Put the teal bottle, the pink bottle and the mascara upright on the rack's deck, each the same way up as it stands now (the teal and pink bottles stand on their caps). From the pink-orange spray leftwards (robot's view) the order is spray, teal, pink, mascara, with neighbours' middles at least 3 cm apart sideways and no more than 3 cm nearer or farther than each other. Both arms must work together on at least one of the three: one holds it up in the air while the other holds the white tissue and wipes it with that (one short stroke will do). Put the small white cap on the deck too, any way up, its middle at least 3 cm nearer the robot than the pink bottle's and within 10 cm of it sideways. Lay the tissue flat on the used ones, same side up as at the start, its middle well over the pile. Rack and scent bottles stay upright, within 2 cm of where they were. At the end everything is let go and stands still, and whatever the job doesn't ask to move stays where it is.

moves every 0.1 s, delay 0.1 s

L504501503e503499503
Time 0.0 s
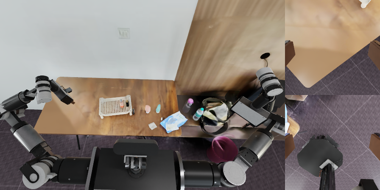C556 R634696336501600499569499427075e678691341 L384713386500596527571519433074e314680343

L518503513500500498500e511498511
L535507525500499496500e522497523
L552512535501499496500e534496532
L568518542501499495500e545497539
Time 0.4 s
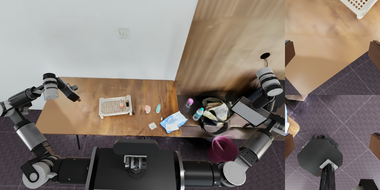C556 R634696336501600499569499427074e678691341 L395715393504596528573517434074e321679349

L582525545501499494500e556501543
L594533545502499494500e566506544
L604540541502500493500e574511542
L613546534503501493500e581516537
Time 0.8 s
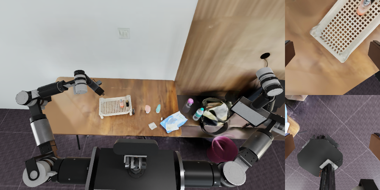C556 R634696336501600499569499427074e678691341 L433727412513594531576511435074e347680366

L617550524504502493500e585521530
L619552512504504493500e586525522
L616550500504505493500e584527513
L610547490504506492500e580527505
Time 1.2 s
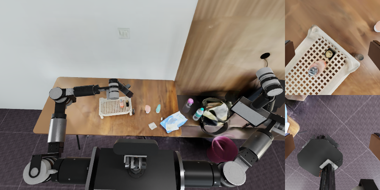C556 R634696336501600499569499427074e678691341 L483747420525590536574506433074e382689376

L601542481503507492500e572526498
L588534475503506493500e563523493
L572526474503506495500e552519491
L553519478502505496500e538515491
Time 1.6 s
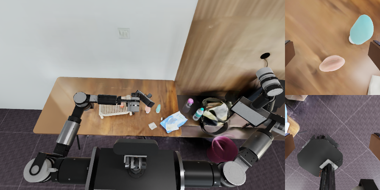C556 R634696336501600499569499427074e678691341 L524763412538584538568502427074e410699375

L531511486500503497500e522509494
L511504494e508503498
L502501499
hold
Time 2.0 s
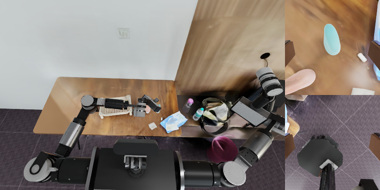C556 R634696336501600499569499427074e678691341 L535767406543583537566500425074e419702373

hold
hold
L501504500500500500488
L501509500500500500488
L500512501500500500482
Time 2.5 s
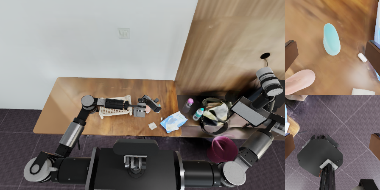C556 R634696336501600499569499427074e678691341 L535768406543583537565500424066e419703373

L501513501500500500485
L502513502500499500490
L504512503500499500494
L505511504
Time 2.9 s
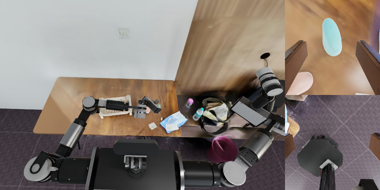C556 R634696336501600499569499427074e678691341 L536773407542583537566500425048e420706372

L505511505
L505511505
L505511505
L504507503
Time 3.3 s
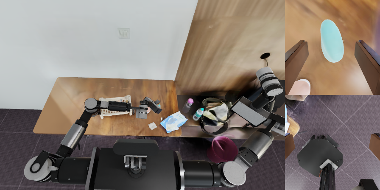C556 R634696336501600499569499427074e678691341 L538778409542583537566500425047e423709371

L503506502
L504507503
L503507503
L503507502
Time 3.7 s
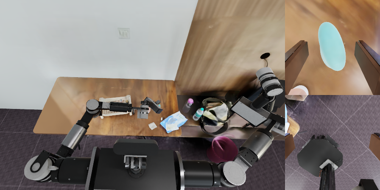C556 R634696336501600499569499427074e678691341 L540781411542583537566500425047e425711371

L503506502
L503505502
L502503501500501500460
L500501500500501500460
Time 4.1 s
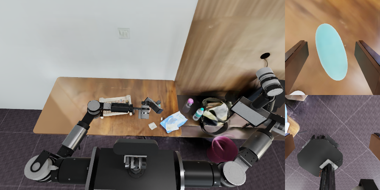C556 R634696336501600499569499427074e678691341 L541783412542583537566500425035e426712370

L500500500500500500476
L500500500500500500485
L500500500500500500485
L500500500500500500485
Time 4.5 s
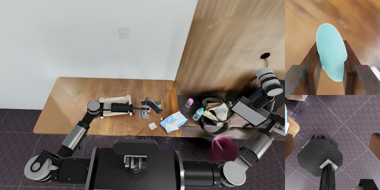C556 R634696336501600499569499427074e678691341 L541783411543583537565500424016e426712370

L500496500
L500493500
L500490500
L500488500
L500489500
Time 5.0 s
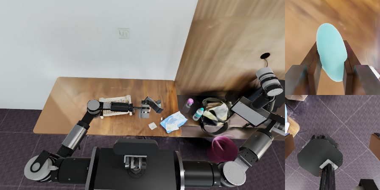C556 R634696336501600499569499427074e678691341 L541780411543583537566500424015e426711370

L500491500
L500495500
hold
hold
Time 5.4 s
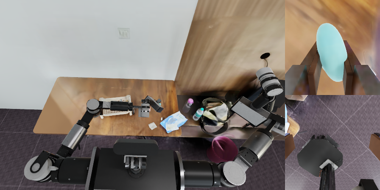C556 R634696336501600499569499427074e678691341 L541777411543583537566500424015e425708370

hold
L491477505500498500490e493486503
L472425508500496500490e475455508
L459386503500497500490e462432507
L467404497e468442502
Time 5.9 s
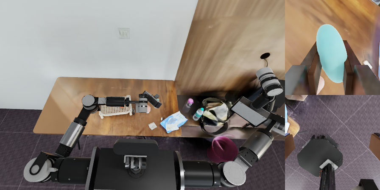C556 R634696336501600499569499427074e678691341 L533757413541583538568500427015e420699372

L487456498e485474499
L498491500
hold
hold
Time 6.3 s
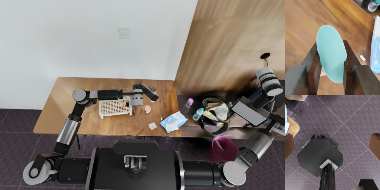C556 R634696336501600499569499427074e678691341 L527739412541583538568500427015e412686373

hold
L494500502e493500502
L476500508500498500490e477500505
L453501516501496500490e457501508
L434502519501495500490e439502508
L419504518500494500490e426503505
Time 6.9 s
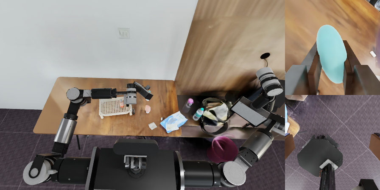C556 R634696336501600499569499427074e678691341 L513739417540582540571501429015e400686375

L409507513500493500490e417505499
L406509505500493500490e414508492
L409510498499493499490e417509484
L417511491499494499490e424510479
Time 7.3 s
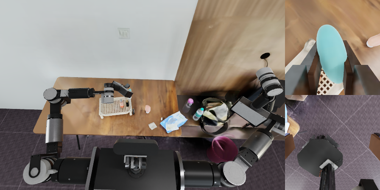C556 R634696336501600499569499427074e678691341 L475742421536582544577501436015e367689374

L430511488500495500490e437510477
L448509488500496500490e454508480
L469505491499497500490e473505487
L488502496e490502495
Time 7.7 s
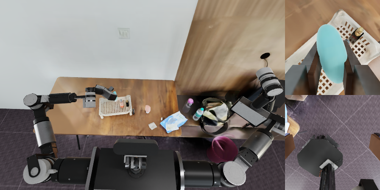C556 R634696336501600499569499427074e678691341 L449746418533583546581500442015e343692367

hold
hold
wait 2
L500504501
L500509501
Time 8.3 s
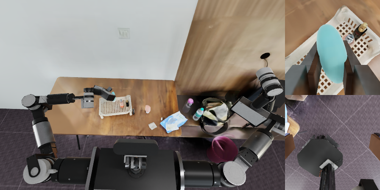C556 R634696336501600499569499427074e678691341 L447747417532583546582500442015e341693366

L500512501
L500513500
L500513500e499517501
L500513500e499519501
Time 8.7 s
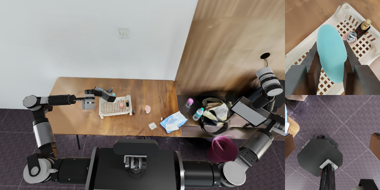C556 R634696336501600499569499427074e678691341 L447752417532583546582500442015e340696367

L501514500
L500514500
L500514500
L500513500
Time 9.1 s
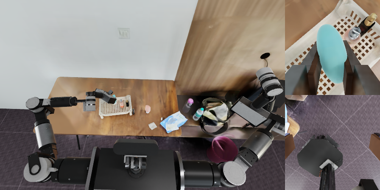C556 R634696336501600499569499427074e678691341 L447757417532583546582500442015e340702367

L499513500
L499513500e499519499
L500514499e500520500
L501514499
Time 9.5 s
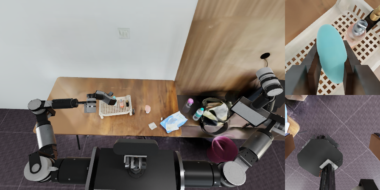C556 R634696336501600499569499427074e678691341 L447763418532583546582500442015e340707367

L500513500
L500514500
L500514500
L499513500e499517498
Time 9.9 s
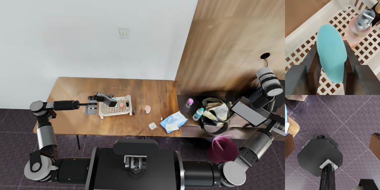C556 R634696336501600499569499427074e678691341 L447769417532583546582500442015e340712367

L499512500e499519498
L500512499
L500509500
L500506500
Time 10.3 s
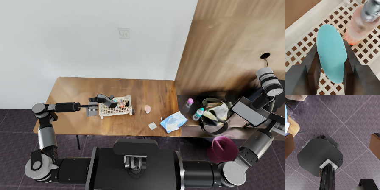C556 R634696336501600499569499427074e678691341 L447773417532583546582500442015e340718366

L500503500
hold
L500500500500500500525
L500500500500500500525
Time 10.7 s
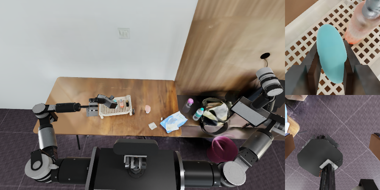C556 R634696336501600499569499427074e678691341 L447774417532583546582500442021e340718366

L500500500500500500513
hold
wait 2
L499496498
L497492496
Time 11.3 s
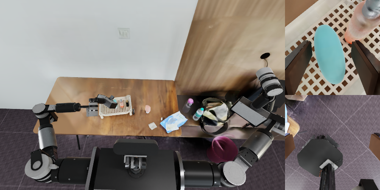C556 R634696336501600499569499427074e678691341 L447774417532583545582500442039e340718366

L497489496e497503498
L497488496e498504498
L499488497500500499507
L499487499500500500507
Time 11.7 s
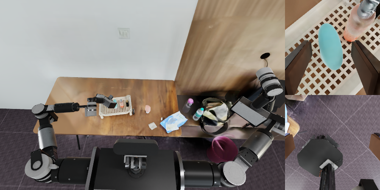C556 R634696336501600499569499427074e678691341 L446770416533583545582499442041e339718366

L499486499500501500508
L500485499500501500506
L500486500500500500507e503500501
L500486500501500500505e503502502
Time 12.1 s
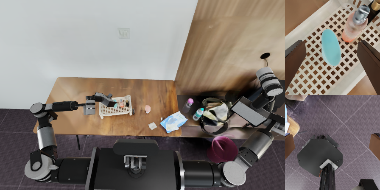C556 R634696336501600499569499427074e678691341 L445764415533583545582499442053e339715366

L501487499500500500507
L500486500500500500506
L500487500500500500507
L500489500500500500505
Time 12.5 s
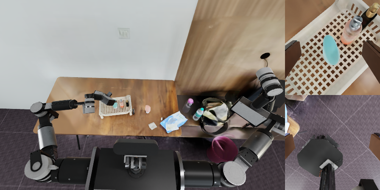C556 R634696336501600499569499427074e678691341 L445759415533583545582499442063e340714367

L500493500e502503501
L500498500e502506500
hold
hold
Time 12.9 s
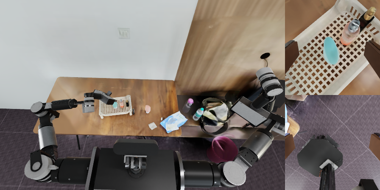C556 R634696336501600499569499427074e678691341 L445756415533583545582499442066e341714367

hold
L505501502e505499503
L518504504497501501500e519496510
L535507506494501502500e537491518
L552509507493501503500e555486523
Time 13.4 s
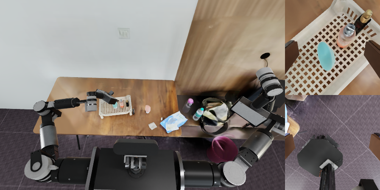C556 R634696336501600499569499427074e678691341 L451758416532585542581498442066e347713370

L564510505492501504500e569482524
L571510501492500505500e579479520
L575510496492500505500e585478513
L576508490493500505500e588479505
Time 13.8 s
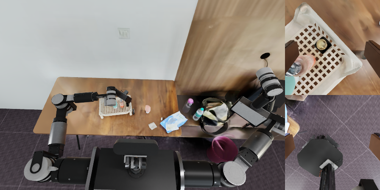C556 R634696336501600499569499427074e678691341 L478763417526591532581497442066e376706377

L572506486495499506500e585480497
L564505484497499505500e577482490
L554503483498499504500e563486487
L540501485499499503500e548491487
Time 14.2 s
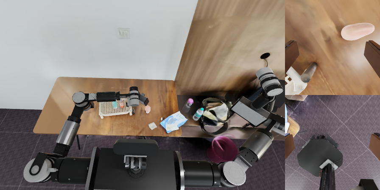C556 R634696336501600499569499427074e678691341 L507765410519595525583499444066e409698375

L523500490e527495491
L509500497e510498496
L501500500
hold
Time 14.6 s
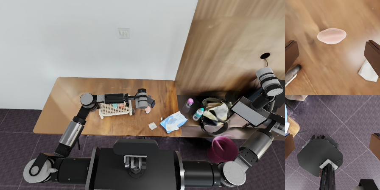C556 R634696336501600499569499427074e678691341 L515766407517595525583500444066e420696372

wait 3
L501504501
L501509501
L500512501
L500513501
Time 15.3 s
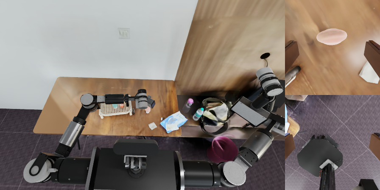C556 R634696336501600499569499427074e678691341 L515768407517595525583500444066e420697372

L501513502
L501513502
L501513502
L502513502
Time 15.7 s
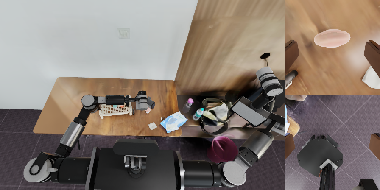C556 R634696336501600499569499427074e678691341 L516773408517595525583500444066e421700372

L502513503
L502512503
L501507501e503499499
L501507501e503499499
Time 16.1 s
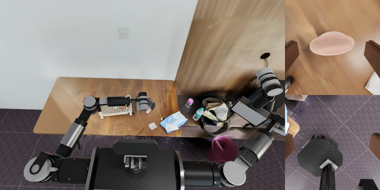C556 R634696336501600499569499427074e678691341 L517778409517595525583500444066e422703372

L501508503
L501508502
L501507501
L501507502
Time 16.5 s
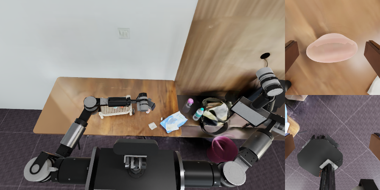C556 R634696336501600499569499427074e678691341 L517781410517595525583500444066e423704371

L501506502
L501503500499500500460
L500501500499500500460
L500501500500500500460
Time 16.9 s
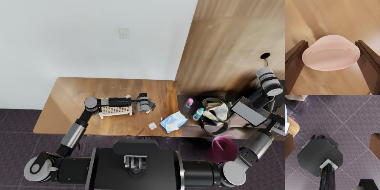C556 R634696336501600499569499427074e678691341 L517783411517596524583500444041e424705371

L500500500500500500463
L500500500500500500463
L500500500500500500463
L500497500
L500493500
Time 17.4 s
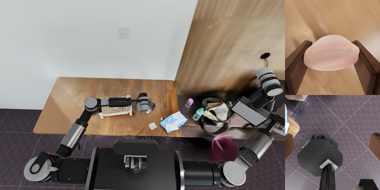C556 R634696336501600499569499427074e678691341 L517783411517596524583500444038e424705371

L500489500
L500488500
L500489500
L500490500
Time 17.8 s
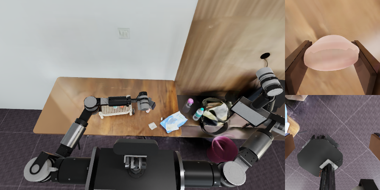C556 R634696336501600499569499427074e678691341 L517779411517596524583500444038e424703371

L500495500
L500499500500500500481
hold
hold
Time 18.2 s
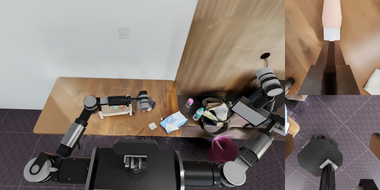C556 R634696336501600499569499427074e678691341 L517777410517596524583500444000e423702371

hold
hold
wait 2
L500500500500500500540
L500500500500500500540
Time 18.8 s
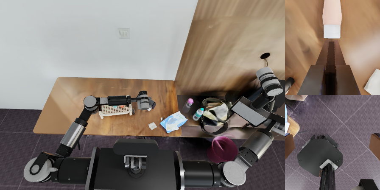C556 R634696336501600499569499427074e678691341 L517777410517596524583500444009e423702371

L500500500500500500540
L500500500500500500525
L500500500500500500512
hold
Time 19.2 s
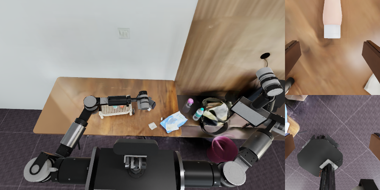C556 R634696336501600499569499427074e678691341 L517777410517596524583500444063e423702371

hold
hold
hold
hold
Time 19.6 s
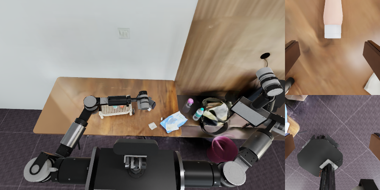C556 R634696336501600499569499427074e678691341 L517777410517596524583500444064e423702371

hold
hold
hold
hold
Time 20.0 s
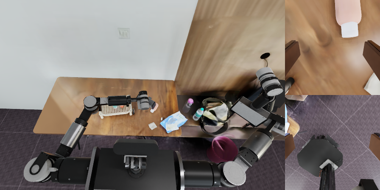C556 R634696336501600499569499427074e678691341 L517777410517596524583500444064e423702371

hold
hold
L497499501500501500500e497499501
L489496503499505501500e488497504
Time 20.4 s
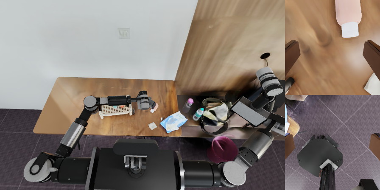C556 R634696336501600499569499427074e678691341 L517777411517596524583500444064e422701371

L478491505499509501500e476493507
L468486506499512501500e465490510
L461482507499515501500e457488510
L456479506499518500500e451487509
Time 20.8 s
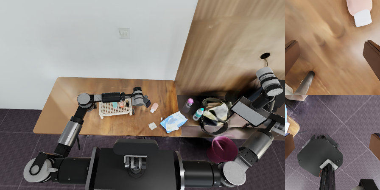C556 R634696336501600499569499427074e678691341 L506773412518596520573500431064e412698375

L453477503499519500500e447487506
L453476501500519499500e447487503
L456476499501518498500e449487500
L460477496501516499500e454489497
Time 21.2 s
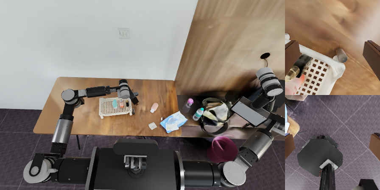C556 R634696336501600499569499427074e678691341 L487763413524596513550499413064e390693377

L466480495501514499500e462491496
L475486496501511498500e470494496
L485492498501506499500e482496497
L494496499e494498499
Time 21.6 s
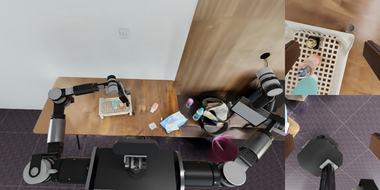C556 R634696336501600499569499427074e678691341 L475756412528596509532500405064e376690377

hold
hold
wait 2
R496500503499500501500e498501502
R486499510498498504500e493502507
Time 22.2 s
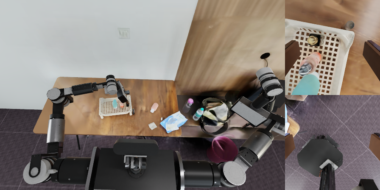C556 R634696337500600499568499427074e677691342 L474755412528596509531500405064e374689376

R472498520496496508500e486505514
R459498530494496511500e478508521
R447500540493495514500e471511526
R437503549492495515500e465514528
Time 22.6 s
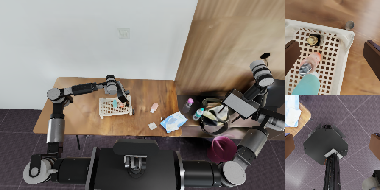C556 R620696348486599492572505431074e670694349 L474755412528596509531500405064e374689376

R429507557491495515500e458516530
R424515564492496515500e452518530
R420526569493498513500e448521528
R419539570494498509500e443521525
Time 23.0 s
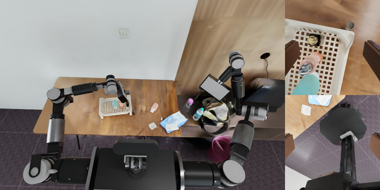C556 R589700375465591481574515434075e652701361 L474755412528596509531500405064e374689376

R420554567495498505500e440522522
R424567561497498502500e439523517
R430578553499497498500e439523512
R440585543500496495500e440522508
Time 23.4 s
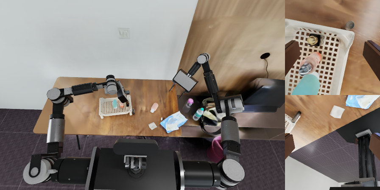C556 R557725405459588475575517435075e628710370 L474755412528596509531500405064e374689376

R450588531501494493500e443521503
R460586520501493491500e447518500
R470579511502492490500e452515497
R479568504502491490500e460513495
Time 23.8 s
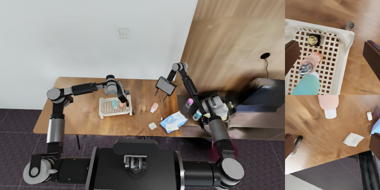C556 R538762418472592474581509443075e605718372 L474755412528596509531500405064e374689376

R486555500502492491500e467510495
R491539498501494494500e477507496
R496523498500496497500e487504497
R498508499e495502499
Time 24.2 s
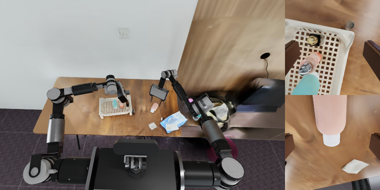C556 R532783419485595474587501451075e592722371 L474755412528596509531500405064e374689376

hold
hold
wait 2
R499504499
R499509498
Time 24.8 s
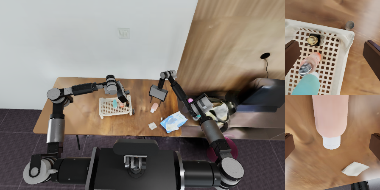C556 R532784419486595474588500452075e591723371 L474755412528596509531500405064e374689376

R499511498500499500493
R499512498500499499494
R498512498500500499495
R498513498
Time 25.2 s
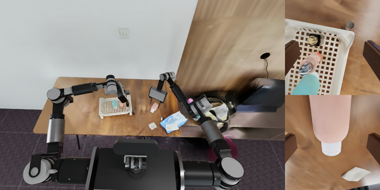C556 R531789418486596474588500453069e591725370 L474755412528596509531500405064e374689376

R499513498500499500500
R499513499
R499513500
R500512499
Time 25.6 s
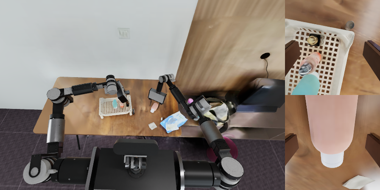C556 R531795418487596474589500454067e590727369 L474755412528596509531500405064e374689376

R500511499
R500511500
R500508500
R500506500
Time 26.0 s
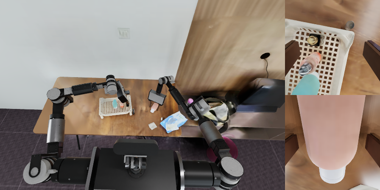C556 R531799418487596474589500454067e590729369 L474755412528596509531500405064e374689376

R500503500500500500460
R500501500500500500460
R500500500500500500460
R500500500500500500463
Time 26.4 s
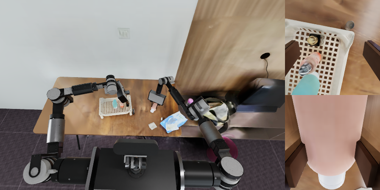C556 R531800418487596474589500454037e589730369 L474755412528596509531500405064e374689376

R500500500500500500463
R500500500500500500463
R501496500
R501492500
R501489503
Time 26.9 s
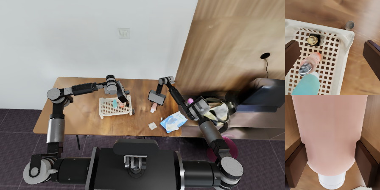C556 R531799417487596474589500454037e589729369 L474755412528596509531500405064e374689376

R501488504
R502488505
R503488506
R502488506
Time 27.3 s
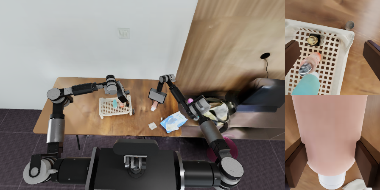C556 R532795419487596474589500454037e589726370 L474755412528596509531500405064e374689376

R502488506
R502489505
R502491504
R501495503
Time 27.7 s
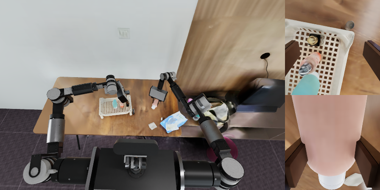C556 R533790421487596474589500454037e588722370 L474755412528596509531500405064e374689376

R500498501
hold
hold
hold
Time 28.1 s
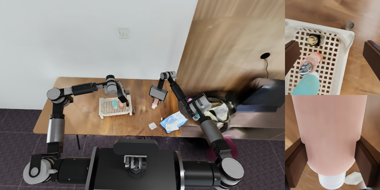C556 R533789422487596474589500454037e588720370 L474755412528596509531500405064e374689376

hold
R499497500
R499494499
R498492498
R498491499
R498491499
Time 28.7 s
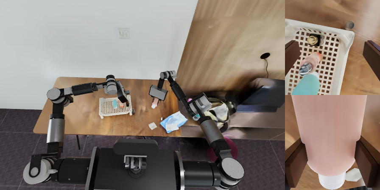C556 R533787421487596474589500454037e588720370 L474755412528596509531500405064e374689376

R498492499
R499496500
hold
hold
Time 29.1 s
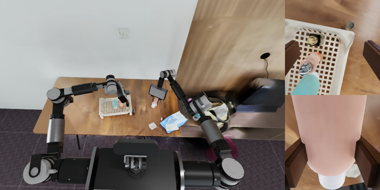C556 R532784421487596474589500454037e588719371 L474755412528596509531500405064e374689376

hold
R502501501501500499490e502502500
R509506506505500495490e504504500
R517513514510500489490e505506500
R524516521515500484490e506508500
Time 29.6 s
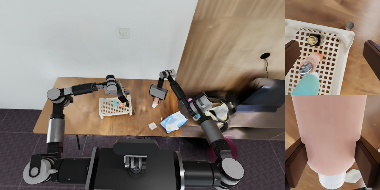C556 R535786423492598479589497454037e589720371 L474755412528596509531500405064e374689376

R529516526519499482490e509510500
R531514531523497480490e511512499
R529508535528496479490e511514499
R523501536531494480490e513515499
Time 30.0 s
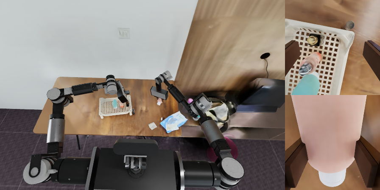C556 R547792435521597511587486453037e593724370 L474755412528596509531500405064e374689376

R514495534533490482490e514515498
R501490528534487485490e515515498
R488486519533484488490e515515498
R475484507532480492490e516514497
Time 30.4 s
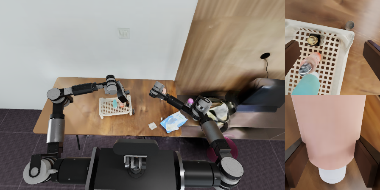C556 R551788449538571559590485459037e599731369 L474755412528596509531500405064e374689376

R463485493529477496490e517514497
R456488479525476499490e515513497
R452492466522475502490e514511497
R453496456517475503490e513510497
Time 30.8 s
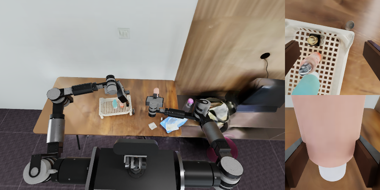C556 R534781445514536592599493488037e605736368 L474755412528596509531500405064e374689376

R458499451512476504490e512509497
R464500450509478505490e511507497
R473501454506482504490e509506498
R482501465504488503490e505505498
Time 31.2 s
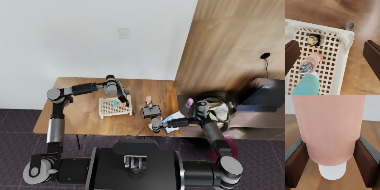C556 R516780425479518596598498521037e610739367 L474755412528596509531500405064e374689376

R490501479502493502490e503503499
R496501492500497501490e502501500
hold
hold
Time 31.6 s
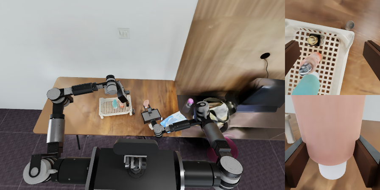C556 R512780418470515594595500530037e611741366 L474755412528596509531500405064e374689376

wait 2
R500504500499500500490
R500508500498500499490
R501511500497500499490
R501512500497500500490
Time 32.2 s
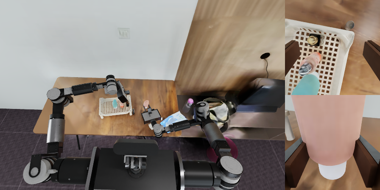C556 R512783417470518594595500530037e611741366 L474755412528596509531500405064e374689376

R501512500497500500490
R500513500497500499490
R500513501
R500512500
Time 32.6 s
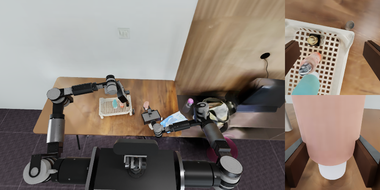C556 R512788418470522593595501530037e612743365 L474755412528596509531500405064e374689376

R500510500
R500507500
R500505500
R500505500
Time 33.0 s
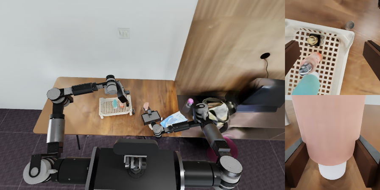C556 R512792418470522593595501530037e611745365 L474755412528596509531500405064e374689376

R500503500
hold
R500500499499500500532
R500500499499500500532
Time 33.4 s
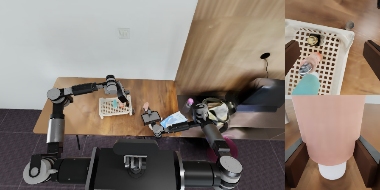C556 R512793418470522593595501530041e611745364 L474755412528596509531500405064e374689376

R500500500500500500522
hold
hold
hold
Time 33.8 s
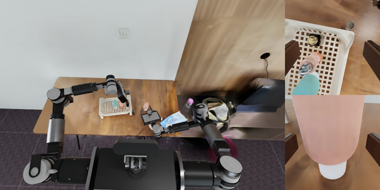C556 R512793418470522593595501530068e611745364 L474755412528596509531500405064e374689376

R502499496
R503498492
R503498490
R504497489
R504496489
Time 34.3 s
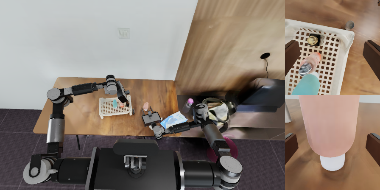C556 R513792414470522593595501530068e612745364 L474755412528596509531500405064e374689376

R503495490
R502496494
R502494495
R502491494
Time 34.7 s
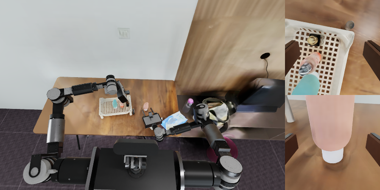C556 R514790410470522593595501530068e613745364 L474755412528596509531500405064e374689376

R502490494
R502489494
R502488495
R502488495
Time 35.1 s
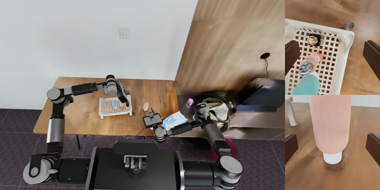C556 R515785408470523593595501530068e613743365 L474755412528596509531500405064e374689376

R501489495
R501491496
R501495498
Re497495502
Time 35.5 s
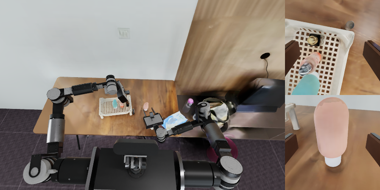C556 R516781406470523593595501530068e613741366 L474755412528596509531500405064e374689376

Re497496502
hold
hold
hold
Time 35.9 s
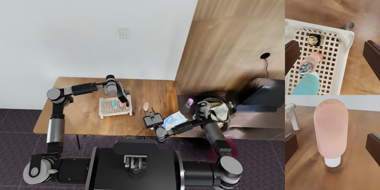C556 R516781406470522593595501530068e613739367 L474755412528596509531500405064e374689376

R504491497498502500500e499494502
R513471487492505498500e499481506
R518457476488505495500e500471509
R514464478492502496500e500476507
R505483490497500499500e501489503
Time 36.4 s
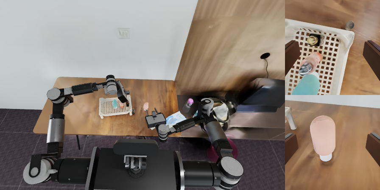C556 R522770399477535591597500524068e613733369 L474755412528596509531500405064e374689376

R501496499
hold
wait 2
R501501500500500499500e501499500
R505503502499500496500e502498500
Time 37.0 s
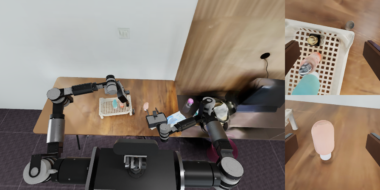C556 R522767398477536590597500524068e613730369 L474755412528596509531500405064e374689376

R510506503497500492500e505497500
R515508504496500489500e508496501
R520510505495500487500e510494501
R524512505493500484500e512493501
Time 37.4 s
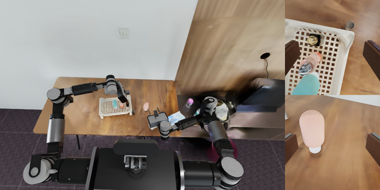C556 R527770399482544588596488525068e616729369 L474755412528596509531500405064e374689376

R527512503491499482500e513492500
R529511501490498481500e515491500
R531510499488497481500e516490500
R532509496486495481500e518489499
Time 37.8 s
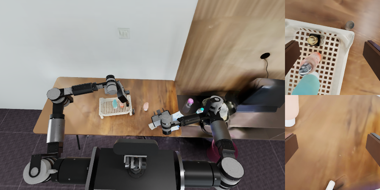C556 R539776399495560580589467531068e622726369 L474755412528596509531500405064e374689376

R532506493485493481500e519488499
R531503489484492482500e518488499
R529500486482490483500e519487498
R527497483481488485500e519487497
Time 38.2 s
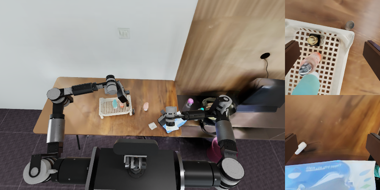C556 R552778394505578562572454551068e630721369 L474755412528596509531500405064e374689376

R525493481482487487500e520487497
R522490479482486490500e519487496
R519487477481484492500e520487495
R517483476482483494500e519488495
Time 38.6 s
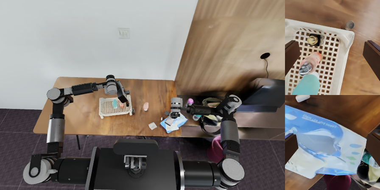C556 R562775385509592539550462578068e638715367 L474755412528596509531500405064e374689376

R515481477484484497500e518489495
R512480478485484498500e517489495
R510479478486484499500e514489495
R508479480488485501500e514491495
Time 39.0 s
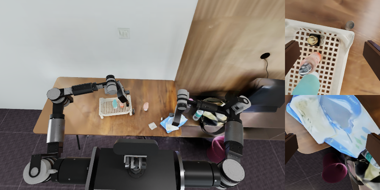C556 R568767374506598517526482595068e645710365 L474755412528596509531500405064e374689376

R507481482489487502500e513492495
R506483485491489502500e510493496
R505485488494491502500e508495497
R503489492496493502500e506497497
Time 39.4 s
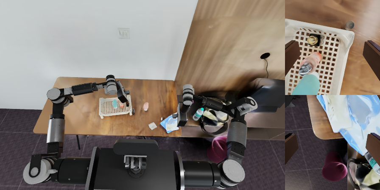C556 R570759366502600503508497600068e649707363 L474755412528596509531500405064e374689376

R501494496497496501500e503498499
R501498498e501499500
hold
hold
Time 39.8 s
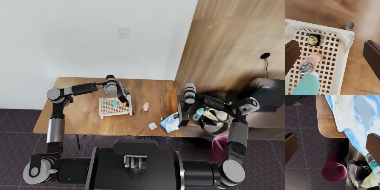C556 R571757365500600500503500600068e651706362 L474755412528596509531500405064e375689376

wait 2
L511505503500498500500e511503502
L537516509499493500500e539509505
L565528511499488500500e569516505
L579534507500487500500e583521500
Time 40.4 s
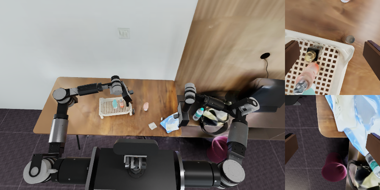C556 R571757365500600500503500600068e651706362 L485760414527596511539500408064e385692377

L573531500500488500500e577520494
L549521496500492500500e552514492
L520509497e522506496
L504502499
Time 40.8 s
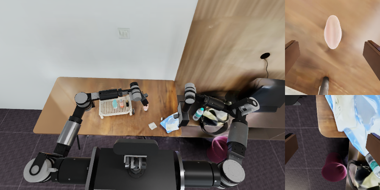C556 R571757365500600500503500600068e651706362 L509770414526595515552500415064e411698375

hold
hold
hold
L501504501500500500489
L502507502500500500489
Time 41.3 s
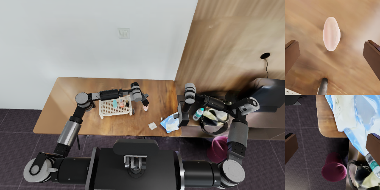C556 R571757365500600500503500600068e651706362 L510771414526595515552500415061e412699375

L503509502500500500486
L503511502500500500489
L503511502500501501494
L503511502
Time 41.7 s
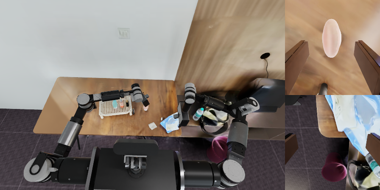C556 R571757365500600500503500600068e651706362 L511774415526595515552500415046e413701375

L503511502
L503511502
L502507501
L502506500
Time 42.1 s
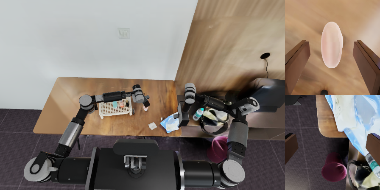C556 R571757365500600500503500600068e651706362 L512779416525596515552500414043e416704374

L502508501
L501507501
L501506501
L502507501
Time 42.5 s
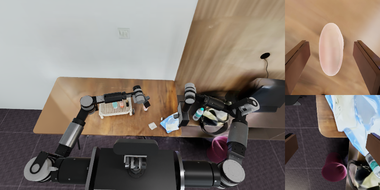C556 R571757365500600500503500600068e651706362 L513782417525596515552500414043e417705374

L502505501
L501502500500500500460
L500501500500500500460
L500500500500500500479
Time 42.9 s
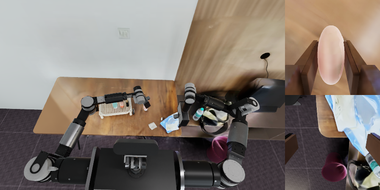C556 R571757365500600500503500600068e651706362 L514783417525596515552500414018e417706373

L500500500500500500486
L500500500500500500486
L500500500500500500486
L499496500
L499492500
L498489499
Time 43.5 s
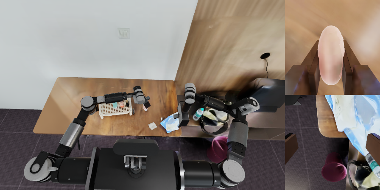C556 R571757365500600500503500600068e651706362 L513782417525596515552500414015e417706374

L497489498
L497490498
L497491497e493489501
L498495498e495491501
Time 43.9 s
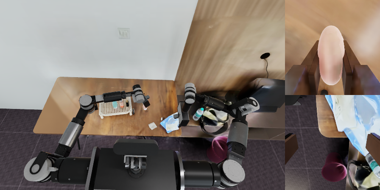C556 R571757365500600500503500600068e651706362 L512778416525596515552500414015e416703374

L499498501
hold
hold
hold
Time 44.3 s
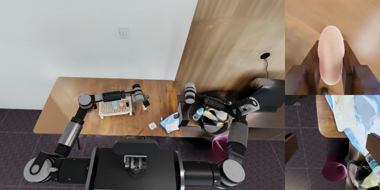C556 R571757365500600500503500600068e651706362 L512777416525596515552500414015e413700374

hold
L487486504e487492503
L454451513e458471507
L421411517e429450505
L407388510500501499490e416441496
L415394498501503498490e423447487
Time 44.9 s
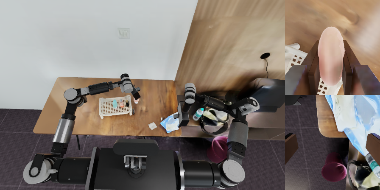C556 R571757365500600500503500600068e651706362 L488751420524596514551500414015e395688376

L444429493502502499490e449466487
L478471496e480487494
L497495499
hold
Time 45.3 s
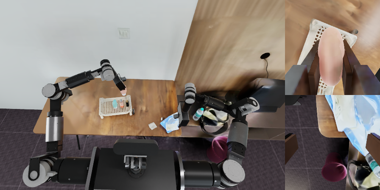C556 R571757365500600500503500600068e651706362 L469727419526595515549500413015e375675373

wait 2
L489505503e489504500
L463519508500501499490e464514498
L436534510501502499490e439524493
L422544506500502500490e429529486
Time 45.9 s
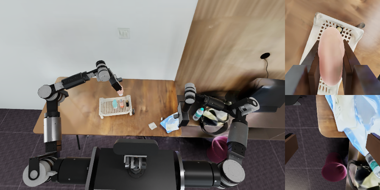C556 R571757365500600500503500600068e651706362 L458732421527595515548500412015e366679372

L428543499e436527482
L453529496e458518485
L481512497e483508493
L496502499
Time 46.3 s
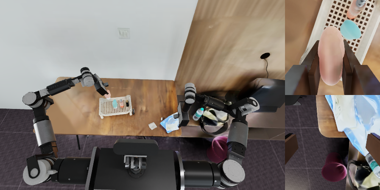C556 R571757365500600500503500600068e651706362 L434747422527595514547500411015e344688367

hold
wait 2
L500504500
L500509500500501499490
L500512500
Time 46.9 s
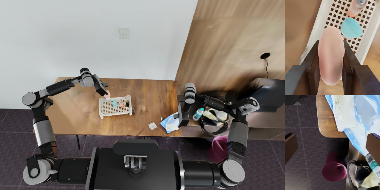C556 R571757365500600500503500600068e651706362 L434748422527595514546500411015e343689367

L500513499
L500513499
L500513500
L500513500
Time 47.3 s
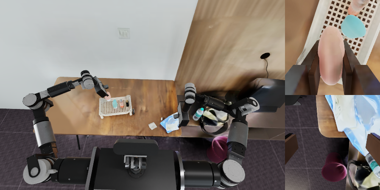C556 R571757365500600500503500600068e651706362 L434753422528595514546500411015e342692367

L499513500
L499514500
L500514499
L500513499
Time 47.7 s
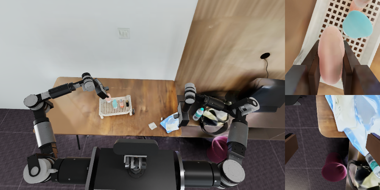C556 R571757365500600500503500600068e651706362 L434759422528595514546500411015e342695367

L500513500
L500513500
L500513499
L500513499
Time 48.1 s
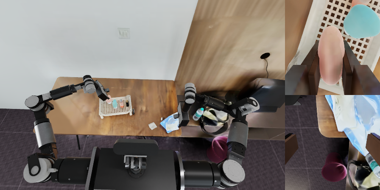C556 R571757365500600500503500600068e651706362 L434764422528595514546500411015e342698368

L500514500
L499514500
L499513499
L500512500
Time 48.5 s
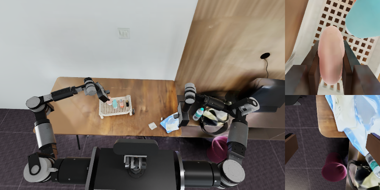C556 R571757365500600500503500600068e651706362 L434770422528595514546500411015e341701368

L500511500
L500508500
L500506499
L500503500
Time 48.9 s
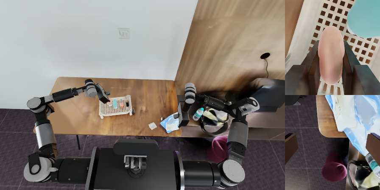C556 R571757365500600500503500600068e651706362 L434774422528595514546500411015e341703368

hold
L500500500500500500523
L500500500500500500523
L500500500500500500512
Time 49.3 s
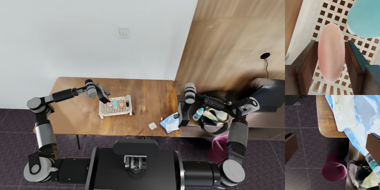C556 R571757365500600500503500600068e651706362 L434774422528595514546500411031e341703368

hold
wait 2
L498496499
L497492498
L497488499
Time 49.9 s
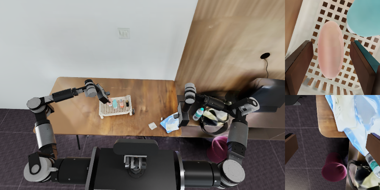C556 R571757365500600500503500600068e651706362 L433773421528595514546500411037e341703367

L498486499
L499486499
L499486500
L499487500
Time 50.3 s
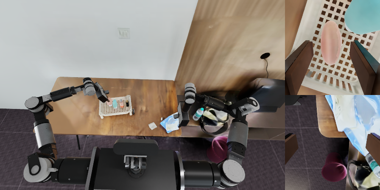C556 R571757365500600500503500600068e651706362 L433768421528595514546500411037e340700367

L499488500
L500494500
hold
hold
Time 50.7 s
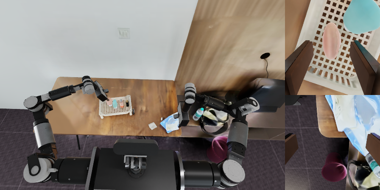C556 R571757365500600500503500600068e651706362 L432764421528595514546500411037e341697367

hold
L518480498501502498500e508489503
L551444491503507494500e524469508
L556438487503508494500e527465508
L528469493502504497500e514482503
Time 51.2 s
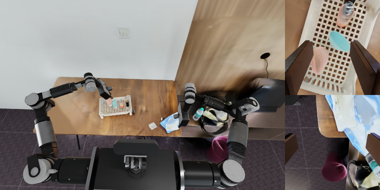C556 R571757365500600500503500600068e651706362 L445750418534593514540499408037e345691368

L506493499
hold
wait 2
L508504500500501499500e505501502
L530515501499504497500e518506509
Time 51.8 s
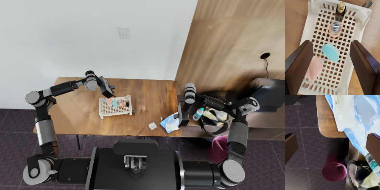C556 R571757365500600500503500600068e651706362 L450746417536592514538499408037e350688370

L557529500499509495500e536514516
L580541496499513492500e551522520
L597550490499514490500e562528520
L607555482500514488500e571534516
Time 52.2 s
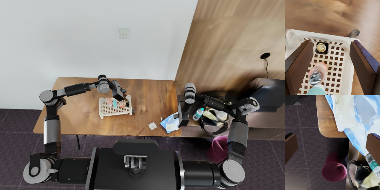C556 R571757365500600500503500600068e651706362 L478759416547588507524495403037e366695375

L610554473502515487500e574537509
L607550466503514488500e574537502
L598542462503511488500e569535495
L584532463504509489500e559530491
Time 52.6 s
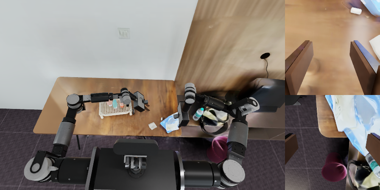C556 R571757365500600500503500600068e651706362 L524780403564577499503496400037e396709378

L561523469503507492500e544523490
L536513480502505495500e526513493
L513505492e510505497
L502501498
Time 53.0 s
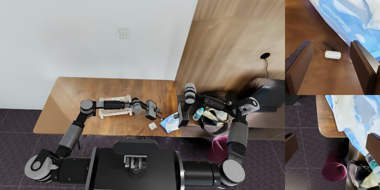C556 R571757365500600500503500600068e651706362 L546788392572570495494500400037e413717374

hold
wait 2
L502504500500501500500
L504508500500503500500
L505511499500505500500
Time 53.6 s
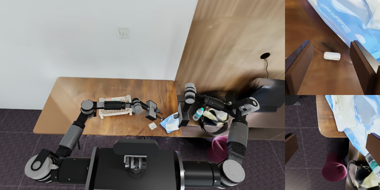C556 R571757365500600500503500600068e651706362 L546789392572570494492501400037e414719374

L506511499499505500500
L506511499499505500500
L505511499500504500500
L504507499
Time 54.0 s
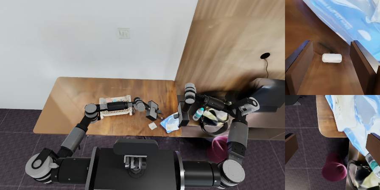C556 R571757365500600500503500600068e651706362 L548794392571570489484500401037e418726371

L502507499
L501508500500501500500
L501507500
L501505500
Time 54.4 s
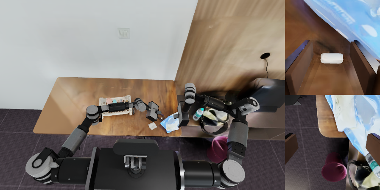C556 R571757365500600500503500600068e651706362 L549797392570570488483500401037e420729370

L500505500
L500503500500501500463
L500501500500501500463
L500500500500500500478
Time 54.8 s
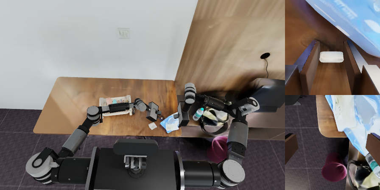C556 R571757365500600500503500600068e651706362 L549799392570570487482500402023e421730369

L500500500500500500478
L500500500500500500478
L500496500
L499492499
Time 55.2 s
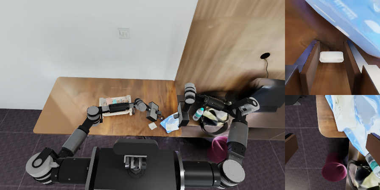C556 R571757365500600500503500600068e651706362 L549799392570570487482500402023e420730369

L498489499
L497488498
L496490497
L496491498
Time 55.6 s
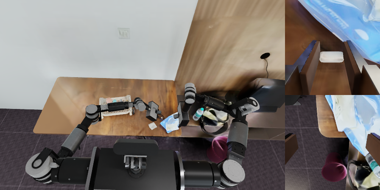C556 R571757365500600500503500600068e651706362 L548794391570570487482500402023e419727371

L498495499
hold
hold
hold
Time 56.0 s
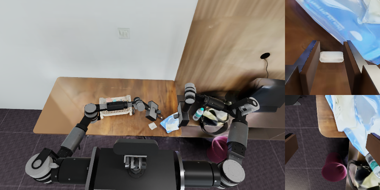C556 R571757365500600500503500600068e651706362 L548793390570570487482500402023e417725372

L499500500e498500501
L495499500499499501490e496499502
L490497499498498502490e492496503
L486495499497497503490e489494504
L482494499496496505490e486492505
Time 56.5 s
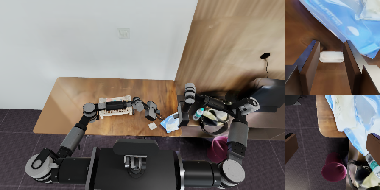C556 R571757365500600500503500600068e651706362 L545792390569571487484497401023e414724373

L477492499496495506490e483490506
L473490499496495506490e480488506
L469489499496493507490e477487506
L466487500496492508490e475485506
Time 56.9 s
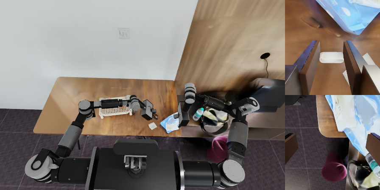C556 R571757365500600500503500600068e651706362 L534788389563577488493490401023e407720375

L464486501497491508490e474484505
L462484502497489508490e472483505
L460482502498488508490e471482504
L458481503499487508490e470481502
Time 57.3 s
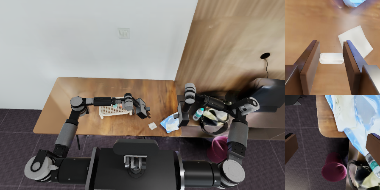C556 R571757365500600500503500600068e651706362 L518782390554584493510485402023e396713378

L457480503500486507490e469481501
L457478504501486506490e468481500
L458477504502485506490e469481498
L459477504503484505490e470481497
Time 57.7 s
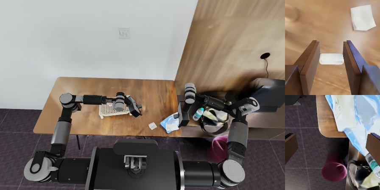C556 R571757365500600500503500600068e651706362 L500774392545589504533487407023e382705378

L460476504504484503490e470482496
L461475504505484502490e470483495
L463476504505485501490e472484494
L466477503505485500490e474486493
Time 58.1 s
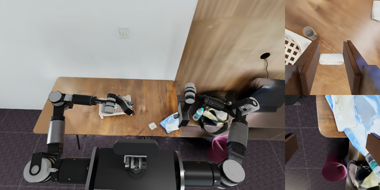C556 R571757365500600500503500600068e651706362 L483764394538590519556494417023e370697377

L469477503505486499490e477487493
L473479502505488499490e479488493
L477481501505489498490e482490493
L480484501504491498490e484492494
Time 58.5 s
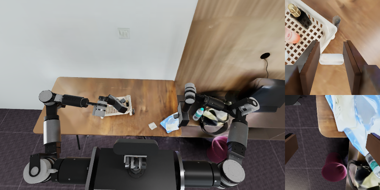C556 R571757365500600500503500600068e651706362 L470755395534588533571499430023e361692374

L484487501504493498490e488494495
L489490500503495498490e491496496
L494495500501497499490e495497498
L498498500e499499499
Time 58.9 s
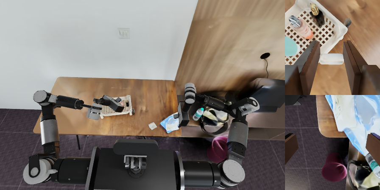C556 R571757365500600500503500600068e651706362 L464750395533585540578500437023e356690372

hold
hold
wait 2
L469520519497488501490e485513496
L408559547492465503490e456536486
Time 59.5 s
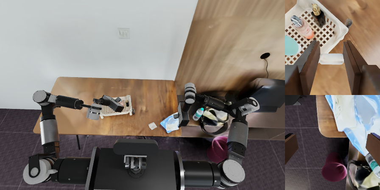C556 R571757365500600500503500600068e651706362 L461751397531586541581500441023e354691372

L394568544492461504490e452540482
L445535517496481503490e477520490
L489508502499496501490
hold
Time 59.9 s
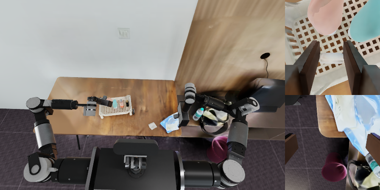C556 R571757365500600500503500600068e651706362 L432769411511590542597500475023e341702367

hold
hold
L500504500
L501508500
L501511500
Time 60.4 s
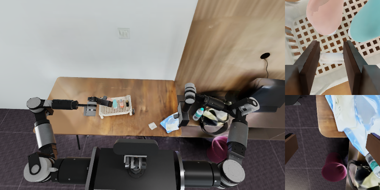C556 R571757365500600500503500600068e651706362 L432771411511590543597500475023e341703368

L501512500
L501513500e500519500
L501513500e500522500
L501514499
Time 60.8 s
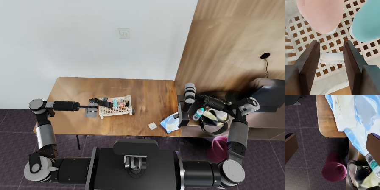C556 R571757365500600500503500600068e651706362 L433776411511590543597500475023e341708368

L500513500
L500513500
L500513500
L499513500e500519498
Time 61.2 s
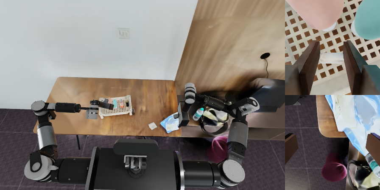C556 R571757365500600500503500600068e651706362 L433781411511590543597500475023e342713368

L499513500e500521497
L501513499
L500513499
L500512500
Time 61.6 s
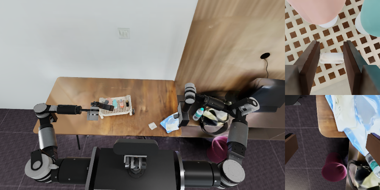C556 R571757365500600500503500600068e651706362 L433786411511590543597500475023e341719367

L500511500
L500508500e500515497
L500506500e500516497
L501504499
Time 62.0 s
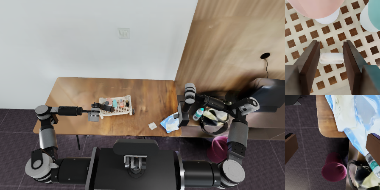C556 R571757365500600500503500600068e651706362 L433790411511590543597500475023e342723366

hold
L500500500500500500514
L500500500500500500513
L500501500500500500508
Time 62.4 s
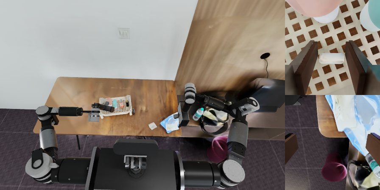C556 R571757365500600500503500600068e651706362 L433791411511590543597500475032e342725366

L500500500
hold
hold
L499497498
L499493497
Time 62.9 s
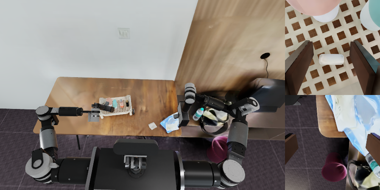C556 R571757365500600500503500600068e651706362 L433791411511590543597500475036e342725366

L499490497
L499489496
L500488497e500503499
L500488498e501505499
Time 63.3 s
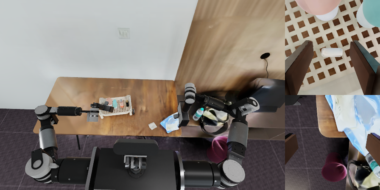C556 R571757365500600500503500600068e651706362 L432787409511590543597500475036e341723366

L500489498
L500488499
L500488500
L500488500
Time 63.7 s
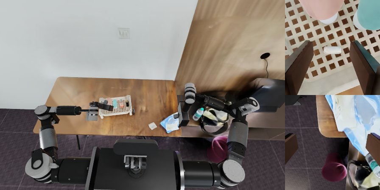C556 R571757365500600500503500600068e651706362 L432782409511590542597500475036e341723366

L500489500e502504500
L500490499e502507500
L501496499
hold
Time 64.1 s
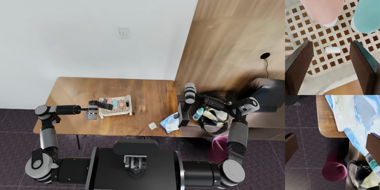C556 R571757365500600500503500600068e651706362 L432777408511590543597500475036e342723366

hold
hold
R494503503500498500500e495502502
R480513508499494501500e483509507
R463526513499488501500e469518512
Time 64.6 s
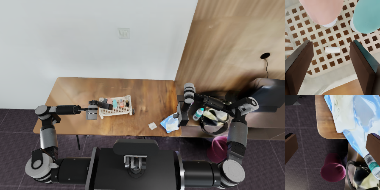C556 R569758366500600500500500600068e648708363 L432777408511590543597500475036e342723366

R449538516499483501500e455525515
R440546515499480501500e446530514
R438551511499479500500e441532510
R440551506500479499500e442531506
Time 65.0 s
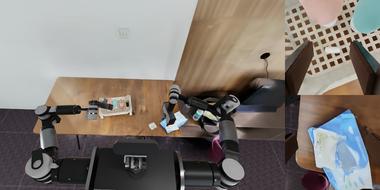C556 R547775374498600499474501597068e630718369 L432777408511590543597500475036e342723366

R446546502501480499500e447527501
R459536499501484499500e459521498
R476522498501491499500e475513498
R490508498500497500500e491505499
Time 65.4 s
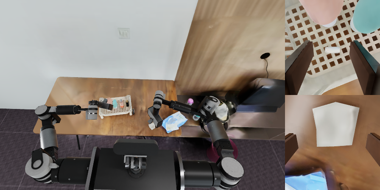C556 R527792376500600500450500587068e611728370 L432777408511590543597500475036e342723366

R498502499
hold
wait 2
R498503499
R496506498
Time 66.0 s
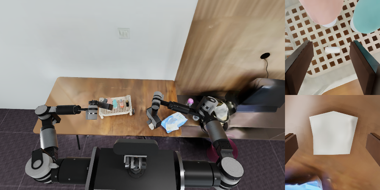C556 R525794375500600500449500586068e608729370 L432777408511590543597500475036e342723366

R495508497
R494509497
R495510498
R497510498
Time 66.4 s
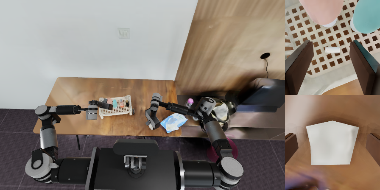C556 R523797374500600500449500586068e607731369 L432777408511590543597500475036e342723366

R498506499
R499505499
R500506499
R500505500
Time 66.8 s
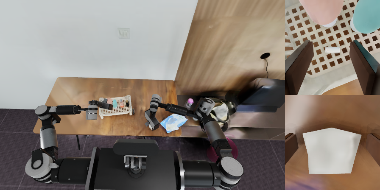C556 R522800374500600500449500586068e606733369 L432777408511590543597500475036e342723366

R500503500
R500503500
R500503500
R500501500500500500484
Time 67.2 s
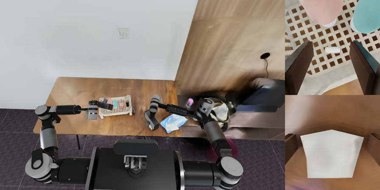C556 R522801374500600500449500586068e606733369 L432777408511590543597500475036e342723366

R500501500500500500484
R500500500500500500492
R501498500500500500494
R501499500500500500494
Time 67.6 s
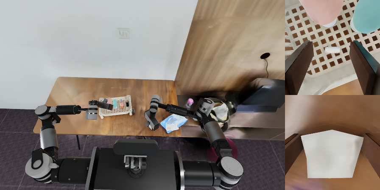C556 R523801374500600500449500586057e606733369 L432777408511590543597500475036e342723366

R500500500500500500494
R500496500500500500505
R500492500
R500490500
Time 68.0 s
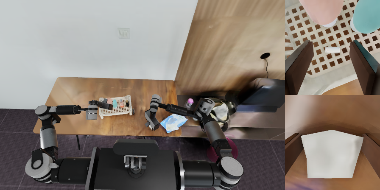C556 R523800374500600500449500586057e606733369 L432777408511590543597500475036e342723366

R500488500
R499489500
R499491500
R500495500
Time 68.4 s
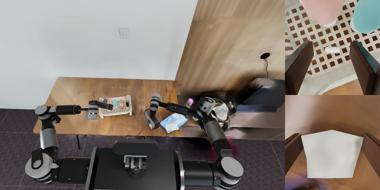C556 R523796374500600500449500586057e606731370 L432777408511590543597500475036e342723366

hold
hold
hold
R499499500502498499500e498500500
R498498497505490498500e494499500
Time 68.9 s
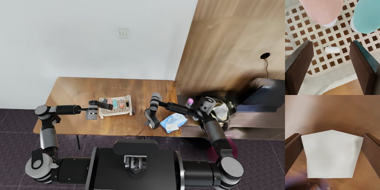C556 R523795374500600500448500586057e605730370 L432777408511590543597500475036e342723366

R495496494510479497500e489499500
R492492492515470496500e484499499
R488488490518465495500e480499499
R484483489521462493500e477498498
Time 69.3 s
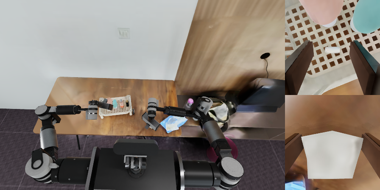C556 R520792372503598519421490561057e600730370 L432777408511590543597500475036e342723366

R481477488522461493500e475497498
R479473486523462494500e477497497
R479471484523465494500e477498496
R480471483521469494500e479498496
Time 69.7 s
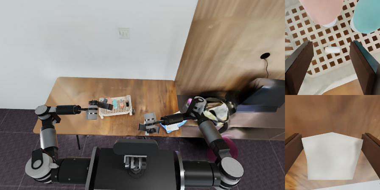C556 R512782367493586550401490504057e590729369 L432777408511590543597500475036e342723366

R483474483517475496500e482498497
R487479486513482497500e487498497
R493487492508489498500e492499498
R497495497503496500500e498499499
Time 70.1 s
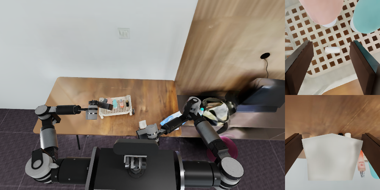C556 R506772361479574565405499470057e584728368 L432777408511590543597500475036e342723366

hold
hold
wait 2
L504498498499503501500e502496502
L514494493497509502500e508487507
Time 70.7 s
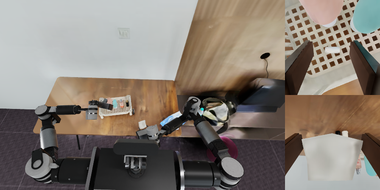C556 R505771361478573565405500468057e583728368 L433777408511590542597500474036e343722367

L527489486495516503500e516476512
L535484479493522505500e523466515
L538480474492526506500e528458515
L538478470492527505500e529454513
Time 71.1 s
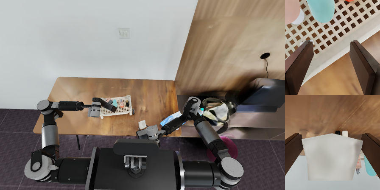C556 R505771361478573565405500468057e583728368 L444773400515594530586502449036e350712371

L535478468493525504500e529454509
L529479471494522504500e526459506
L521483477496517503500e521467503
L512490486498509502500e513480501
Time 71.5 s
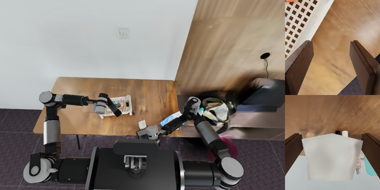C556 R505771361478572565405500468057e583728368 L458764387517598514562500422036e361695374

L504496495499503501500e505492500
hold
hold
hold
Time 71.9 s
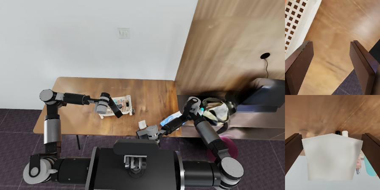C556 R505771361478572565405500468057e583728368 L460762384516598511558500418036e364690375

hold
L501501502e502500500
L505502506500503501500e508501502
L511504512500507503500e517503504
L516507517499509504500e525504506
L520510520499511505500e531506506
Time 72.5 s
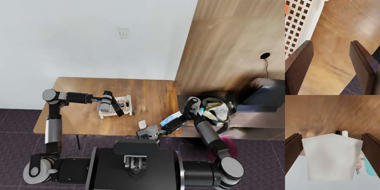C556 R505771361478572565405500468057e583728368 L463764388514598510552502415036e369691376

L522511521499512505500e536507506
L524512521498513505500e538508505
L525513520498514505500e541508504
L525514518498515505500e542509502
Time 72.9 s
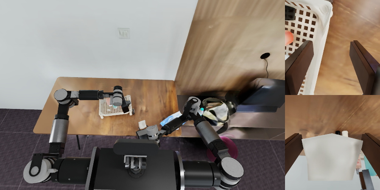C556 R505771361478572565405500468057e583728368 L473768397508599507534503406036e384694377

L523513516497514505500e541509500
L521512512497513504500e538508498
L519511509498512503500e533508497
L516509507498510502500e528507497
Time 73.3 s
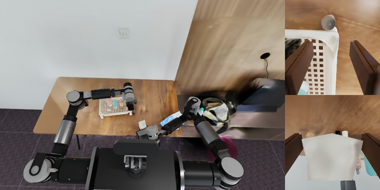C556 R505771361478572565405500468057e583728368 L482773404502600502513502401036e400697377

L512506504498507502500e521505497
L507503502499504501500e513503498
L503502500e504501499
hold
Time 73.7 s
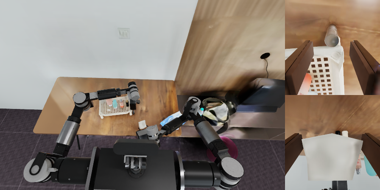C556 R505771361478572565405500468057e583728368 L486776405500600500504500400036e408699376

hold
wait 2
L500504500
L501508501
L501510501
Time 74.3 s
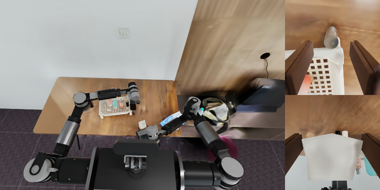C556 R505771361478572565405500468057e583728368 L486777405500600500504500400036e408700376

L501511500
L500512500
L500513500
L500508500
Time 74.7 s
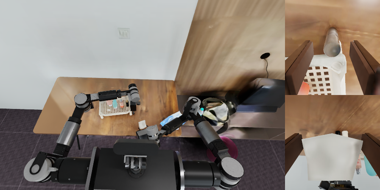C556 R505771361478572565405500468057e583728368 L487782405500600500504500400036e408702376

L500506500
L500508500
L500508499
L500507499
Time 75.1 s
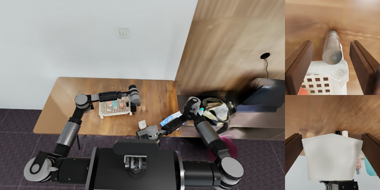C556 R505771361478572565405500468057e583728368 L487785405500600500504500400036e408704376

L500507500
L500506500
L500503500500500500464
L500501500500500500464
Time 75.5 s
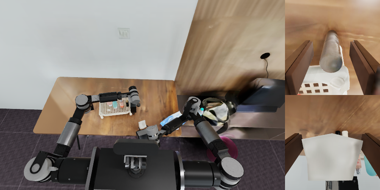C556 R505771361478572565405500468057e583728368 L487787405500600500504500400027e408706376

L500500500500500500483
L500500500500500500483
L500500500500500500483
L501496500
L501493500
L502490501
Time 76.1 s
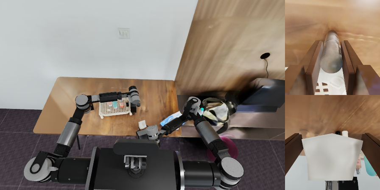C556 R505771361478572565405500468057e583728368 L487787405500600500504500400018e409706376

L503488501
L503489501
L503490501
L501494500
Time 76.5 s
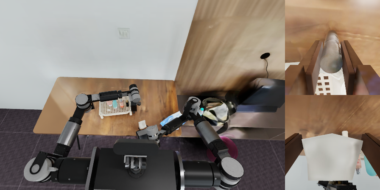C556 R505771361478572565405500468057e583728368 L488782406500600500504500400018e410703376

hold
hold
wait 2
L512485484500508500490e506490498
L533452447500528499490e515469494
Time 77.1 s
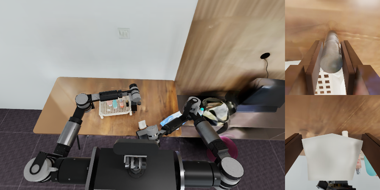C556 R505771361478572565405500468057e583728368 L489780404500600500501500400018e411700375

L540433419500542500490e520455490
L525449433501534501490e517463490
L509479470501515500490e506484495
L501496495
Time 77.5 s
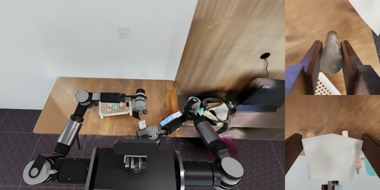C556 R505771361478572565405500468057e583728368 L500760378500600500457500410017e417688372

hold
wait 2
R499501504
R497502507
R496502510
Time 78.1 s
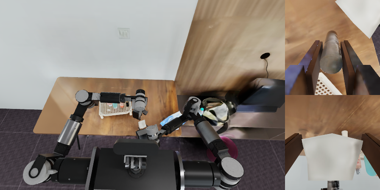C556 R505771361478572565405500468057e584727368 L500759378500600500456500410017e417687372

R495502512
R496502511e503492503
R497502509e503491503
R498503507
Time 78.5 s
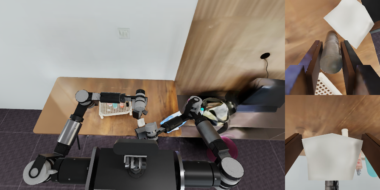C556 R503772366478573565405500468057e585726368 L500759378500600500456500410017e417687372

R499505506
R499508504
R500510502
R500510501
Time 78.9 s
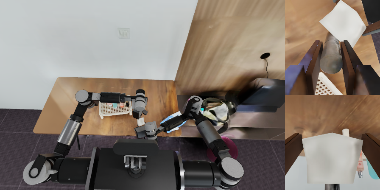C556 R502775368478572565405500468057e586726369 L500759378500600500456500410017e417687372

R500510502
R499510502e500499500
R499509502e500499500
R500509502
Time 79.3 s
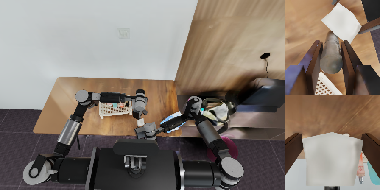C556 R502779369478572565405500468057e587727368 L500759378500600500456500410017e417687372

R500510501
R501507497
R503505493
R504501491
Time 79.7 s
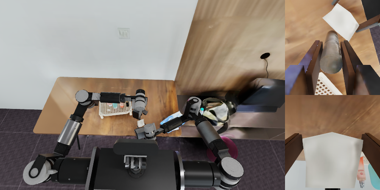C556 R502782368478572565405500468057e587729368 L500759378500600500456500410017e417687372

R504498490
R502498493
R501496494
R502492493
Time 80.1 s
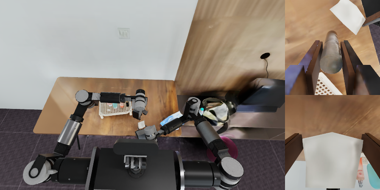C556 R504782365478572565405500468057e586729368 L500759378500600500456500410017e417687372

R502490492
R502490493
R502490493
R502489493e494488501
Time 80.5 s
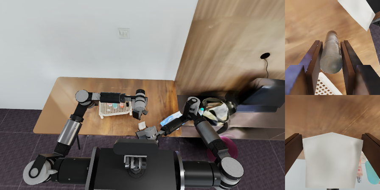C556 R505778362478573565405500468057e584728368 L500759378500600500456500410017e417687372

R502490493e494488501
R502491495
R501495497
hold
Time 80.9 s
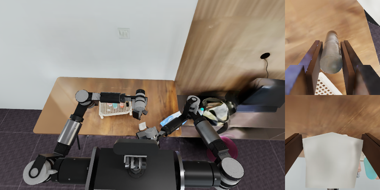C556 R505774359478572565405500468057e582724368 L500759378500600500456500410017e417687372

hold
hold
R506492502497501498500e505496502
R519473505492501496500e518485507
R527457506488500496500e528477510
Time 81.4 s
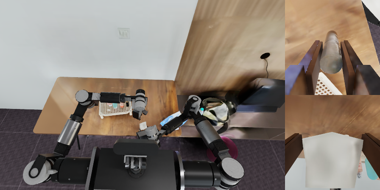C556 R508771359480576562405501469057e584723369 L500759378500600500456500410017e417687372

R522461504491499498500e524481508
R509481502497500500500e510491503
R501496501
hold
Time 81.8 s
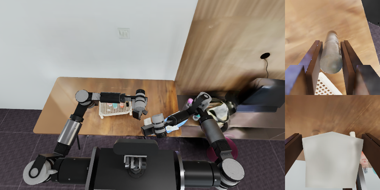C556 R515759360482582554405500468057e592717371 L500759378500600500456500410017e417687372

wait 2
R506505504498500497500e506501501
R523518512492501491500e522504503
R545532519485501484500e541508503
R562541521478502481500e556511502
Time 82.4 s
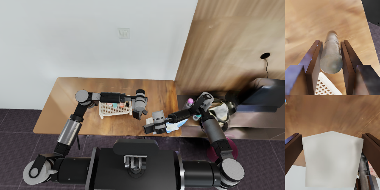C556 R522764363490588547405506468057e599718371 L500759378500600500456500410017e417687372

R572542517471502483500e565513498
R575538511468503487500e570512493
R570531505468504493500e567510488
R559522501471504499500e560508485
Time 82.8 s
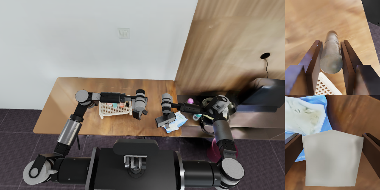C556 R552781368511599504407512465057e624722369 L500759378500600500456500410017e417687372

R545514500478505502500e547505486
R527507500488504502500e528503490
R510502501496501501500e510501496
hold
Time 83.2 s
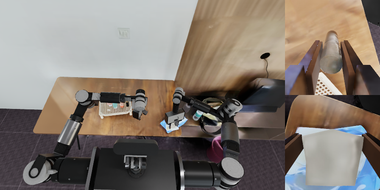C556 R567786368508597478405501468057e641724364 L500759378500600500456500410017e417687372

hold
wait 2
L492496510e493498501
L467485536501498501490e474493506
L435471564502497501490e449488508
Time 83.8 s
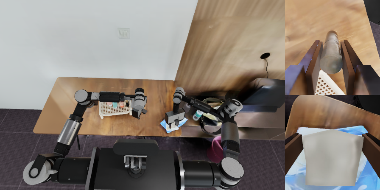C556 R568786368508597477405500468057e642724364 L496757382500600500456500410017e412686372

L406461578502496501490e429485507
L385456577501495500490e418485502
L377456565500495499490e417486495
L382461547499495499490e425489489
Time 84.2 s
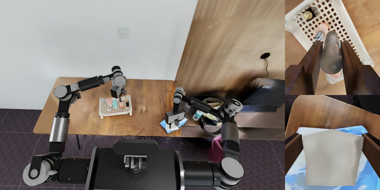C556 R568786368508597477405500468057e642724364 L455741413498600502460501408017e385681375

L403470528499496498490e440493487
L441482514499498498490e463497490
L477493505e488499496
L496499501
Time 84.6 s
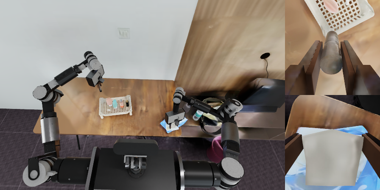C556 R568786368508597477405500468057e642724364 L422731425500600500464500407017e362678372

hold
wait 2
L500526504500499501490e497513503
L499583507e488541506
L499624500e481562506
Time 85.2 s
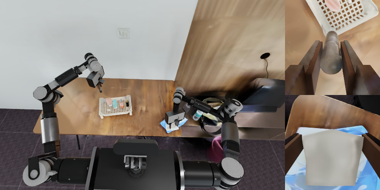C556 R568786368508597477405500468057e642724364 L422740427500600501465501406017e361683372

L499603491e483552502
L499546492e492523500
L499509497
hold
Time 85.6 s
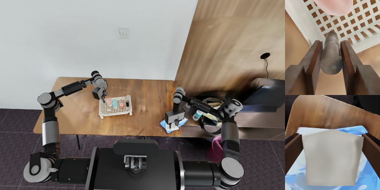C556 R568786368508597477405500468057e642724364 L422772425500600500465500406017e356699374

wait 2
R500505500 L499503500
R500509500 L499507501
R500511500 L499509500
R499512501 L499510500
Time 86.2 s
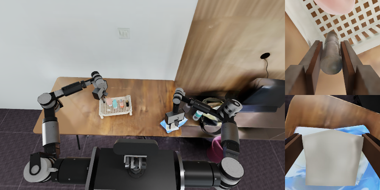C556 R567788368508597477405500468057e642726364 L421774425500600500465500406017e356700374

R500513501 L499510500
R500513500 L500509500
R500509500501500500500 L500506500
R500506500 L500504500
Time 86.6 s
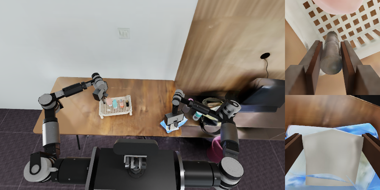C556 R567793368508597478405500468057e642728363 L421778425500600500465500406017e356702374

R500503500 L500502500
hold
R500501500500500500514 L500501500500501499517
R500501500500500500513 L500501500500501499517
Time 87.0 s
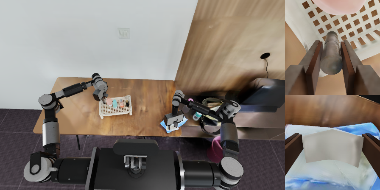C556 R567795368508597478405500468060e642729363 L421778425500600500465500406021e356702374

R500500500500500500505 L500500499500500500509
hold
hold
hold
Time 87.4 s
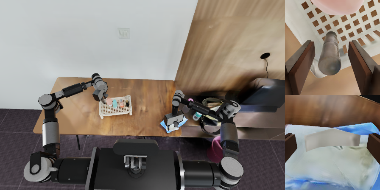C556 R567795368508597478405500468070e642729363 L421778425500600500465500406033e356702374

R500496501 L500496500
R500492502 L500492500
R499490503 L500489500
R499489502 L500488500
R499488502 L500488501
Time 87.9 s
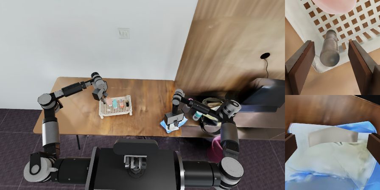C556 R567792369508597478405500468070e641727364 L421775425500600500465500407033e356701373

R499487502 L500488501
R499487501 L500487500500500500540
R499488501 L500487500500500500540
R500488501 L500488500500500500519
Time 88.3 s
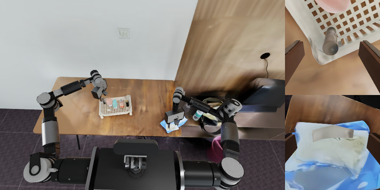C556 R567786370508597478405500468070e641724364 L421770425500600500465500407064e356698373

R500488501 L501488500
R499488501 L501487500
R499488501 L500487500
R500489501 L500489501
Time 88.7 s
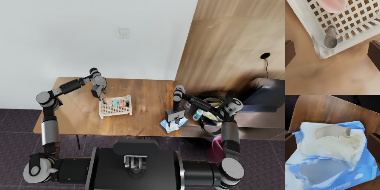C556 R567781370508597478405500468070e641722365 L421765425500600500465500406073e356695373

R500490501 L500490501
R500494500 L500495500
hold
hold
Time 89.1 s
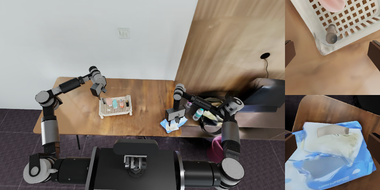C556 R567778370508597478405500468070e640720365 L421762425500600500465500407073e357693373

hold
hold
hold
hold
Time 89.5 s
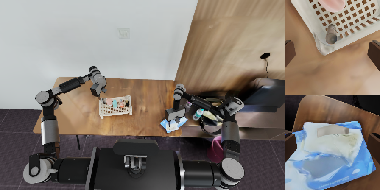C556 R567778370508597478405500468070e640720365 L421762425500600500464500407073e357693373

hold
hold
hold
hold
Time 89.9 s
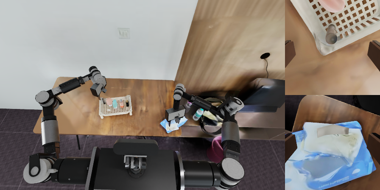C556 R567778370508597478405500468070e640720365 L421762425500600500464500407073e357693373

hold
hold
hold
hold
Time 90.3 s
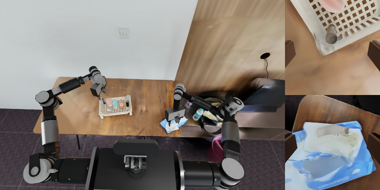C556 R567778370508597478405500468070e640720365 L421762425500600500464500407073e357693373

done
